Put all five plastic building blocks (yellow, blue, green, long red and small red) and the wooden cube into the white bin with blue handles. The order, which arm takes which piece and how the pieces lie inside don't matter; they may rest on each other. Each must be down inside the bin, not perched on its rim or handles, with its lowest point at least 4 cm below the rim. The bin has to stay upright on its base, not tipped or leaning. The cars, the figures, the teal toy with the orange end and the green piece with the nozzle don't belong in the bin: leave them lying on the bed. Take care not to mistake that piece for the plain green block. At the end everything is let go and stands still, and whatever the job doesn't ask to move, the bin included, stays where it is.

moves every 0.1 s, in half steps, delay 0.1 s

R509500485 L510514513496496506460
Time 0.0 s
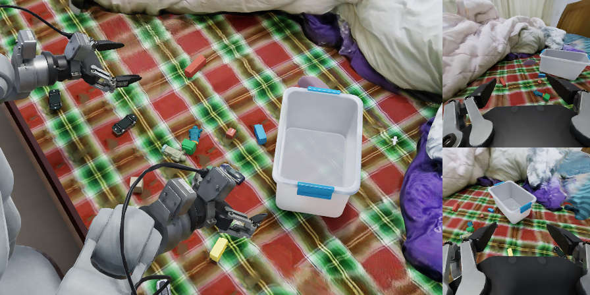C555 R515732389561558554566500425101e438694261 L457737476586531540543499410101e305703422

R520500470 L518528527490490513460
R525502462e528432463 L525532535488488513460
R523504462e535428464 L529530534488488513463
R516504472 L530534535488486513475
R512504478 L530532537488486513486
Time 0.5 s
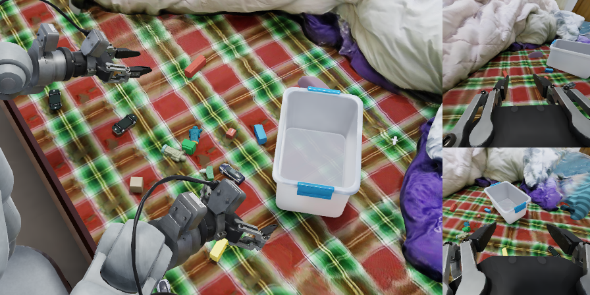C555 R519731383561558554566500425101e441684255 L461745483578545544551496414047e315711423

R506502489e515472489 L530534535488486513500
R504502494e520474492 L530532537488488513500e563534539
R499504498 L532534535488488513500e564528550
R499504498 L529532540491488515500
R499504498 L532534535489488515500
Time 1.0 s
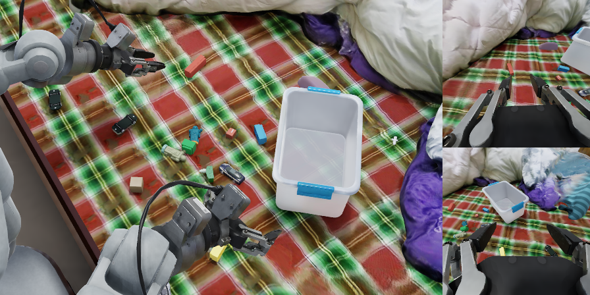C555 R520731381561558554566500425101e444679253 L467754493565559548562495422038e331721430

Re514484497 L530534535487488516500e556504594
Re516482496 L531532539489488515500e553492612
R499504498 L529532540492488516500
R499504498 L530534537492488516500
R499504498 L530536537489490515500e568488571
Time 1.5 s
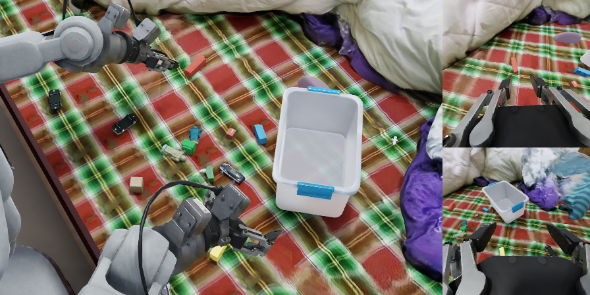C555 R520731381561558554566500425101e446677253 L473764501550573547572496431038e346722447

L527532539491490515500e564484567
L522526538493490514500
L520520527493492509500
Re510490498 L515518522495494509500e538486534
Re510488498 L511516517497494508500e529482540
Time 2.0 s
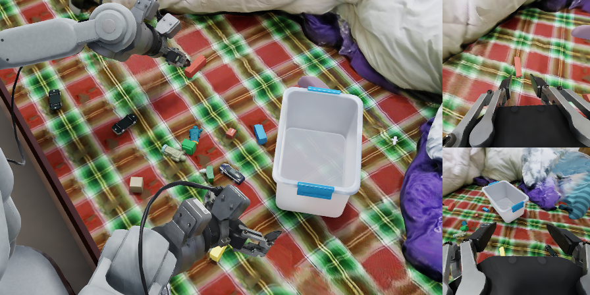C555 R520732381561558554566500425101e446677253 L478771508538582544578498437038e360720458

L509512518498496505500
L509510511498496505500
L506508508e516480533
L509506505497500503500e509472544
L504506516
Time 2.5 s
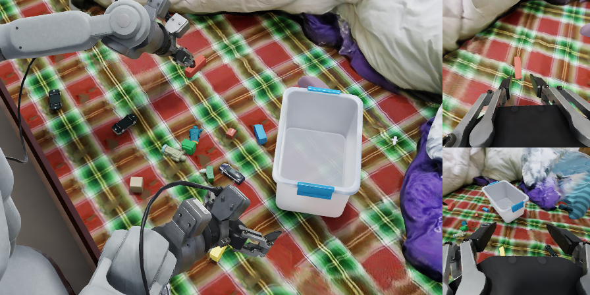C555 R520732381561558554566500425101e447675253 L480774511532585542580500440038e365716466

L508508514
L505508507e504478531
L502502504e501478530
L500498506
hold
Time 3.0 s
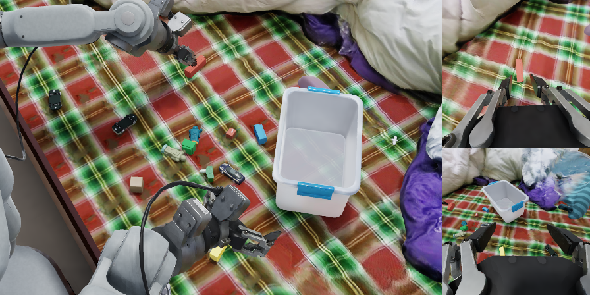C555 R520732381561558554566500425101e447675253 L481775513532585542580500440038e366712472

hold
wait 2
L504512505500498500500
L506526510500496500500
L508536514e517484519
L511540517498496501500e520478527
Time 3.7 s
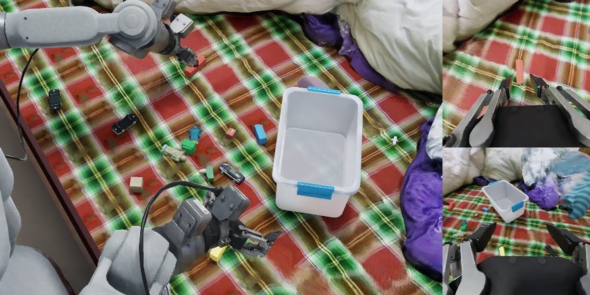C555 R520732381561558554566500425101e447675253 L483778514532585543581500441038e368712472

L508534525
L508530520
L505524513
L506520508e511486515
L502510506502500499463e507486517
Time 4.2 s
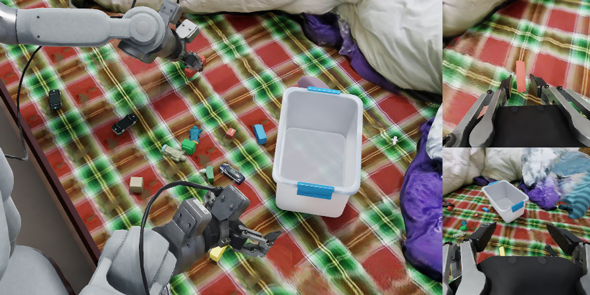C555 R520732381561558554566500425101e447675253 L485786518531585543582499442038e371709475

L500502506503502501463
L499500503501500502473
L500500500500500500485
L499500498500500500485
L499500498500500500485
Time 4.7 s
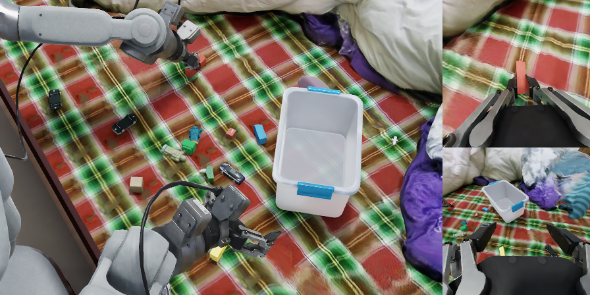C555 R520732381561558554566500425101e447675253 L485786519531585543582500442016e372707477

L499488498
L499476498
L502460495
L503450490e494480522
L508448477499504498490e495476526
L510452472502508499490
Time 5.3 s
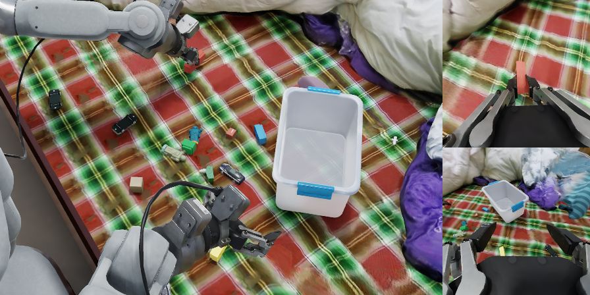C555 R520732381561558554566500425101e447675253 L485779517530585543582500443016e371706479

L508474477
L504490490
hold
hold
L501484482500502500490
L505470464500506500490
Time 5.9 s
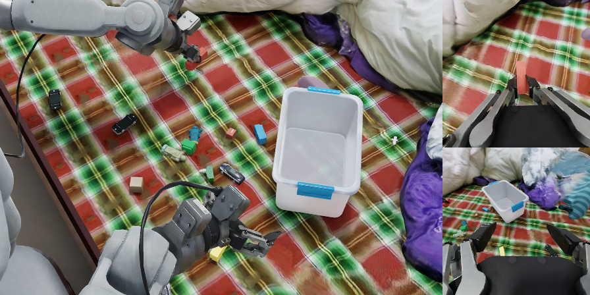C555 R520732381561558554566500425101e447675253 L486774513531585543580501440017e371704481

L511464448499510498490
L510468446500512500490e501482517
L510474444500512500490e502478521
L511474448502512499490
L512478445499512498490
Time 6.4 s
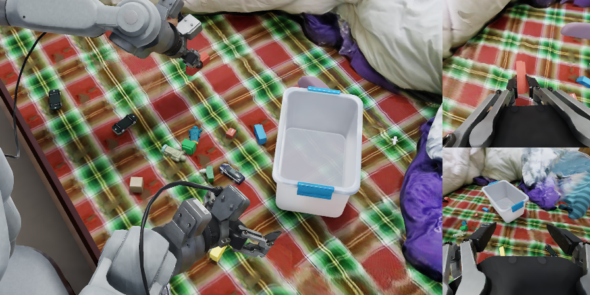C555 R520732381561558554566500425101e447675253 L488766500535585540574500433017e371701483

L511482442500512500490
L511486442500512500490e511488511
L513490436499512498490e514484514
L512488445502512499490
L511492442500512500490
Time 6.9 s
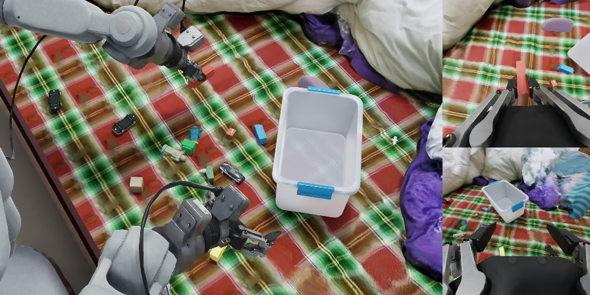C555 R520732381561558554566500425101e447675253 L490763488539585536568500427017e373700485

L514494438499512498490
L512496439500512500490e518492506
L509500438498512501490e520490507
L512498441500512500490
L512500441499512498490
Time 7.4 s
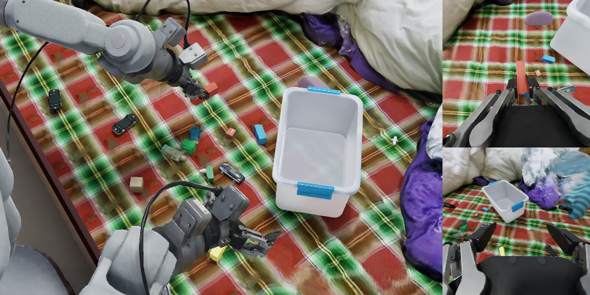C555 R520732381561558554566500425101e447675253 L492763473542585532560500420017e377699485

L512502439499512498490
L510504440500512500490e523496499
L508508436500512500490e526494500
L511506442500512500490
L511508442500512500490
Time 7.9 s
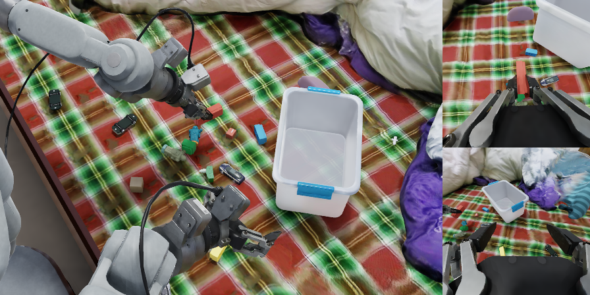C555 R520732381561558554566500425101e447675253 L495764459545585528552500415017e382700483

L512508441500512500490
L510510440500512500490
L509512442500512500490e526500494
L507516443500512500490e527498493
L510516446500512500490
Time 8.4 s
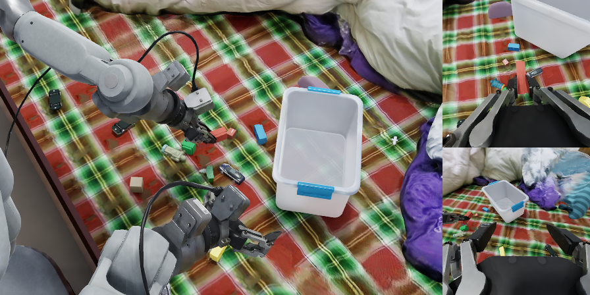C555 R520732381561558554566500425101e447675253 L497766445548585523543500410017e387702480

L511516443500510500490
L510518446500510500490
L510522444500512500490
L506526446500512500490
L505526444500512500490e527502487
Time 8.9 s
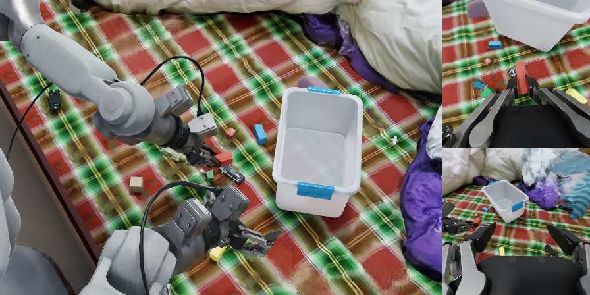C555 R520732381561558554566500425101e447675253 L500770431550585518534500406017e393703477

L504530446499510503490e527500487
L508530451501510502490
L509532458500510500490
L505534465500510500490
L501530476
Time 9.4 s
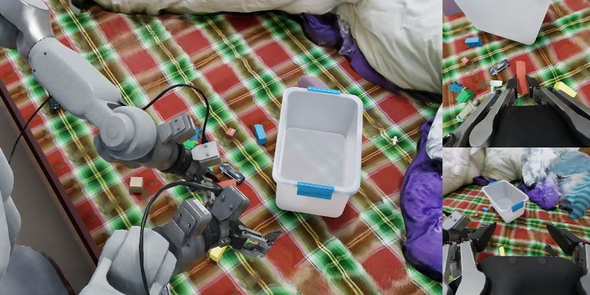C555 R520732381561558554566500425101e447675253 L502776419552585513525500403017e398705473

L501528487
L501526493
L499524498
L498520496
L498516496
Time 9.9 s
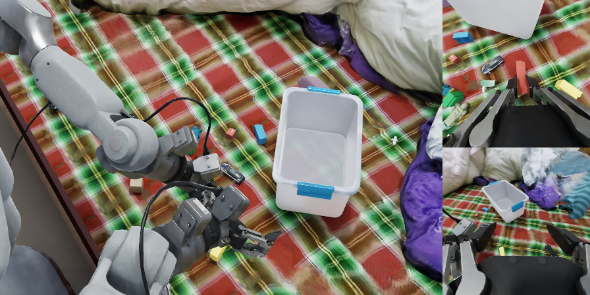C555 R520732381561558554566500425101e447675253 L502782417551585513523500403017e399706471

L498516496e504496500
L499516498e504498500
L502516499
L503510501
L499506498500500500516
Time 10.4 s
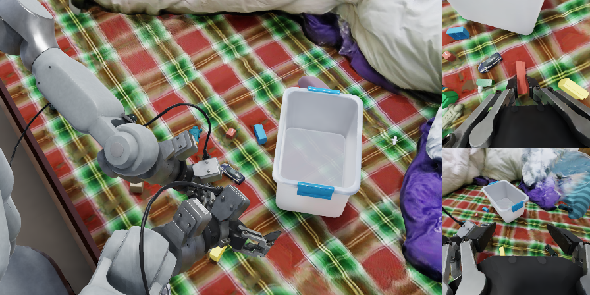C555 R520732381561558554566500425101e447675253 L502785417551585513523500403017e399706471

L500502496500500500516
L500502496500500500514
L499502498500500500505
hold
hold
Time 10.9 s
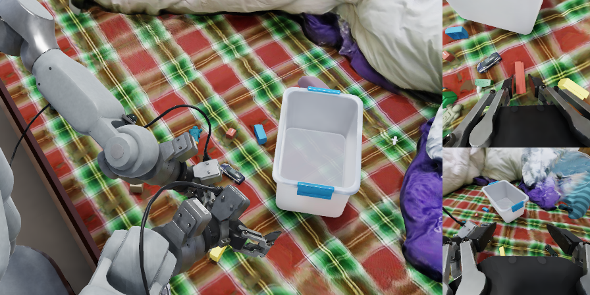C555 R520732381561558554566500425101e447675252 L502786416551585512523500403031e399706470

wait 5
R489518500498494505460 L501476502
R480536498493490509460 L499454503
R479544496491490510460 L494438518
R480540498493490509466 L484438535
R482536499495490509478 L477444544
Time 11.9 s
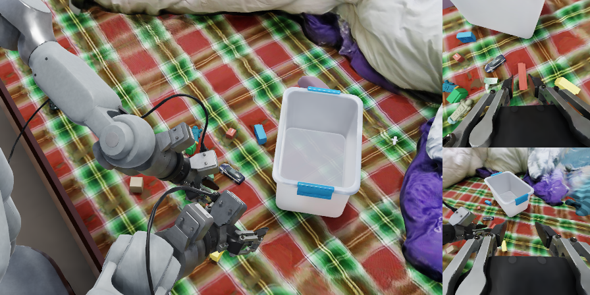C555 R517738381554563555571501429056e449673252 L500779419551585513523501403031e397704474

R484534498495490509488 L477442540
R481536497495492509500e524480501 L477440540
R484534498495492509500e527480502 L477440544
R488522498496494506500 L487458527
R490522497495494504500 L487458527e485460537
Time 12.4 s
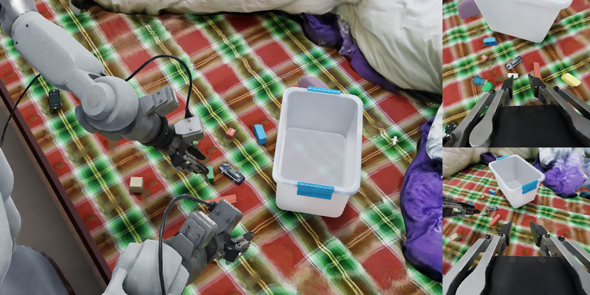C555 R512747380545569556576504435039e454669252 L493766431551585513524501403031e388696485

R483530501494492507500 L478452535e477450544
R483536501495490509500 L477442550
R485536500495490509500e525492507 L474444543
R484538498493490509500e525494509 L474442543
R485534500495490509500 L479450539
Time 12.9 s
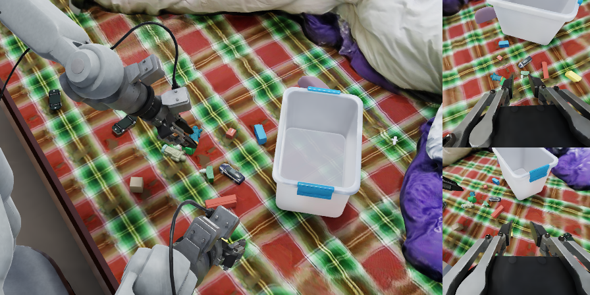C555 R508754380536574556580506440039e457669254 L486757440550585513524501403031e381687492

R483538501493490509500 L478452541e462444533
R481546501491488510500 L473452546e456436535
R487530505496492506500e519504509 L484464535
R488532503496492506500e522502512 L483472527499502498540
R480542504493488509500 L477470529499502498540
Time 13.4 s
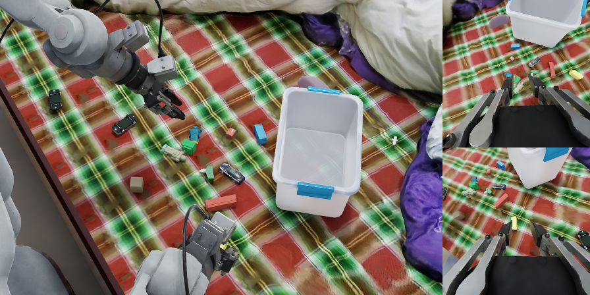C555 R503763381525580555584510447039e460671256 L480748450551585513524500403036e371676499

R480546504492488512500 L475466545502500499540
R484540509494490511500 L477468540500502500540e457448516
R490530508496494506500e521510515 L476470542499500498530e454446515
R492524507e522500512 L473474546501500497519
R497512503 L473480544500500500507
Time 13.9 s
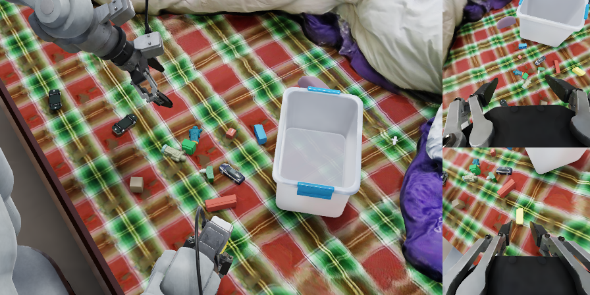C555 R499773382514584552588514454039e464676260 L474741460551585512524500403097e360666502

R499504503 L471482544
L474480547
Re517484504 L472484548
Re521482504 L472488548
L471490546e451460492
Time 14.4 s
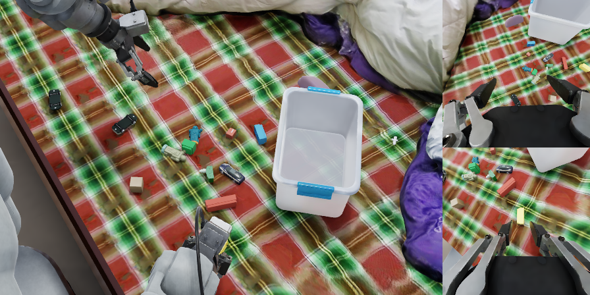C555 R498774383514584552588514454039e466675260 L466739472551585512523499403100e346658502

L472492548e453462491
L472496553
L469500552
Re514486503 L469500552
Re516484502 L470502547
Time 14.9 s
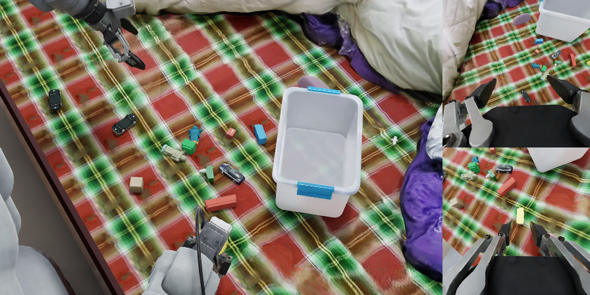C555 R498774383514584552587514454039e468673261 L458738485552585512523499403100e334650499

L474502543
L481502532
L485502526
L486504519
L488504518
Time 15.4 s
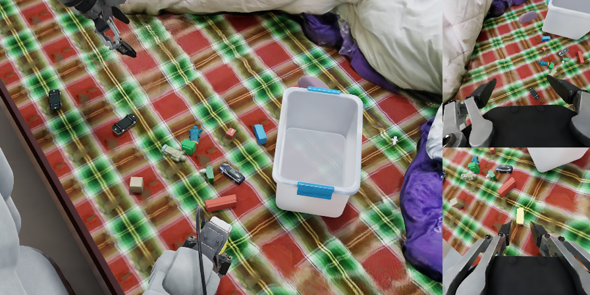C555 R499774383514584552588514454039e470672261 L454738492552585512523500403100e328647496

Re512488502 L488504513
Re512488504 L491502510
L493502509
L494502511
L490502513
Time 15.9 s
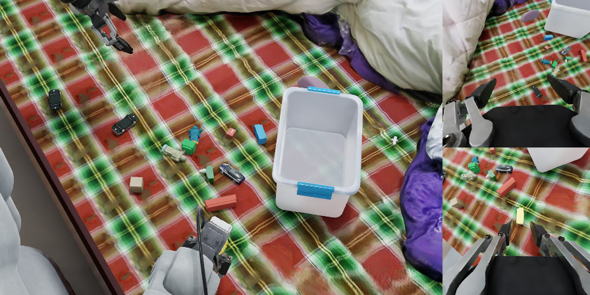C555 R499774383514584552588514454039e471670262 L452739495552585512523500403100e326646495

L492502507
L496502502
hold
hold
R502514506
R503526512
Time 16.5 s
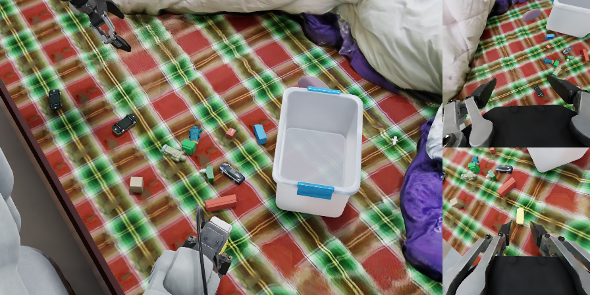C555 R499774383514584552588514454039e471671262 L451739496551585512524500403100e325645494

R502538521500498500500
R505540522
R506536519
R505532517e511524521
R502526514e514516518
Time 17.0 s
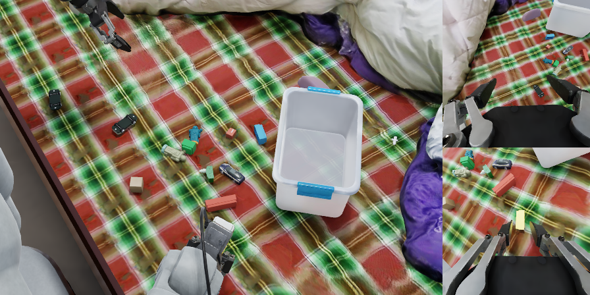C555 R500782387514584553588514455039e471679266 L451739496551585512524500403100e325645494

R503520512
R503510507500500500461
R502504504500500500461
R499502503500498500472
R499502503500498500484
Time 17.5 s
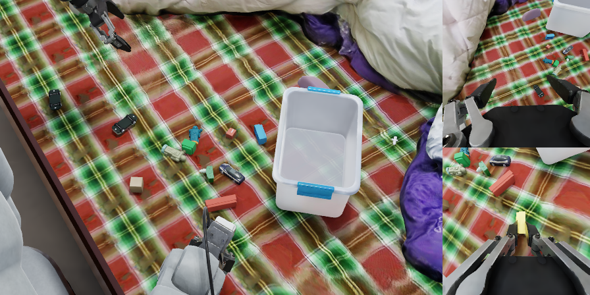C555 R501785389514584553588514455017e472682268 L451739496551585512523500403100e325645494

R498500501500500500484
R498500501500500500484
R496480502
R496460502
R514432514498498501490
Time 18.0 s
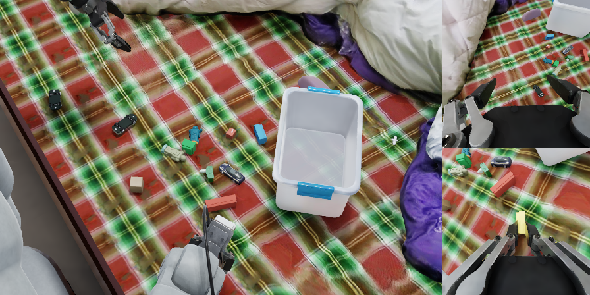C555 R500783389514584552588514454017e473681268 L451739496551585512523500403100e325645494

R528416527
R544410538499500498490
R540420535497500499490e536480520
R525452524e530482516
R512482508
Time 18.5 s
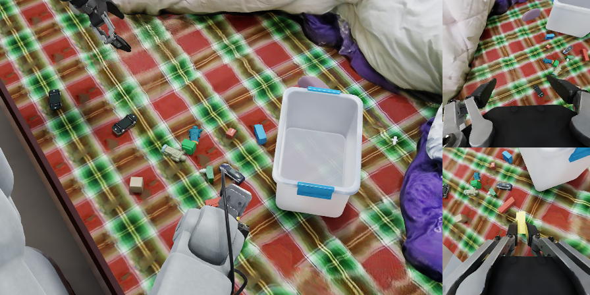C555 R507766395513585550588514454017e477677269 L451739496551585512523500403100e325645494

R497502499
hold
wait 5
R511480511
R523462519497500499490
R545434536497500499490
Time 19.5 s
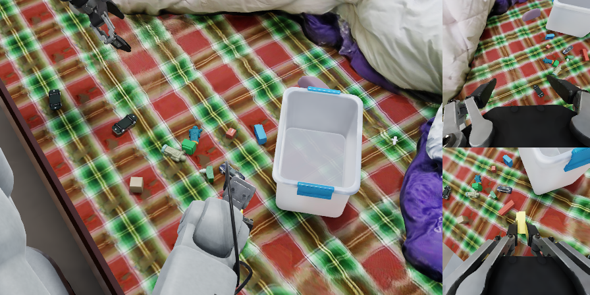C555 R509763396512586549588513454017e481674271 L451739496551585512523500403100e325645494

R555420544496498500490e585410549
R574424543494498496490e584400558
R576434542494498496490
R570450538493500494490
R557466533492500497490
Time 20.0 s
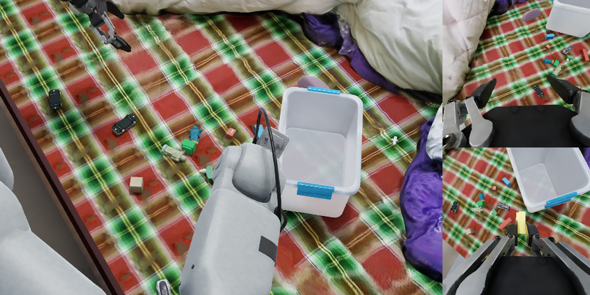C555 R523745407512588546588512455017e497656284 L451739496551585512523500403100e325645494

R550482532493498499490e542436561
R554486532493500499490
R556496531493500499490
R552504533493500499490e529462566
R552516531493500499490
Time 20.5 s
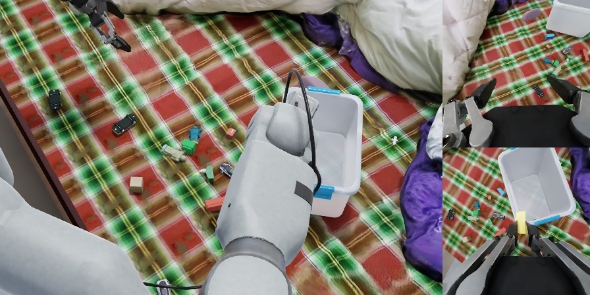C555 R534743416511591541589510455017e506645300 L451739496551585512523500403100e325645494

R552520531493500499490
R547532526494500500490
R544536527494500500490e516484571
R540544523492502501490e515484574
R539544521493500499490
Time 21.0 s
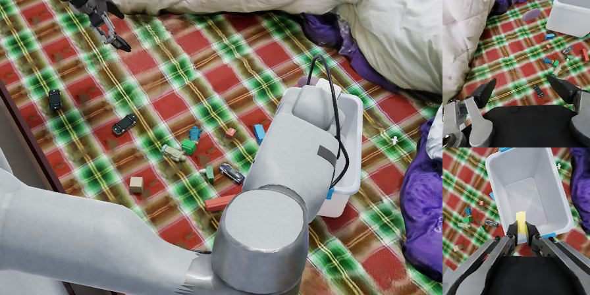C555 R542750424509593537589509455017e511642315 L451739496551585512523500403100e325645494

R536548520493500499490
R531554518493500499490e505504569
R525556518494500500490e503500575
R528554515493500499490
R528554515493502499490
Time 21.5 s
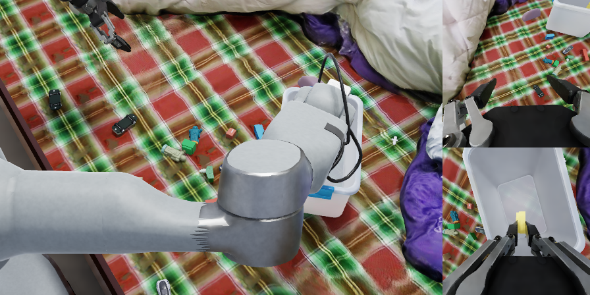C555 R550762430509595531589506455017e512643333 L451739496551585512523500403100e325645494

R521558515
R515558509e494518554
R512552504e494510548
R510540498
R508532499
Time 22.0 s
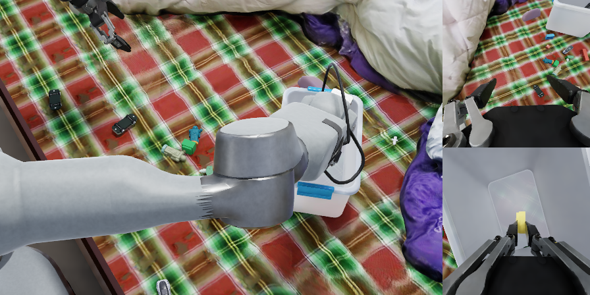C555 R553774433509595530589505455017e511648344 L451739496551585512523500403100e325645494

R501530502
R499526503e495504526
R501520502e494498528
R504514498
R506512498
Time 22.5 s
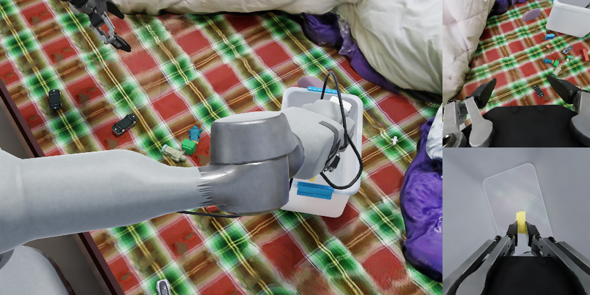C555 R553779434509595529589505455017e510650349 L451739496551585512523500403100e325645494

R501516502
R498520501
R498514501e496498521
R500508500500498500514e496494517
R504502498499498498513
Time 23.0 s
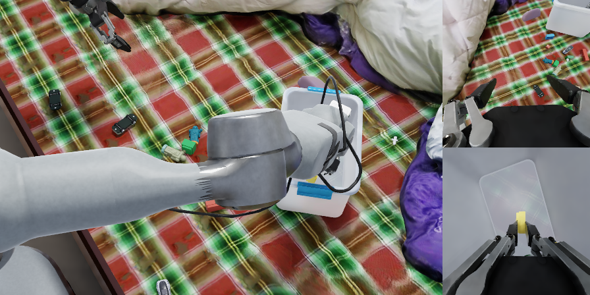C555 R553782434509595530589506455018e509651352 L451739496551585512523500403100e325645494

R506500498499500498511
hold
hold
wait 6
R498476496
R498452494
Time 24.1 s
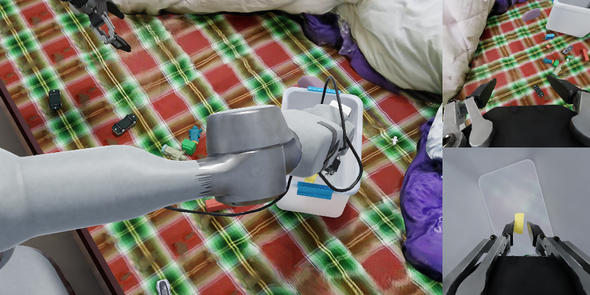C555 R553782434510595529589505455029e509649351 L451739496551585512523500403100e325645494

R493418492
R483400490
R464388495502498504522
R448388500502496506522
R431402507504496505516e490412471
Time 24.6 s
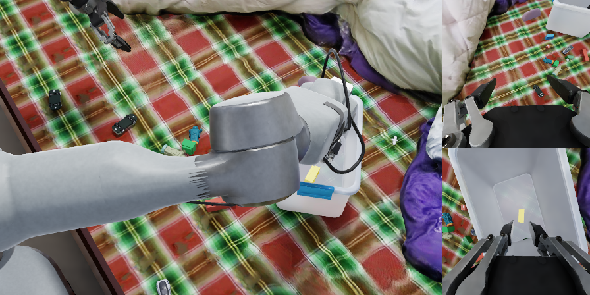C555 R548758431508595529589506455046e510632343 L451739496551585512523500403100e325645494

R424416510504498505505e484416483
R429448505500496506500
R438468508500496506500
R443488508
R441492514502498506500e490470517
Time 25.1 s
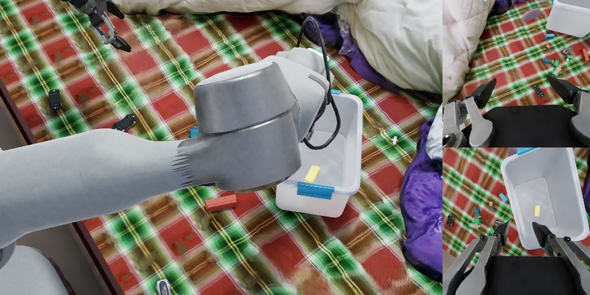C555 R533746433504595530590510457050e508619339 L451739496551585512523500403100e325645494

R438502517502496506500e489474526
R445510514502496504500
R443518515502498506500
R442522517502498506500
R443526519502496506500e496502532
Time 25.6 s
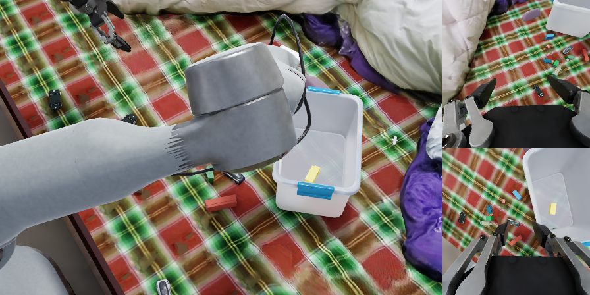C555 R520747436500595532590514458050e507616343 L451739496551585512523500403100e325645494

R445528518500496506500e495504535
R450532514500498504500
R450532516502498506500
R447534518502498506500
R449534519500498506500
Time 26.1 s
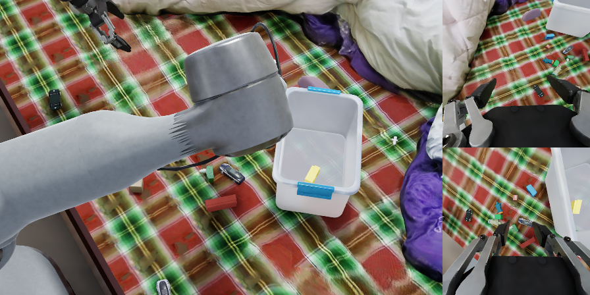C555 R506755441495594534590519461050e507620350 L451739496551585512523500403100e325645494

R447534519500498506500
R452534520502498506500
R454536519502498506500
R456538518502498506500e507550508
R458536519502498506500e508552503
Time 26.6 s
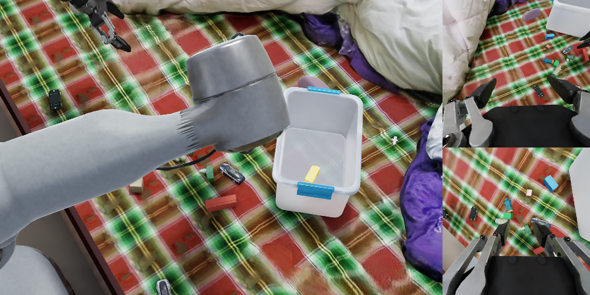C555 R494764445490593534590523463050e507627355 L451739496551585512523500403100e325645494

R463532515502498506500
R473524513
R479518511502500504500
R480516510e505532496
R485514511e505532491
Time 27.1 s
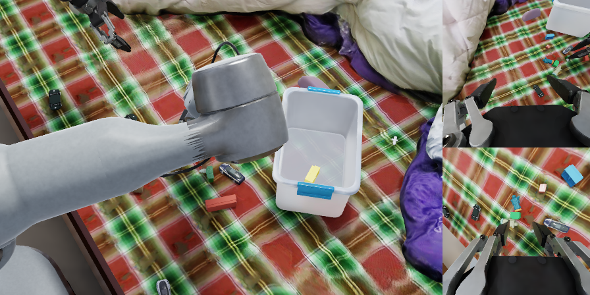C555 R488770448487593535590526464050e508635357 L451739496551585512523500403100e325645494

R486512508
R492508506
R493508505
R490508508501498502500
R488510507e502524495
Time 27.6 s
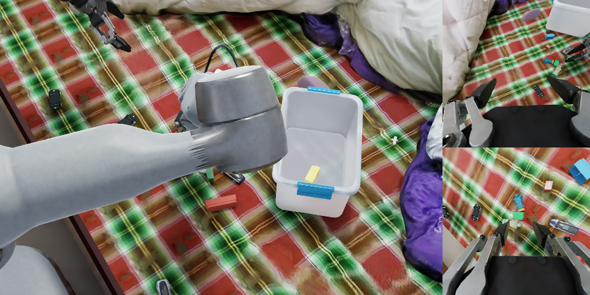C555 R485772449486593535589527464050e508639356 L451739496551585512523500403100e325645494

R493508505e504524490
R496504502
hold
hold
hold
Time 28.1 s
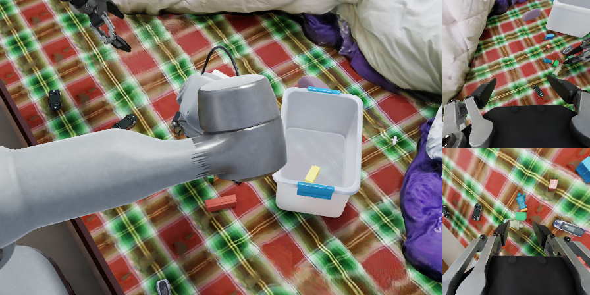C555 R484773450485593535589528465050e508643356 L451739496551585512523500403100e325645494

R500512504502506499500
R497526508502510499500
R489536511501510502500
R489538515501508502500
R493534516e496550502
R495530513e497550497
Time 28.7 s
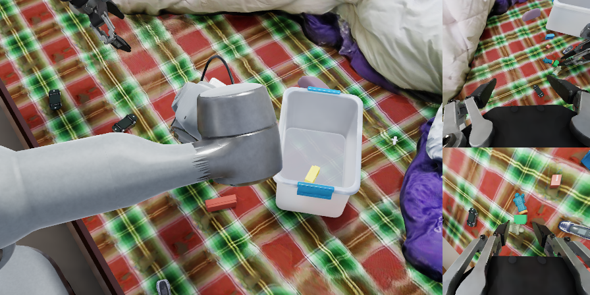C555 R483780452488592536587528459050e508648358 L451739496551585512523500403100e325645494

R496524512
R497518510
R496510506500500500460
R497502503500500500460e498512496
R499500503500500500460e500508496
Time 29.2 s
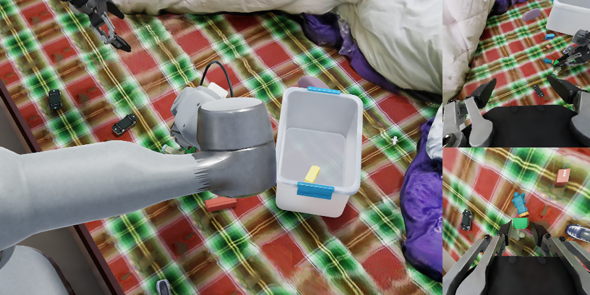C555 R482785453488592536587528458036e507654358 L451739496551585512523500403100e325645494

R499500503500500500470
R500500500500500500470
R498500501500500500470
R498478501
R498458501
R521428504501506502490
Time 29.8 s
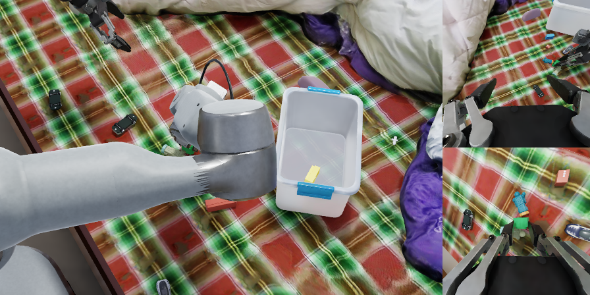C555 R482781453488593536587527458031e508653356 L451739496551585512523500403100e325645494

R540414503499512503490e515464457
R552412507501516502490e514466455
R544420508502514504490
R526454505501508502490
R510482504
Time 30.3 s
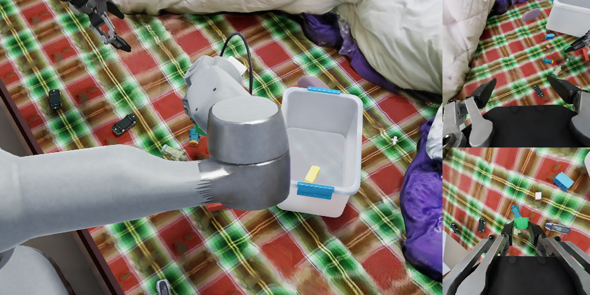C555 R492765453490593536581529450031e510646349 L451739496551585512523500403100e325645494

hold
hold
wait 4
R514482498500504500490
R530462499500508500490
R553436502500512500490
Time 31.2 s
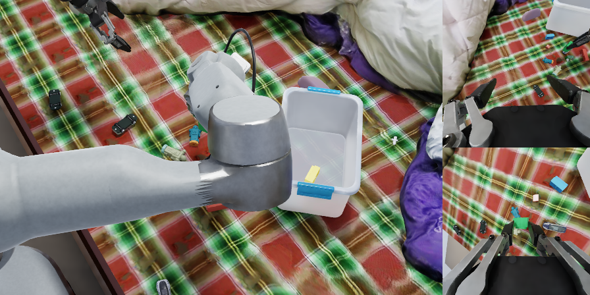C555 R494762453491593536580529447031e511643347 L451739496551585512523500403100e325645494

R565424501501516502490
R579424502501518502490
R582430501498520501490
R574444502498520501490
R564454502501520502490
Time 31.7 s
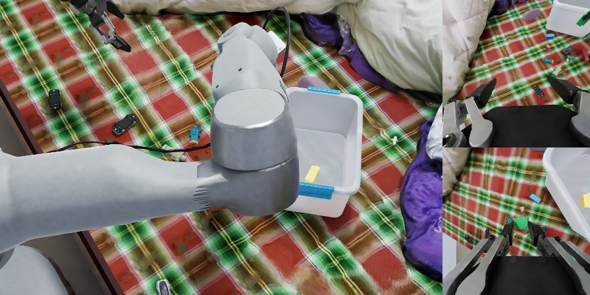C555 R511745453495593536569530434031e511635342 L451739496551585512523500403100e325645494

R558468498501520502490
R558472500498518501490
R559478502498520501490e503520490
R559482502499520503490e504530490
R553494502500520504490
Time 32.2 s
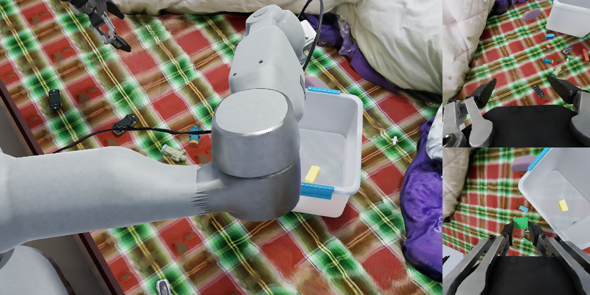C555 R525739452499594535556530423031e511636340 L451739496551585512523500403100e325645494

R559498502499520503490
R557508502501520502490e501538502
R557516502501520502490e501552502
R550528501500520504490
R549532504499520503490
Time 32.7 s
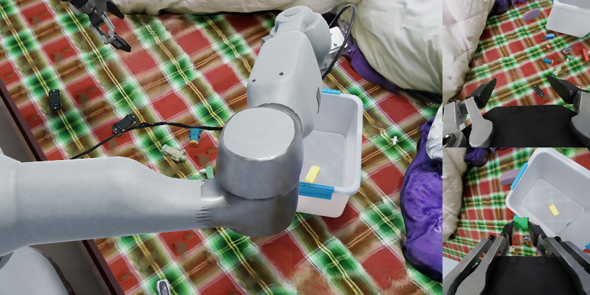C555 R537741452502594535542530415031e512643340 L451739496551585512523500403100e325645494

R540538507499520503490e494558518
R535544505499520503490e493570516
R525550509500522504490
R523552510500520504490
R519552509499520503490e486564523
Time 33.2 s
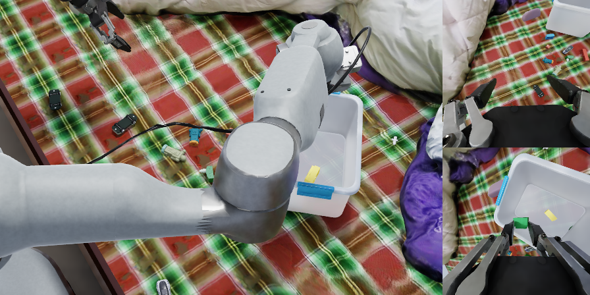C555 R546751453506594533526530408031e510655344 L451739496551585512523500403100e325645494

R518554508499520503490e482574520
R505556513500520506490
R508556510500520504490
R509556507499516503490e476554527
R506558508499510503490e474558526
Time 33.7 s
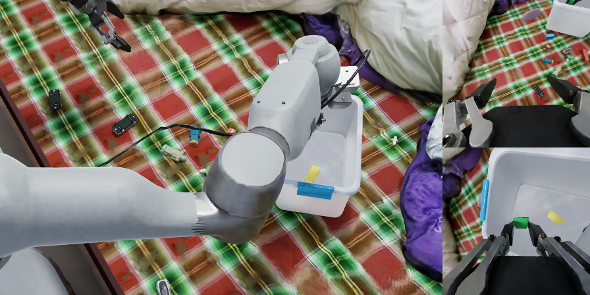C555 R551766454510595530508529405031e506669351 L451739496551585512523500403100e325645494

R498556512
R501546508
R503534503
R503530501
R502526504
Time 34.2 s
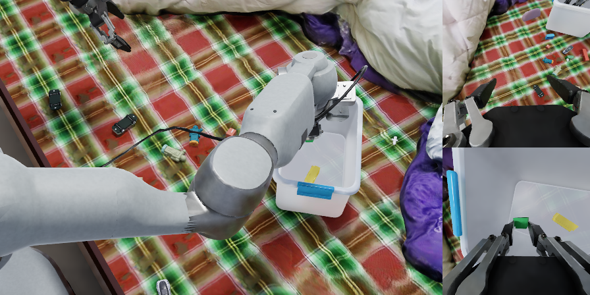C555 R551776456509595530505530405031e502676356 L451739496551585512523500403100e325645494

R500522504e487520512
R501518502e489518509
R497514503
R500512504
R500512504
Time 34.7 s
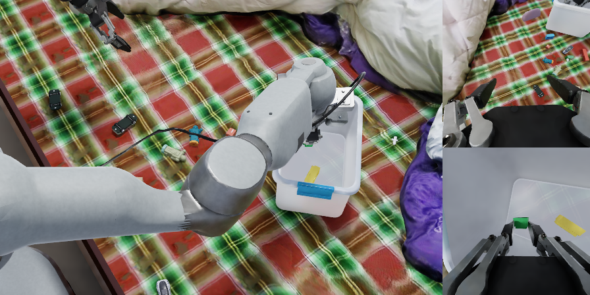C555 R551780457509595530505529405031e500679358 L451739496551585512523500403100e325645494

R500516504
R498510501499498498514
R498504501499498498511
R498500501500498500510
hold
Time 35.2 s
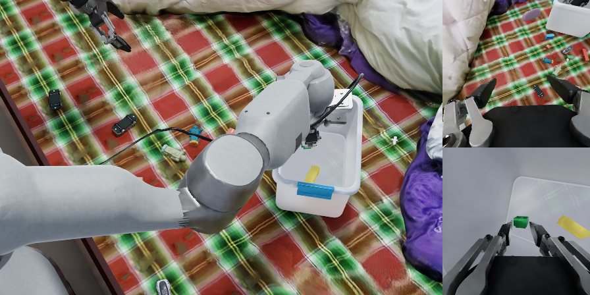C555 R551782457509595530506529405040e499680359 L451739496551585512523500403100e325645494

hold
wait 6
R499476498
R498452494
R497418493
R490398491
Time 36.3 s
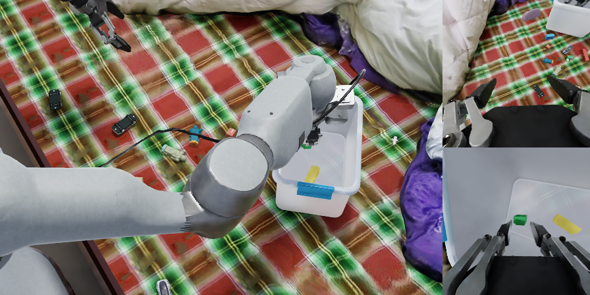C555 R551777455509595529506528404041e501678356 L451739496551585512523500403100e325645494

R474384495501498493521
R460382497501498487521e518490443
R432398504501494487516e509502453
R421412508502494488505
R425446507499494487500
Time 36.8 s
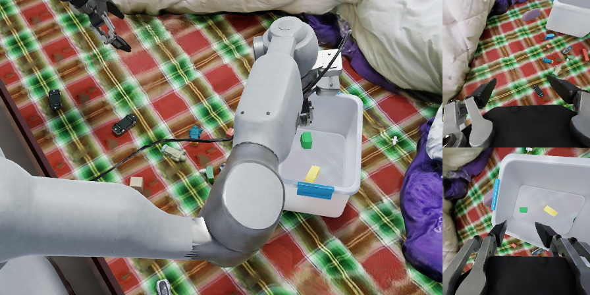C555 R543751453517595528509526404062e506674343 L451739496551585512523500403100e325645494

R437468509498496486500
R440498507497496486500
R439512510497496486500
R442530511497496488500
R448538510497496488500
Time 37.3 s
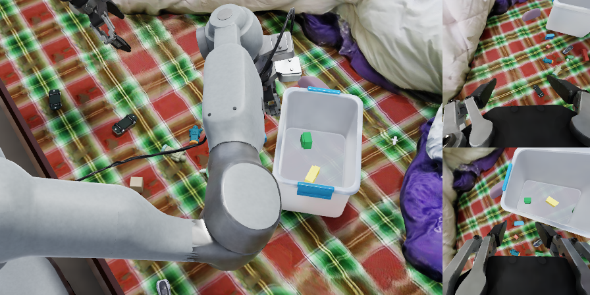C555 R528748455530592527515523404062e505674344 L451739496551585512523500403100e325645494

R458548509497496488500
R463552511497496486500e491510525
R471556510497498486500e490510528
R478556509497498486500
R485556506497498488500
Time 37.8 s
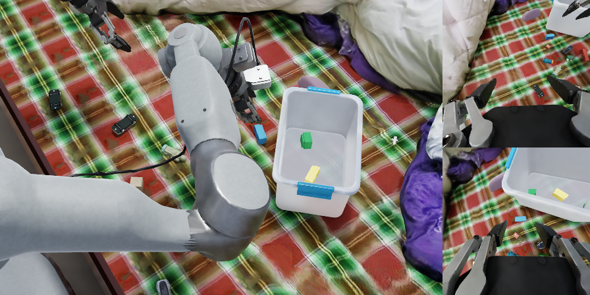C555 R521758458539588526519519404062e503678349 L451739496551585512523500403100e325645494

R488552503496498491500
R494540502497500493500
R497532503498500494500
R496528502498500494500
R498524501
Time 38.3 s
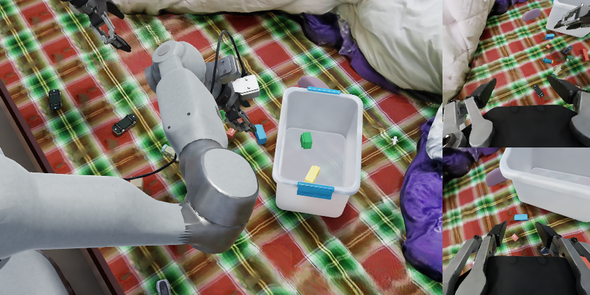C555 R519768460546585525522516404062e500682354 L451739496551585512523500403100e325645494

R498520501498500496500
R500514500
R497516499
R500516500499500498500
R500518500
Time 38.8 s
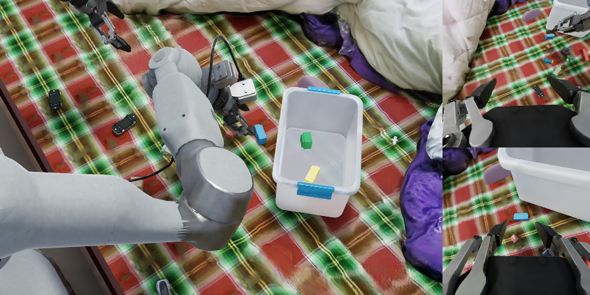C555 R519772460548584524523514404062e498684355 L451739496551585512523500403100e325645494

R498512501
R499506498
hold
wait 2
R505514502
R512528504
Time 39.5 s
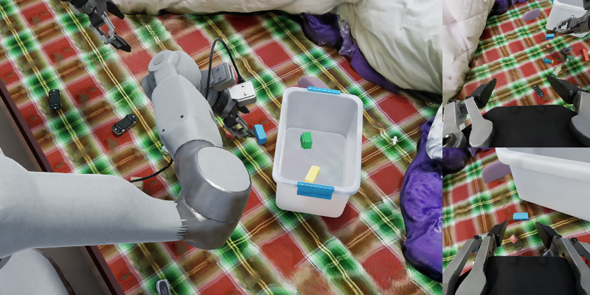C555 R519774461548584524523514404062e497685356 L451739496551585512523500403100e325645494

R519538505500498500500
R522540506
R521536504
R519532505
R514526503
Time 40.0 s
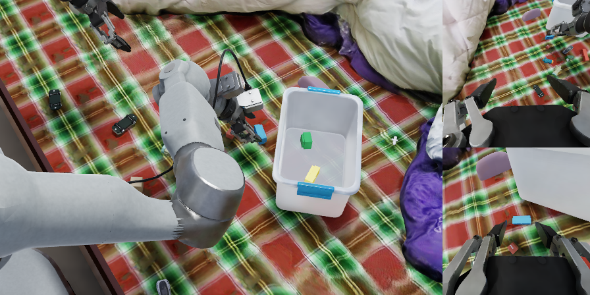C555 R523782463548584525524515404062e495688358 L451739496551585512523500403100e325645494

R512520502e486518503
R506512500500500500460e489514500
R500506500500502500460
R500500500500500500460
R500500500500500500460
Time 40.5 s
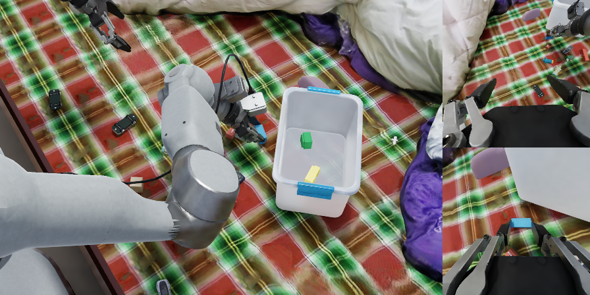C555 R525785464549584525524515404043e493690359 L451739496551585512523500403100e325645494

R500500500500500500460
R501500497500500500460
R501482497
R501464497
R499434503498502501490
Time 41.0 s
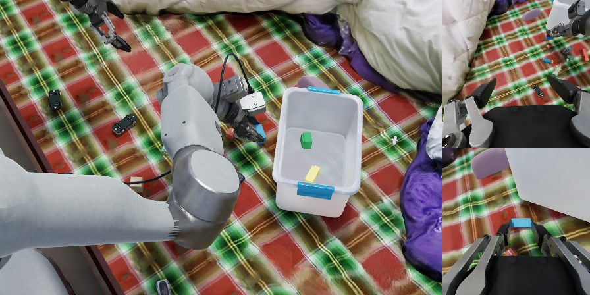C555 R525782463549584525524514404043e494688358 L451739496551585512523500403100e325645494

R492416506
R491408510501502502490
R493416505e515478494
R498450505e507492495
R500482504
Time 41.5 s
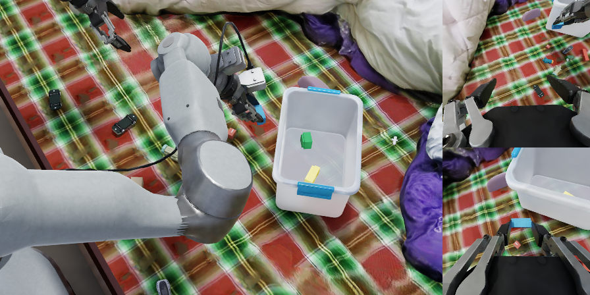C555 R523765464548585523522513403043e498683358 L451739496551585512523500403100e325645494

hold
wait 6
R501476497498502501490
R503454497
R514420497501502502490
R521404489499504503490
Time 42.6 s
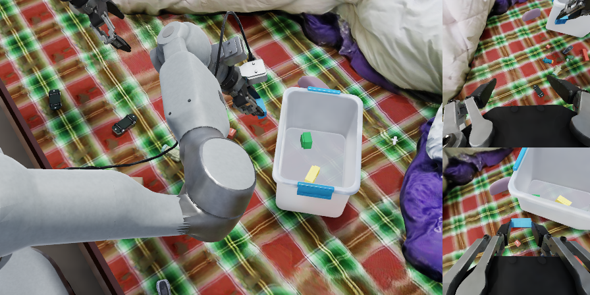C555 R524759463548585521521512403043e499680357 L451739496551585512523500403100e325645494

R541410483499504503490
R549430482501504502490
R556462473498506501490e522454480
R550482475499506503490e518458486
R553500476496504502490
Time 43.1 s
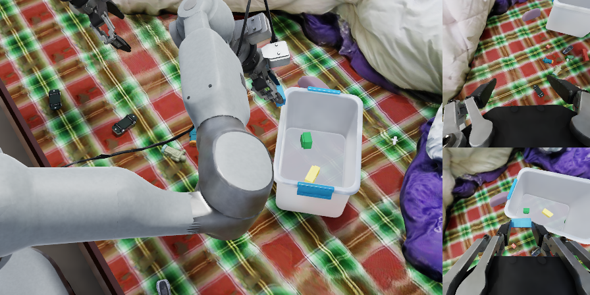C555 R535743457546587518517511402043e505671352 L451739496551585512523500403100e325645494

R554512474496506502490
R549524478496506502490
R547530478497506503490
R542538481497506503490e503494501
R542540481497506503490e500496504
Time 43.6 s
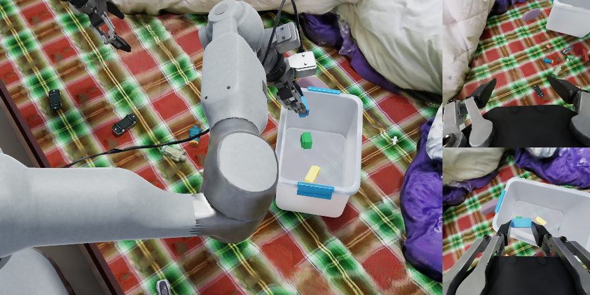C555 R545748452545588514513509401043e506669351 L451739496551585512523500403100e325645494

R541540483496506502490
R536544487496506502490
R529550490497504503490
R530550490497504503490
R529550490496506502490
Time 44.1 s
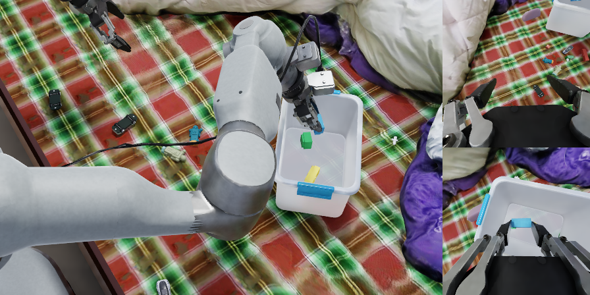C555 R555759449544589510509507401043e504671353 L451739496551585512523500403100e325645494

R525554492496506502490
R522556495
R524554495
R518552497
R513546499
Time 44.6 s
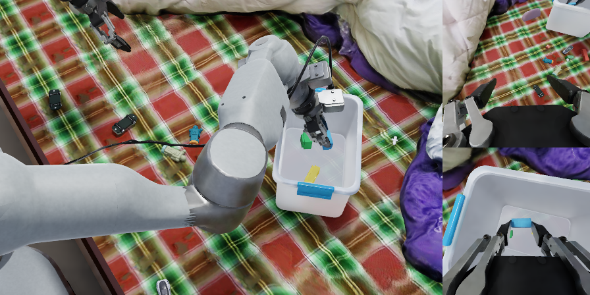C555 R561772448543590508506506400043e501676358 L451739496551585512523500403100e325645494

R508538499
R506530500
R504524500
R503520501
R503518501
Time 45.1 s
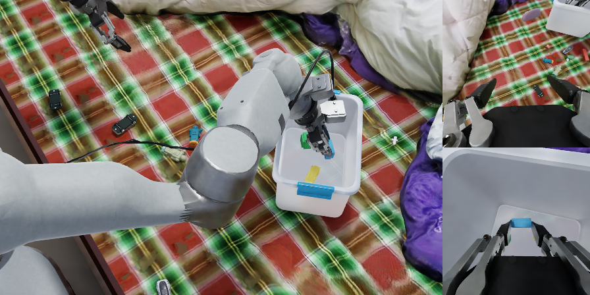C555 R562779448543590508506505400043e499679361 L451739496551585512523500403100e325645494

R503512501
R503512501
R503514503e487514512
R502516504e486514514
R497512503501502502514
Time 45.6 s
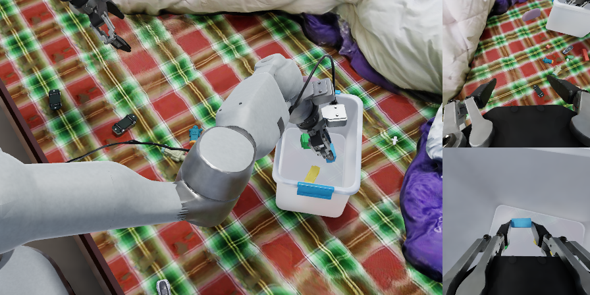C555 R563782448543590507506505400043e497680363 L451739496551585512523500403100e325645494

R499502503500502500511
R499500503500500500510
R498500505
R498500505
R497500503
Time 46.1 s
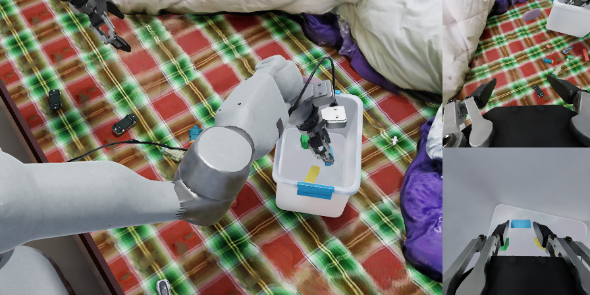C555 R563783448543590507506505400053e496681363 L451739496551585512523500403100e325645494

hold
hold
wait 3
R496476500
R489454500
R481422506
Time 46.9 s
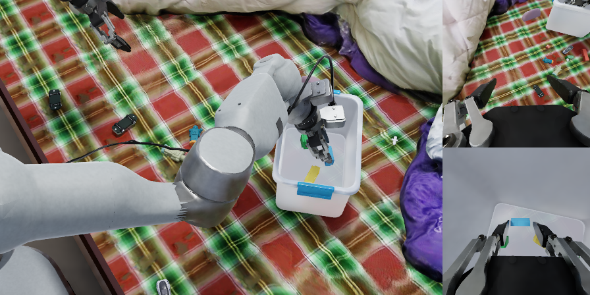C555 R562781447543590506506504400053e498680362 L451739496551585512523500403100e325645494

R467404509
R448396515
R434398518
R420410522503498501482e512482482
R420418520503498501482e510482492
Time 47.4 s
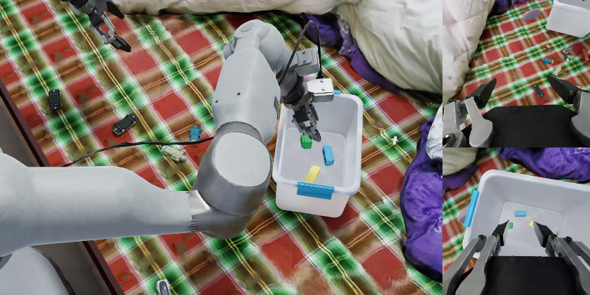C555 R550757447543590505504504400049e504673354 L451739496551585512523500403100e325645494

R430442520501490502486
R442460517501482502500
R446478511497476503500
R444488512495470504500e513468490
R443500515497468503500e512468493
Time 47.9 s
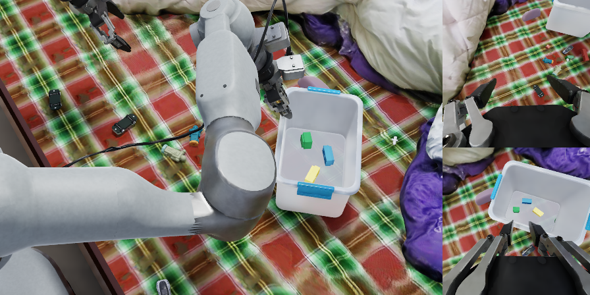C555 R535748451540591510518504402035e505670352 L451739496551585512523500403100e325645494

R451506513496468502500
R449520512495468504500
R452524515495468504500
R458532513495468504500
R460538512495468504500
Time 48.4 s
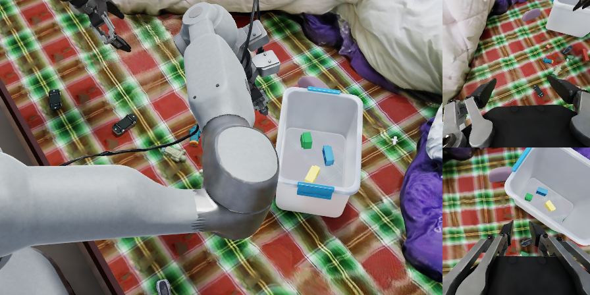C555 R523752455533593518545501411035e507666351 L451739496551585512523500403100e325645494

R462542513495468504500e499500507
R464544513494468502500e496500512
R470544512494470502500
R471544514495470504500
R473544513495472504500
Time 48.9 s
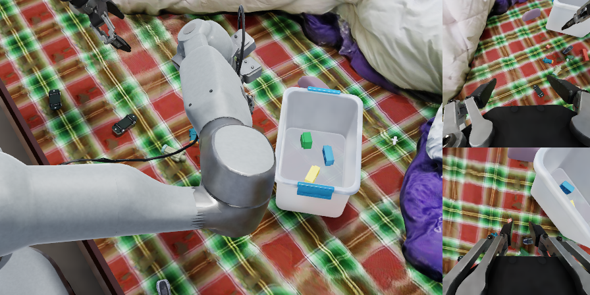C555 R512764459522595523570501429035e506667353 L451739496551585512523500403100e325645494

R478540509494476502500
R483532507496480502500e498484520
R489526505498484501500e499478520
R497518503497486499500
R496514506497488499500
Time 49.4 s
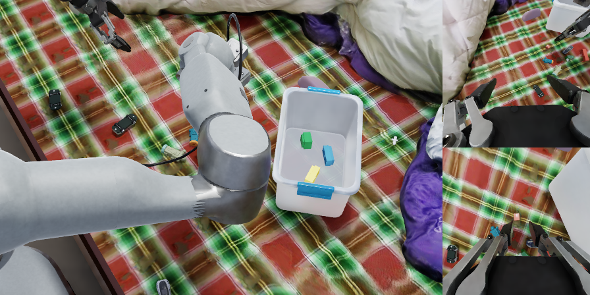C555 R508771461516596524581501441035e505666356 L451739496551585512523500403100e325645494

R494512507498492501500
R497510503498494501500e499476520
R497510503e499472520
R502508504499496498500
R496510506
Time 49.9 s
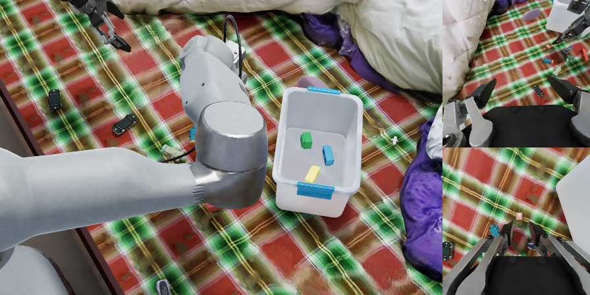C555 R506774461514596523584501446035e505663360 L451739496551585512523500403100e325645494

R499508503
R497504503e498488512
Re499486509
R503496503
hold
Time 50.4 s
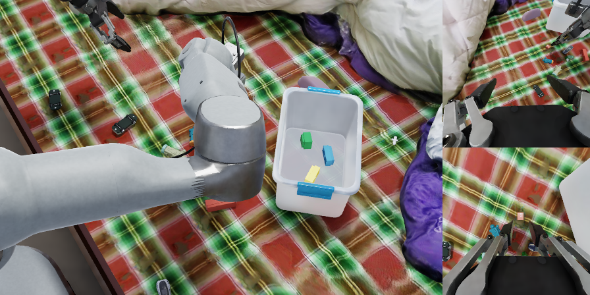C555 R506776462514596523585500447035e505662361 L451739496551585512523500403100e325645494

hold
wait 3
R501514502
R502526504500498500500
R503538503
R504542505500496500500
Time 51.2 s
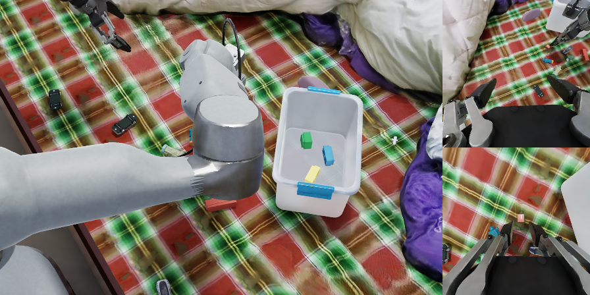C555 R506778463514596524585501448035e504663363 L451739496551585512523500403100e325645494

R506538504
R507534501e489508520
R505526502e489502522
R505520502
R506510500497502499465
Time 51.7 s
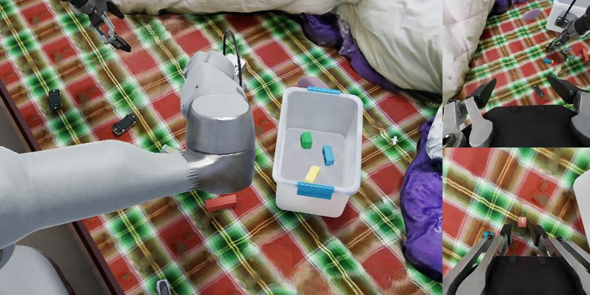C555 R507786465513596524586501449035e501665367 L451739496551585512523500403100e325645494

R502506499497500499465
R497502499500500500476
R499502498500500500486
R500502496500500500486
R500502496500500500486
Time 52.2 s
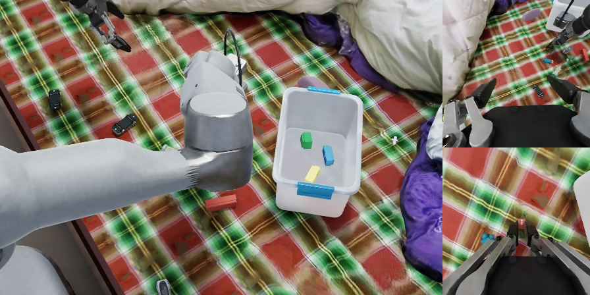C555 R507787465514596524586501449015e501665367 L451739496551585512523500403100e325645494

R500484496
R501464497
R511432495500498500490
R520414492500494500490
R530414488501494497490
R529422486501494497490
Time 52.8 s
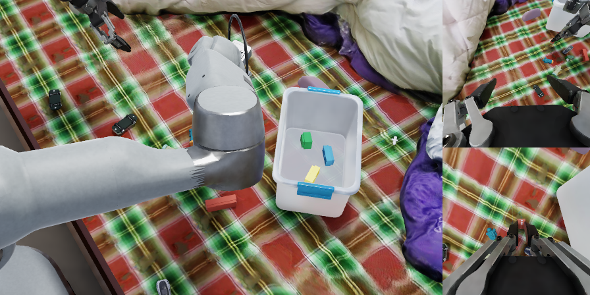C555 R510774463514596524587500450015e504658363 L451739496551585512523500403100e325645494

R515456489
R506482498e504480498
R495500498e500490504
hold
hold
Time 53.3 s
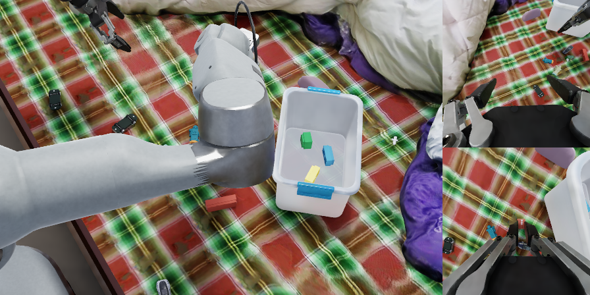C555 R513766462514596525588500452015e507650360 L451739496551585512523500403100e325645494

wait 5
R510480494
R521460487500498500490
R544434475500494500490
R554420469500492500490e512422465
R568422466501494497490e508418467
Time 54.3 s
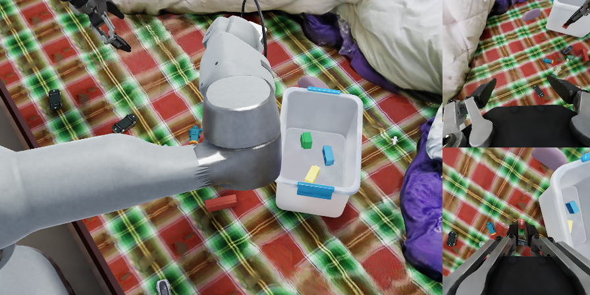C555 R518755458511596525590501456016e508643355 L451739496551585512523500403100e325645494

R571432462500494496490
R564456461498494496490
R556470468499492498490e495444489
R556486468498492496490
R563494470500494494490
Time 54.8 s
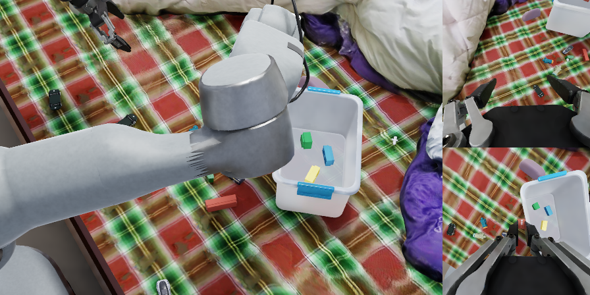C555 R530745451511596527592500462016e509630350 L451739496551585512523500403100e325645494

R558510472501494497490
R556520473499494498490e494486511
R550536475499494498490e492488527
R548540480498494496490
R545546484498494496490
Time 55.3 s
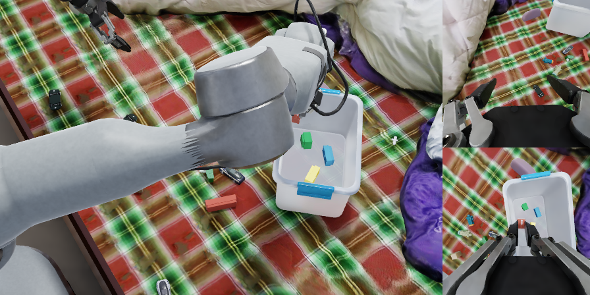C555 R542749446510595528595499468016e508627351 L451739496551585512523500403100e325645494

R535552490499494498490
R527556493499492498490e494528533
R526558494499492498490e493530535
R526558494499494498490
R524558495499494498490
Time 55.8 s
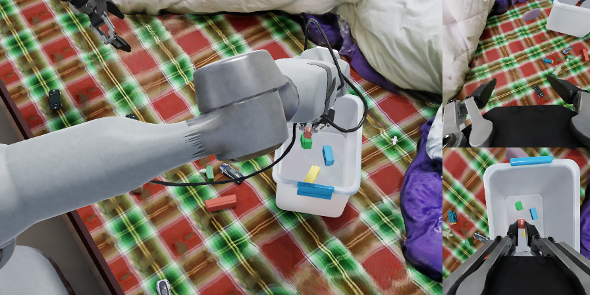C555 R549761445509595530597498475016e507635358 L451739496551585512523500403100e325645494

R516560498
R513560501499496498490
R510558503
R510550503
R507538501
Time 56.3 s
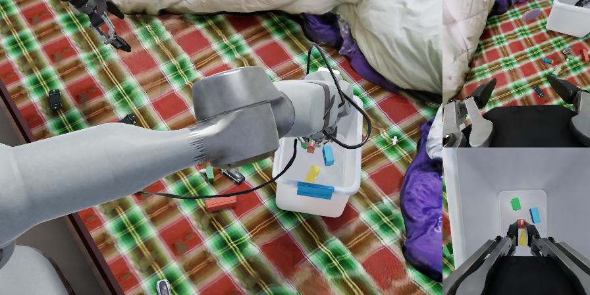C555 R551776446509595530598498479016e506646363 L451739496551585512523500403100e325645494

R506530500
R504526500
R503524501
R504520500
R504514498
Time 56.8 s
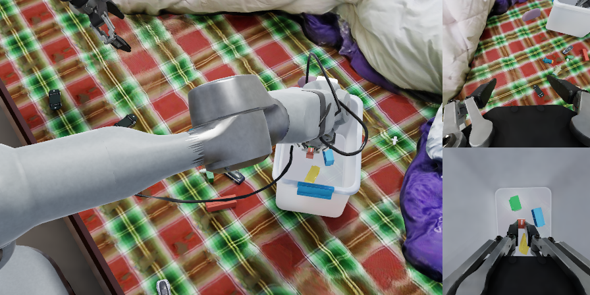C555 R552782447509595530598498479016e504653365 L451739496551585512523500403100e325645494

R504514498
R504516498
R502518499
R504512498
R503506497497500499514
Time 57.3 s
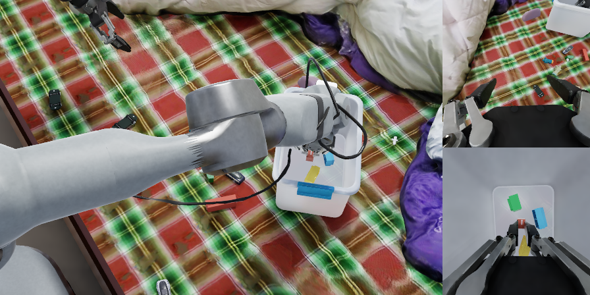C555 R552785448509595530598498479016e504656366 L451739496551585512523500403100e325645494

R503502497497500499512
R501502497500500500510e503508490
R503502497e504508490
R502504495
R502504495
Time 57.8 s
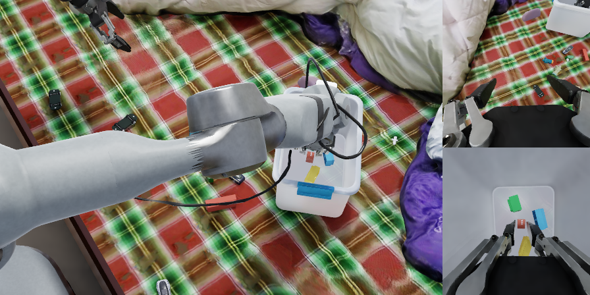C555 R552785448509595530598498479026e504657366 L451739496551585512523500403100e325645494

R502502495
R502502495
R502502495
R504502494
R504502494
R503502497
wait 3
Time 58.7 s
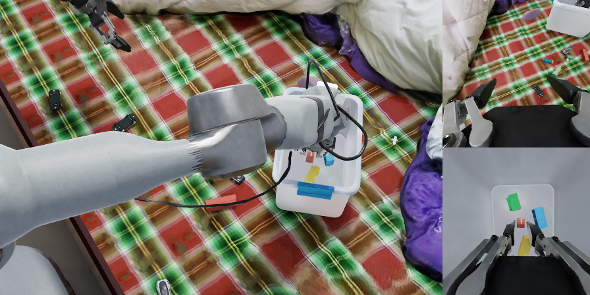C555 R553785447509595530598498478026e504654365 L451739496551585512523500403100e325645494

hold
R498476496
R497452493
R498414490
R493396488
R482382488500498500517
R471382486498496501517
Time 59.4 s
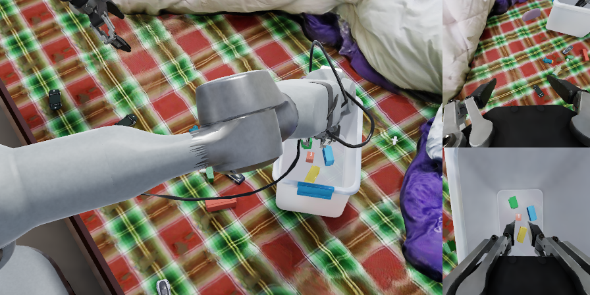C555 R552769444510595529598497478028e507642359 L451739496551585512523500403100e325645494

R449394486499496503512
R437408483499496503500
R430440483497496503500
R435464488496496502500
R435484490498496501500e483448507
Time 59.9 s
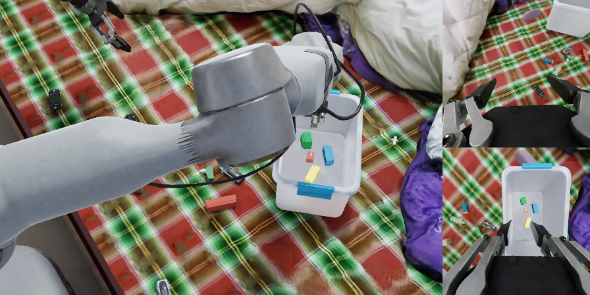C555 R541747440508596527598497481042e508622349 L451739496551585512523500403100e325645494

R435488490499494503500e482448514
R442496485496494500500
R443502487496496502500
R436508492
R437508493498496501500e486476519
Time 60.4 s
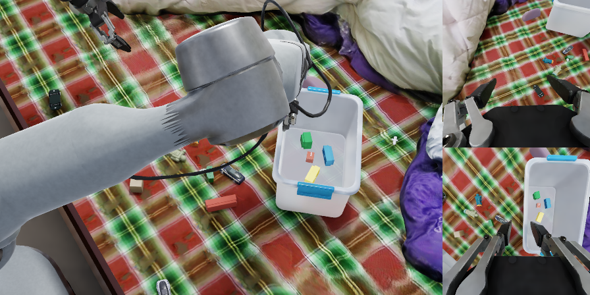C555 R525746437507597525599497484042e505613350 L451739496551585512523500403100e325645494

R437512493496496502500e484476524
R440514490496494502500
R442518489
R440518490498496501500
R439520493496496502500
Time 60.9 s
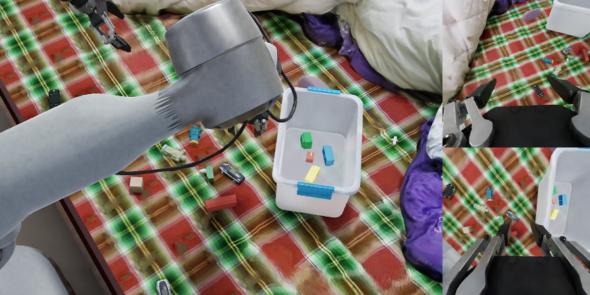C555 R513750435506597523599497487042e503611352 L451739496551585512523500403100e325645494

R437520493
R439522493497496503500
R436524492497494503500
R439524495
R439526493496496502500
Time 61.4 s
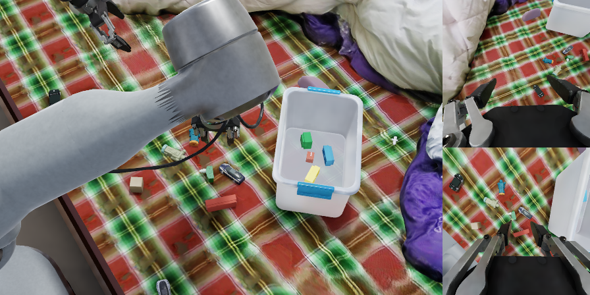C555 R499755433504598521599498490042e503612356 L451739496551585512523500403100e325645494

R439526493496496502500
R441524494497496503500e507528508
R440526490e512534502
R441526492497498503500
R439526493497496503500
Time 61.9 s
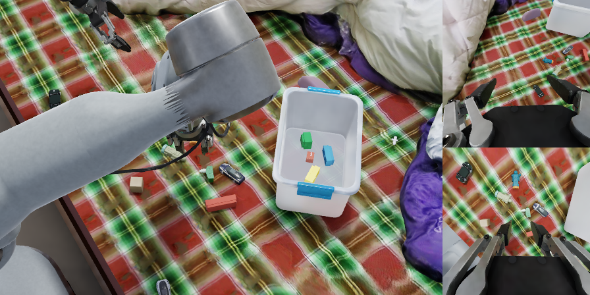C555 R484762431503598518600499493042e504619359 L451739496551585512523500403100e325645494

R441524494e506536510
R441526492496496502500e510544504
R438526491497496503500
R439526493499496503500
R440526490497496503500
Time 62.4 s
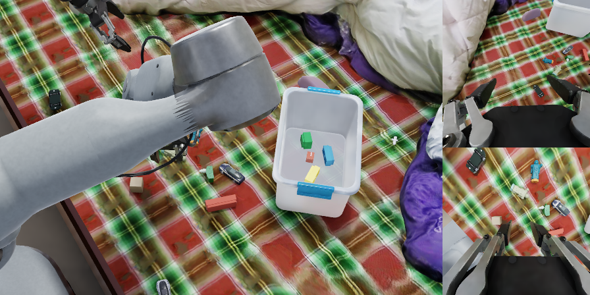C555 R472767430502599517600499496042e505626362 L451739496551585512523500403100e325645494

R442524491e505548507
R452520494498498501500e508552499
R458518493
R465512495499498503500
R473510498
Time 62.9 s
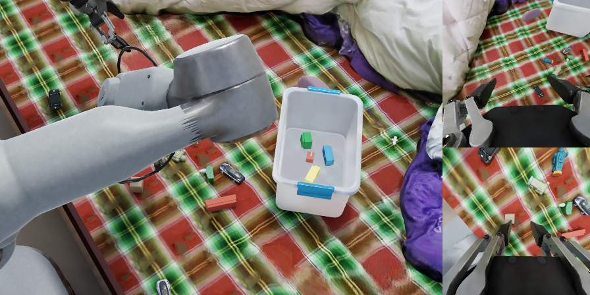C555 R461772428501599515600499498042e505635365 L451739496551585512523500403100e325645494

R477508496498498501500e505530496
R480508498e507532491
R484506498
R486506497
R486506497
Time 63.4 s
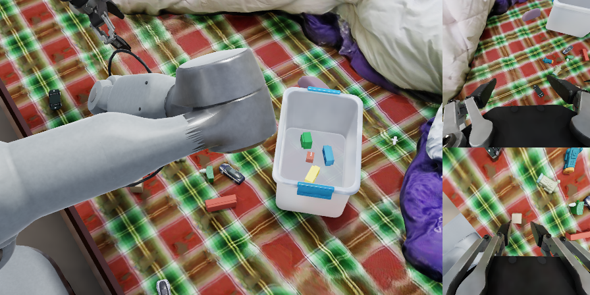C555 R457774428500599514600500499042e505641365 L451739496551585512523500403100e325645494

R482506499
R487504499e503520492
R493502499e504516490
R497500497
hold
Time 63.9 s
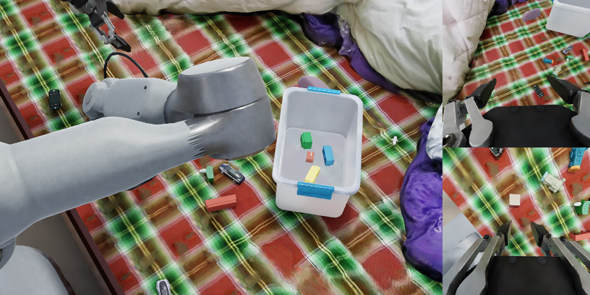C555 R455775427500599514600500499042e505643365 L451739496551585512523500403100e325645494

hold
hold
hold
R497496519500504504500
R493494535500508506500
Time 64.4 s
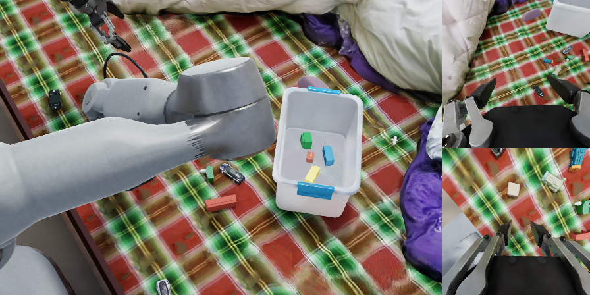C555 R454775427500599514600501499042e505643365 L451739496551585512523500403100e325645494

R492492553501512508500
R488494555500512511500
R489500558502512510500e495534509
R490506556502512510500e495542509
R488528539501514513500
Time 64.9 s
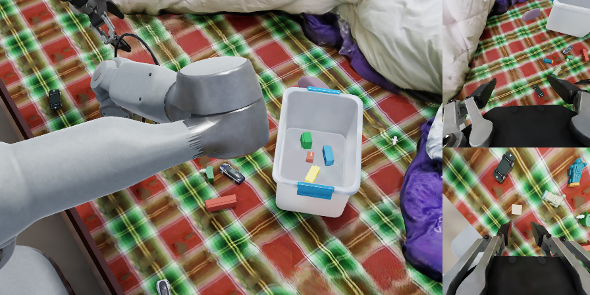C555 R452774441493599515599509488042e504648367 L451739496551585512523500403100e325645494

R491542530500514511500
R493548514500508506500
R492544507e491546504
R495538504e494540500
R493530503
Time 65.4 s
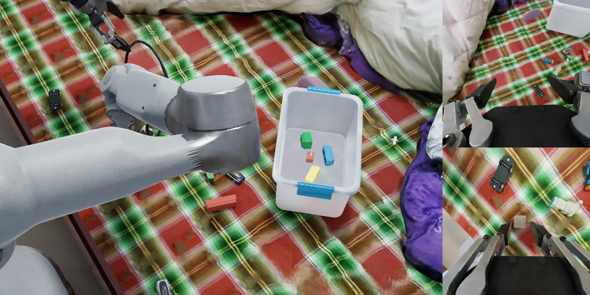C555 R451783445489598516598514483042e502657369 L451739496551585512523500403100e325645494

R497514503498502501460
R496506502498502501460
R498502501500500500469
R498502501500500500474
R497500499500500500474
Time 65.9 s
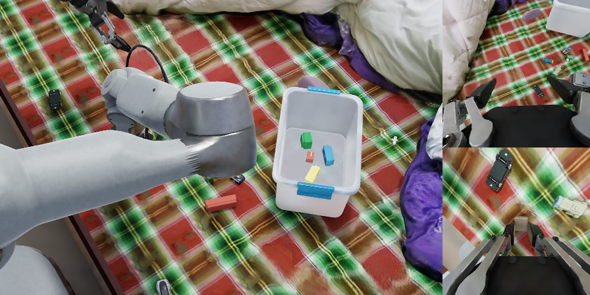C555 R450786445489598516597514482027e502660369 L451739496551585512523500403100e325645494

R497500499500500500474
R497484499
R498470501
R515450500
R532440493
R545440493500498500490
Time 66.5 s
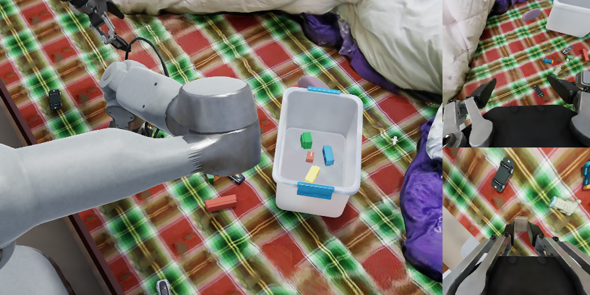C555 R453777445489598516597514482027e503655367 L451739496551585512523500403100e325645494

R543444493
R524468496
R509488501
R495500498
hold
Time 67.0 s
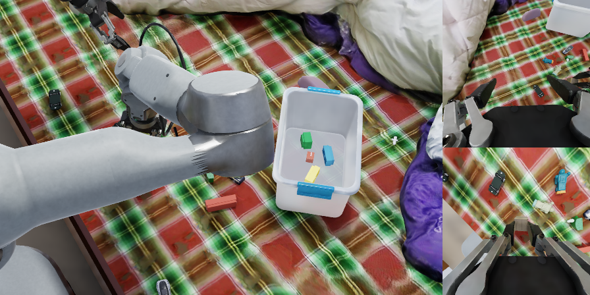C555 R459771444489598516598514483027e506648362 L451739496551585512523500403100e325645494

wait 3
R513484495497498499490
R531466492
R559444491498498496490
R573434489e506418474
R578432490499498498490e501408476
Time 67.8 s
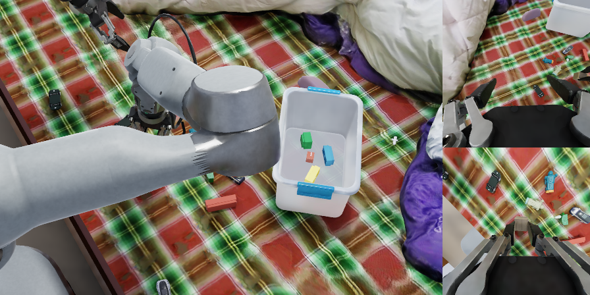C555 R467761441488598514598514485027e507639359 L451739496551585512523500403100e325645494

R585436485498496494490
R583446486498498494490
R576452490498498496490e474400506
R573462489498496494490e471410514
R570466491499496492490
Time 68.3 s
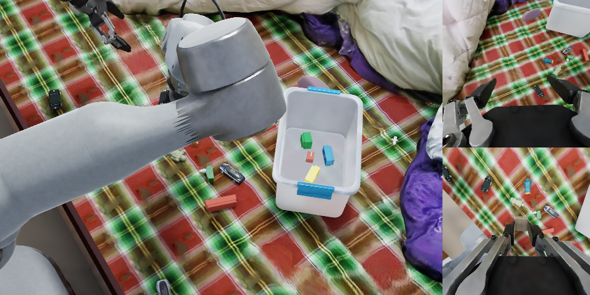C555 R482749438489599511598513488027e505620356 L451739496551585512523500403100e325645494

R563472489498498494490
R558474489498498496490e473446513
R565476489498498494490e474452515
R566476488497498493490
R563480489498496494490
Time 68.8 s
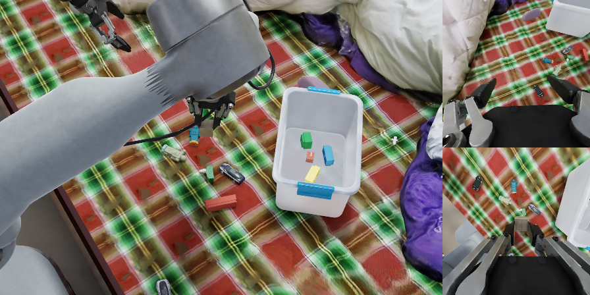C555 R497742435492599509599509490027e499607359 L451739496551585512523500403100e325645494

R561482490e484476509
R565486489498498496490e482478514
R567486490498496494490
R565490491498496494490
R565494491
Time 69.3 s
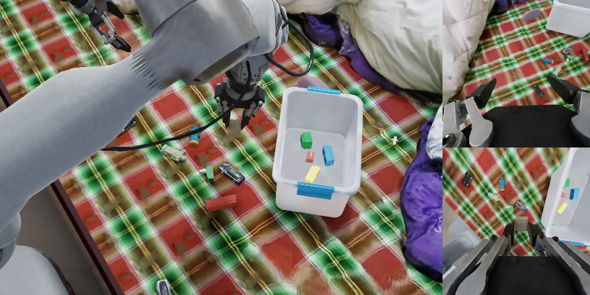C555 R511739432493600507600507495027e497603361 L451739496551585512523500403100e325645494

R564502487497498497490e492500518
R563506485e490502523
R565510489498496494490
R566514488498498494490
R558520489498498496490
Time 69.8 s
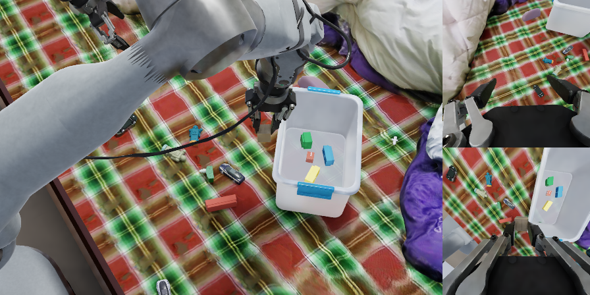C555 R525741429495600505600505496027e497606363 L451739496551585512523500403100e325645494

R557522492498496496490
R555528491
R553532491497496497490
R548538491e506540521
R545540494498496496490
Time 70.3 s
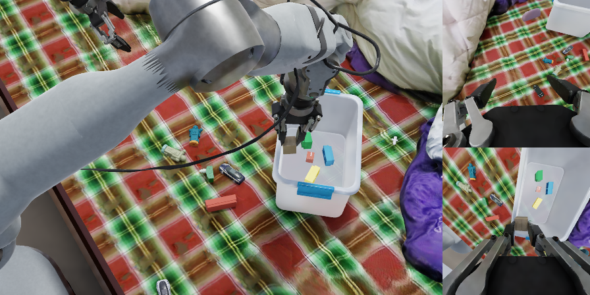C555 R536747427496600503600504499027e499613366 L451739496551585512523500403100e325645494

R544544491
R540546492497496497490
R536550492497496497490
R533550495
R532552493498496496490
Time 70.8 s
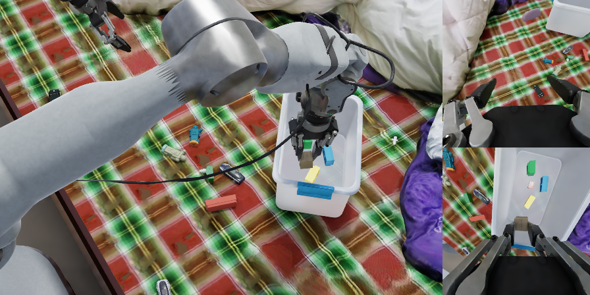C555 R545758425498600501600502502027e501625370 L451739496551585512523500403100e325645494

R531552496498496496490
R524554496497496497490e509564501
R524554495e508566499
R510554503
R507548501
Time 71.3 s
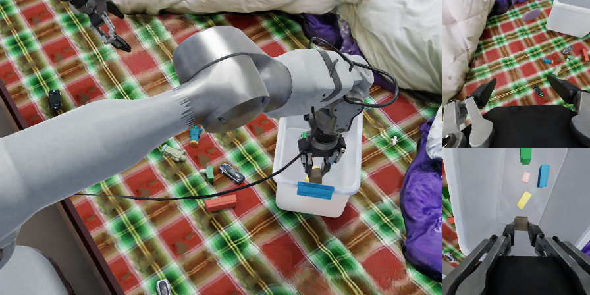C555 R551771423500600499600500505027e502639371 L451739496551585512523500403100e325645494

R502536504
R502528504
R503524503
R501522502
R501518502e503520492
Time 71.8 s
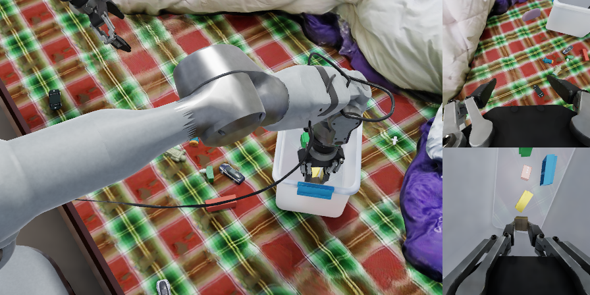C555 R551780423500600499600500504027e502647372 L451739496551585512523500403100e325645494

R501512502e503516492
R499512503
R502514499
R502516499
R501510502
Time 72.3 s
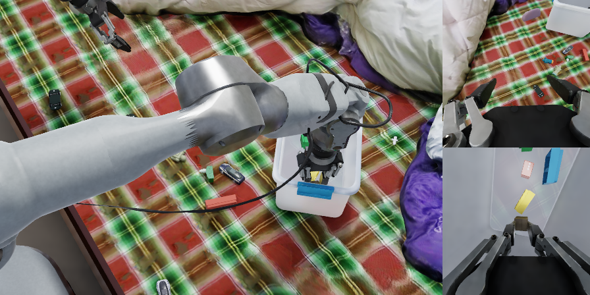C555 R551783423500600499600500504027e502651372 L451739496551585512523500403100e325645494

R502504504500500500514
R502500504502500499511
R501500502500498500509
hold
R504500500
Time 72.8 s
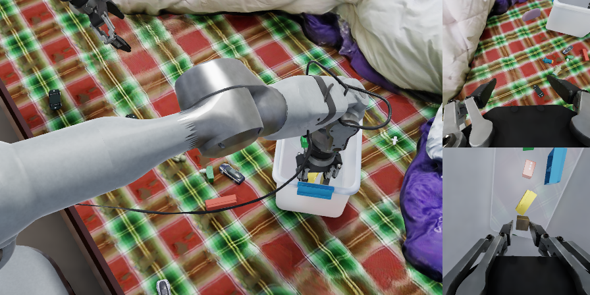C555 R551783423499600500600501504036e502652372 L451739496551585512523500403100e325645494

hold
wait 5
R500474500
R500450500
R502414499502502499500
R495396498502504499500
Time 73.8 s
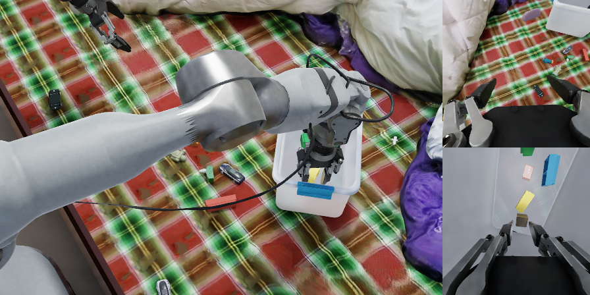C555 R551777423500600499600500505036e502646370 L451739496551585512523500403100e325645494

R476386495506518500500
R458386493510530503500e517384420
R435400483510534504500e509392412
R423412486512534504500
R421442481510532504500
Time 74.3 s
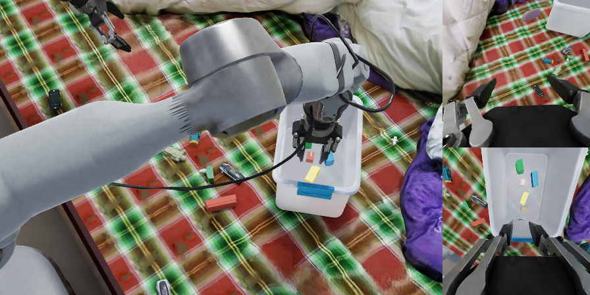C555 R543750421501600507598501479036e505619355 L451739496551585512523500403100e325645494

R431466479510532504500e487436453
R433490480510532504500e487450469
R439500478510534503500
R439512478508534503500
R436518481508534503500e495484478
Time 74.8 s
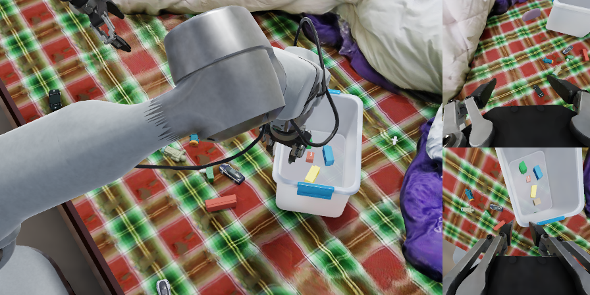C555 R528746417503599517587506450036e503607344 L451739496551585512523500403100e325645494

R437524485510534503500e501494480
R442530480510532503500
R444534484510534504500
R443538489510534504500
R444542490510534504500e529564449
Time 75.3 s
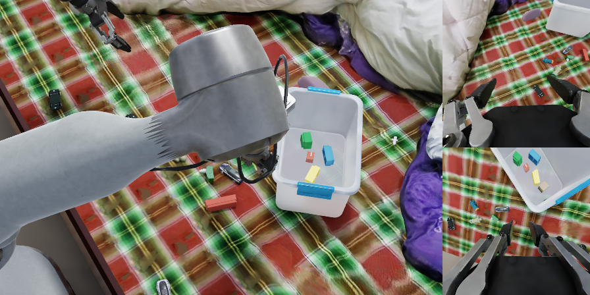C555 R518753415509597524569512429036e505609338 L451739496551585512523500403100e325645494

R446544490509534505500e533582439
R444544495511534506500
R445544499513534505500
R452544494509532505500e518588465
R458540493507528506500e515594457
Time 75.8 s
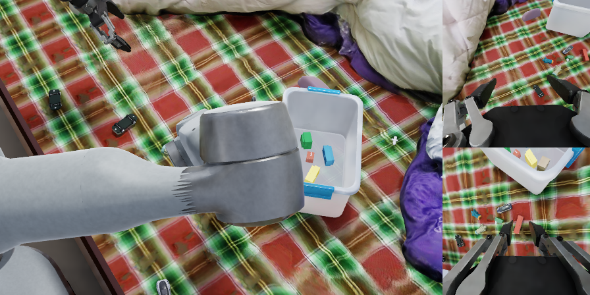C555 R508763413516594530544520412036e510624330 L451739496551585512523500403100e325645494

R466530501509522505500
R472524501505516502500
R480520499505514502500e500558474
R480518499503512503500e499564466
R486516497503512503500
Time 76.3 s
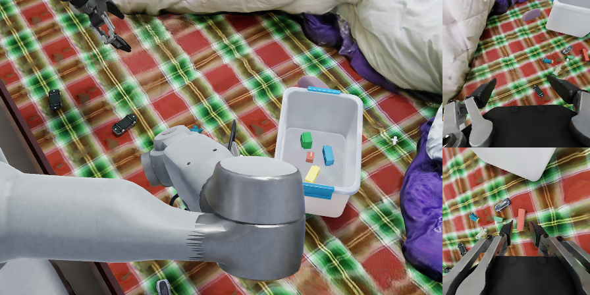C555 R502771412520593531527526407036e512642324 L451739496551585512523500403100e325645494

R488508503503508501500
R491508499e497536482
R489510500501504502500e495540478
R487514499502506504500
R494508500
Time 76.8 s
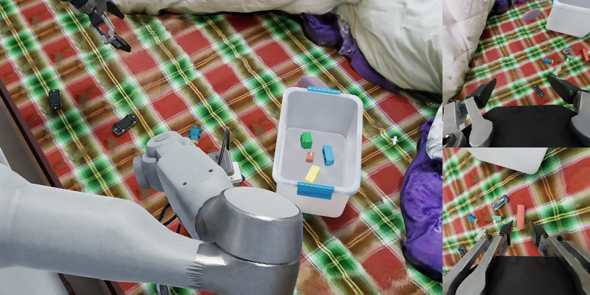C555 R499773413520593532522527406036e511650320 L451739496551585512523500403100e325645494

hold
Re498512490
Re498512490
hold
hold
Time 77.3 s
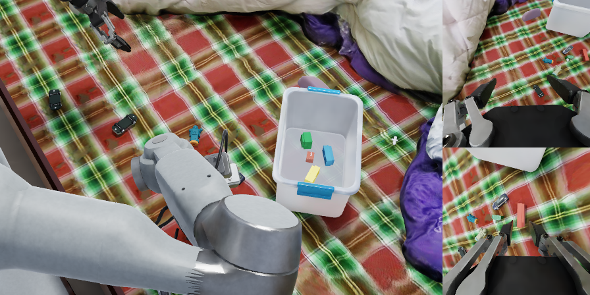C555 R499774413521592532522528406036e511653319 L451739496551585512523500403100e325645494

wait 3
R503512503
R507526508
R509536511
R510538513e493542505
R507534512e492544501
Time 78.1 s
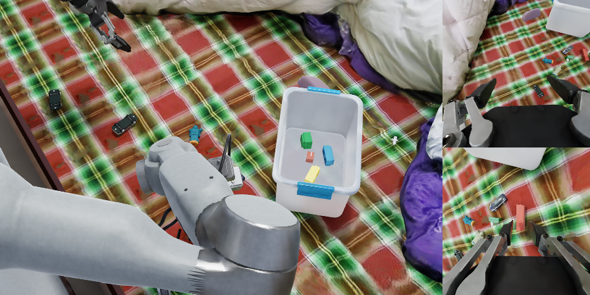C555 R500779414521593532522528406036e511656321 L451739496551585512523500403100e325645494

R505532511
R506524508
R504518509
R502510506502500499464
R498504505502500499464e497512497
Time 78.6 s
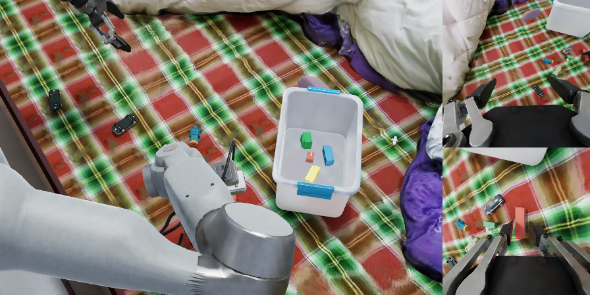C555 R502785416521593532521528406031e510662322 L451739496551585512523500403100e325645494

R499500503500500500475e497510497
R498500501500502500482
R500500500500500500482
R500500500500500500482
R498480501
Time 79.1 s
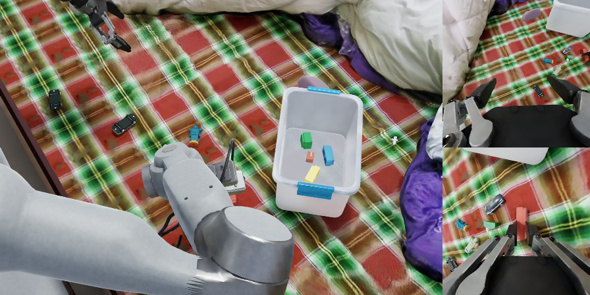C555 R502785416521592532521528406019e509663321 L451739496551585512523500403100e325645494

R500462500
R500430504
R497410503
R510410513e497476462
R520420518e495488467
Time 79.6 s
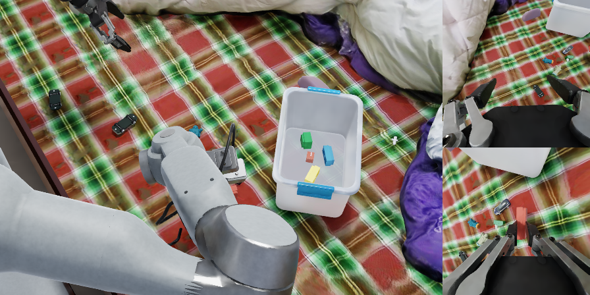C555 R502772416521593531521527406019e510657317 L451739496551585512523500403100e325645494

R517454515
R504482509
hold
hold
R509480505
R521460509
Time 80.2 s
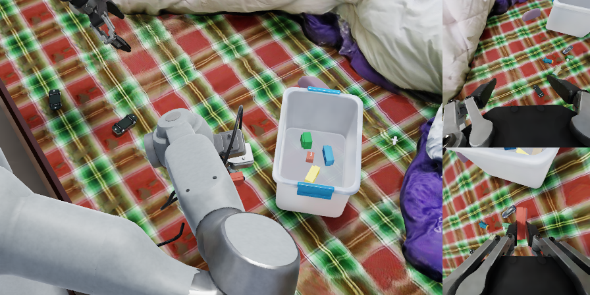C555 R505763418520593531521527406019e510655313 L451739496551585512523500403100e325645494

R545430520501502502490
R557418524502504504490e497490482
R576406533e497498482
R578410531503506503490
R578422531502504504490
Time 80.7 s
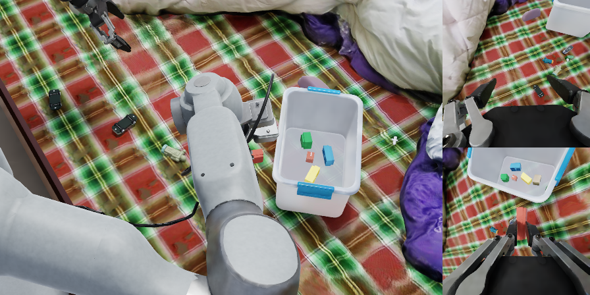C555 R516747422518593531519528406019e509652311 L451739496551585512523500403100e325645494

R581430529501504502490
R569452526501504502490e502522514
R562466524501506502490e499538513
R551488524502506504490
R552496526502504504490
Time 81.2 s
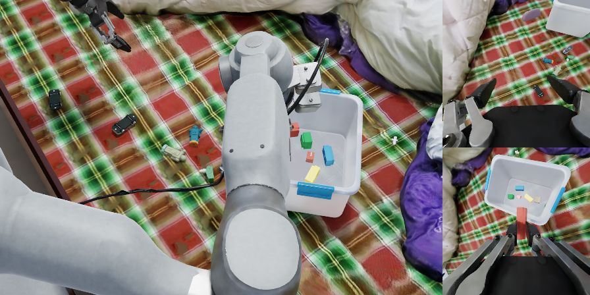C555 R532734428517594530516528405019e510653314 L451739496551585512523500403100e325645494

R550514523e499536529
R548526521502504504490e497550529
R534544519500506506490
R531548518500506504490
R524552516500504504490
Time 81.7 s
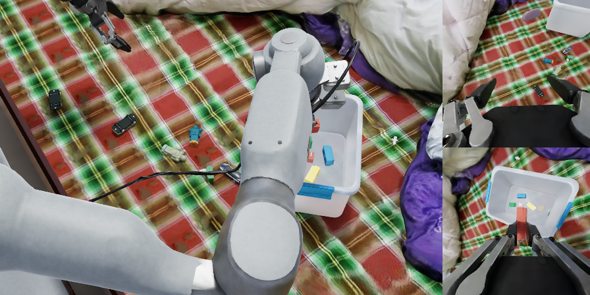C555 R543739434514594531512529405019e510661321 L451739496551585512523500403100e325645494

R520556511e488552524
R516560508499502503490e486560523
R506560510500504506490
R506558510500504506490
R508556510500504504490
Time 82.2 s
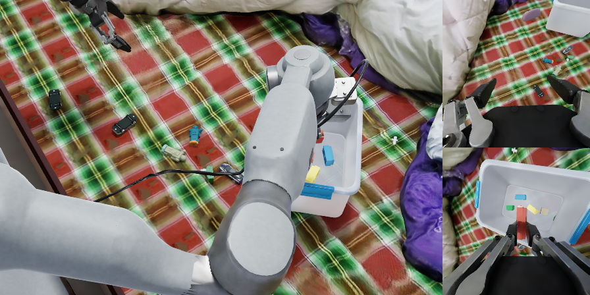C555 R546753437512595530509529405019e508670327 L451739496551585512523500403100e325645494

R505560507e486542523
R503562507499504503490e484546524
R499562509500504506490
R504558509
R507554506
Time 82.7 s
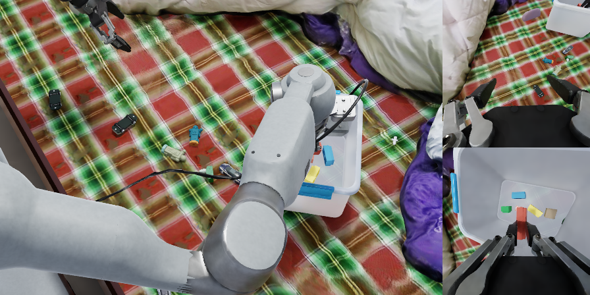C555 R547767439510595530506530405019e505678332 L451739496551585512523500403100e325645494

R502550504
R499540503
R501532502
R502528504
R501524502
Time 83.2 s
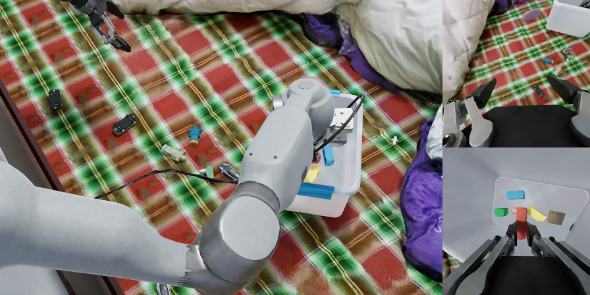C555 R548776440509595530506530405019e503681336 L451739496551585512523500403100e325645494

R499520503
R499514503
R497518499
R500518500
R501518502
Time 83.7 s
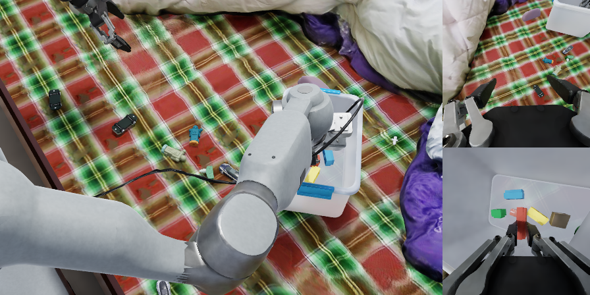C555 R549780441509595530506529405019e502683338 L451739496551585512523500403100e325645494

R498512501
R498506501500500500514
R499502503500500500511
R499502503500500500510
hold
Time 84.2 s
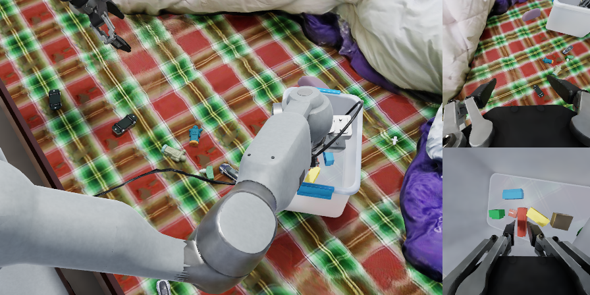C555 R548782441509595530506529405027e502683339 L451739496551585512523500403100e325645494

hold
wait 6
R498480496
R500460494
R501428491
R499408492
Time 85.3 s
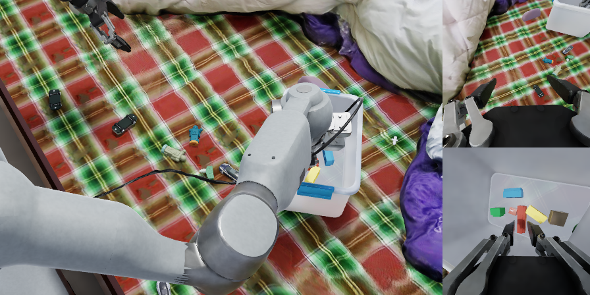C555 R548776439509595529506528404029e503681336 L451739496551585512523500403100e325645494

R497394493
R495390493
R496388491502498499540e507482469
R495388489502498499540e504486472
R481402486504500498540
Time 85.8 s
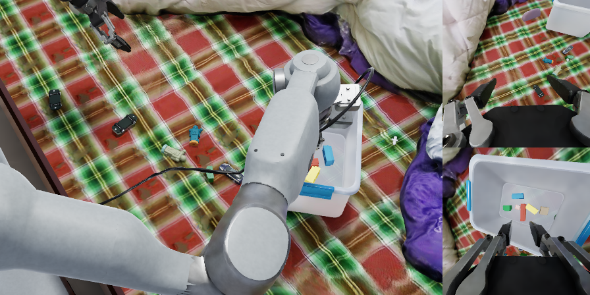C555 R547753436509595528506528404048e506675328 L451739496551585512523500403100e325645494

R472416479502500499540
R471438482502498499531
R479450485502500499519
R487474490500500500507
R496486500
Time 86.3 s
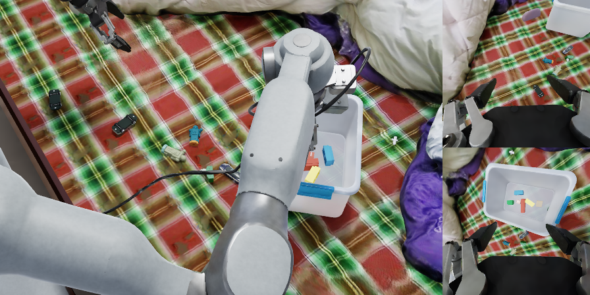C555 R541738431509595529506529404099e507672321 L451739496551585512523500403100e325645494

R500494500
R500496500
R500496500
hold
hold
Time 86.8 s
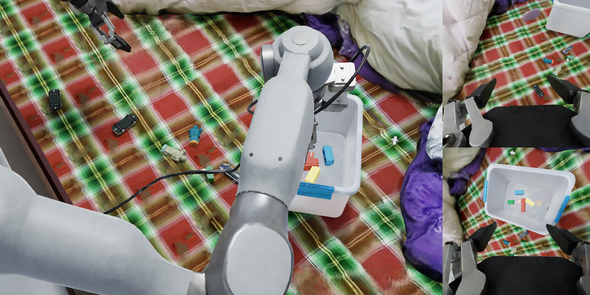C555 R541737431509595529506529404100e507671321 L451739496551585512523500403100e325645494

hold
hold
hold
hold
hold
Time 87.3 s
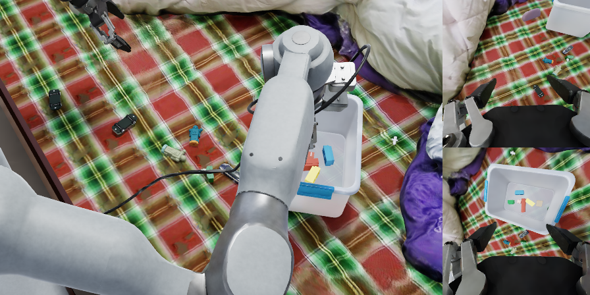C555 R541737431509595529506529404100e507671321 L451739496551585512523500403100e325645494

hold
hold
hold
hold
hold
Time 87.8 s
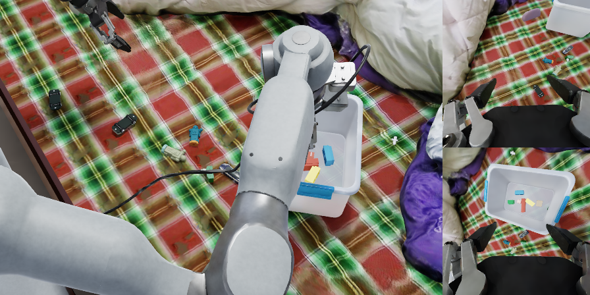C555 R541737431509595529506529404100e507671321 L451739496551585512523500403100e325645494

done
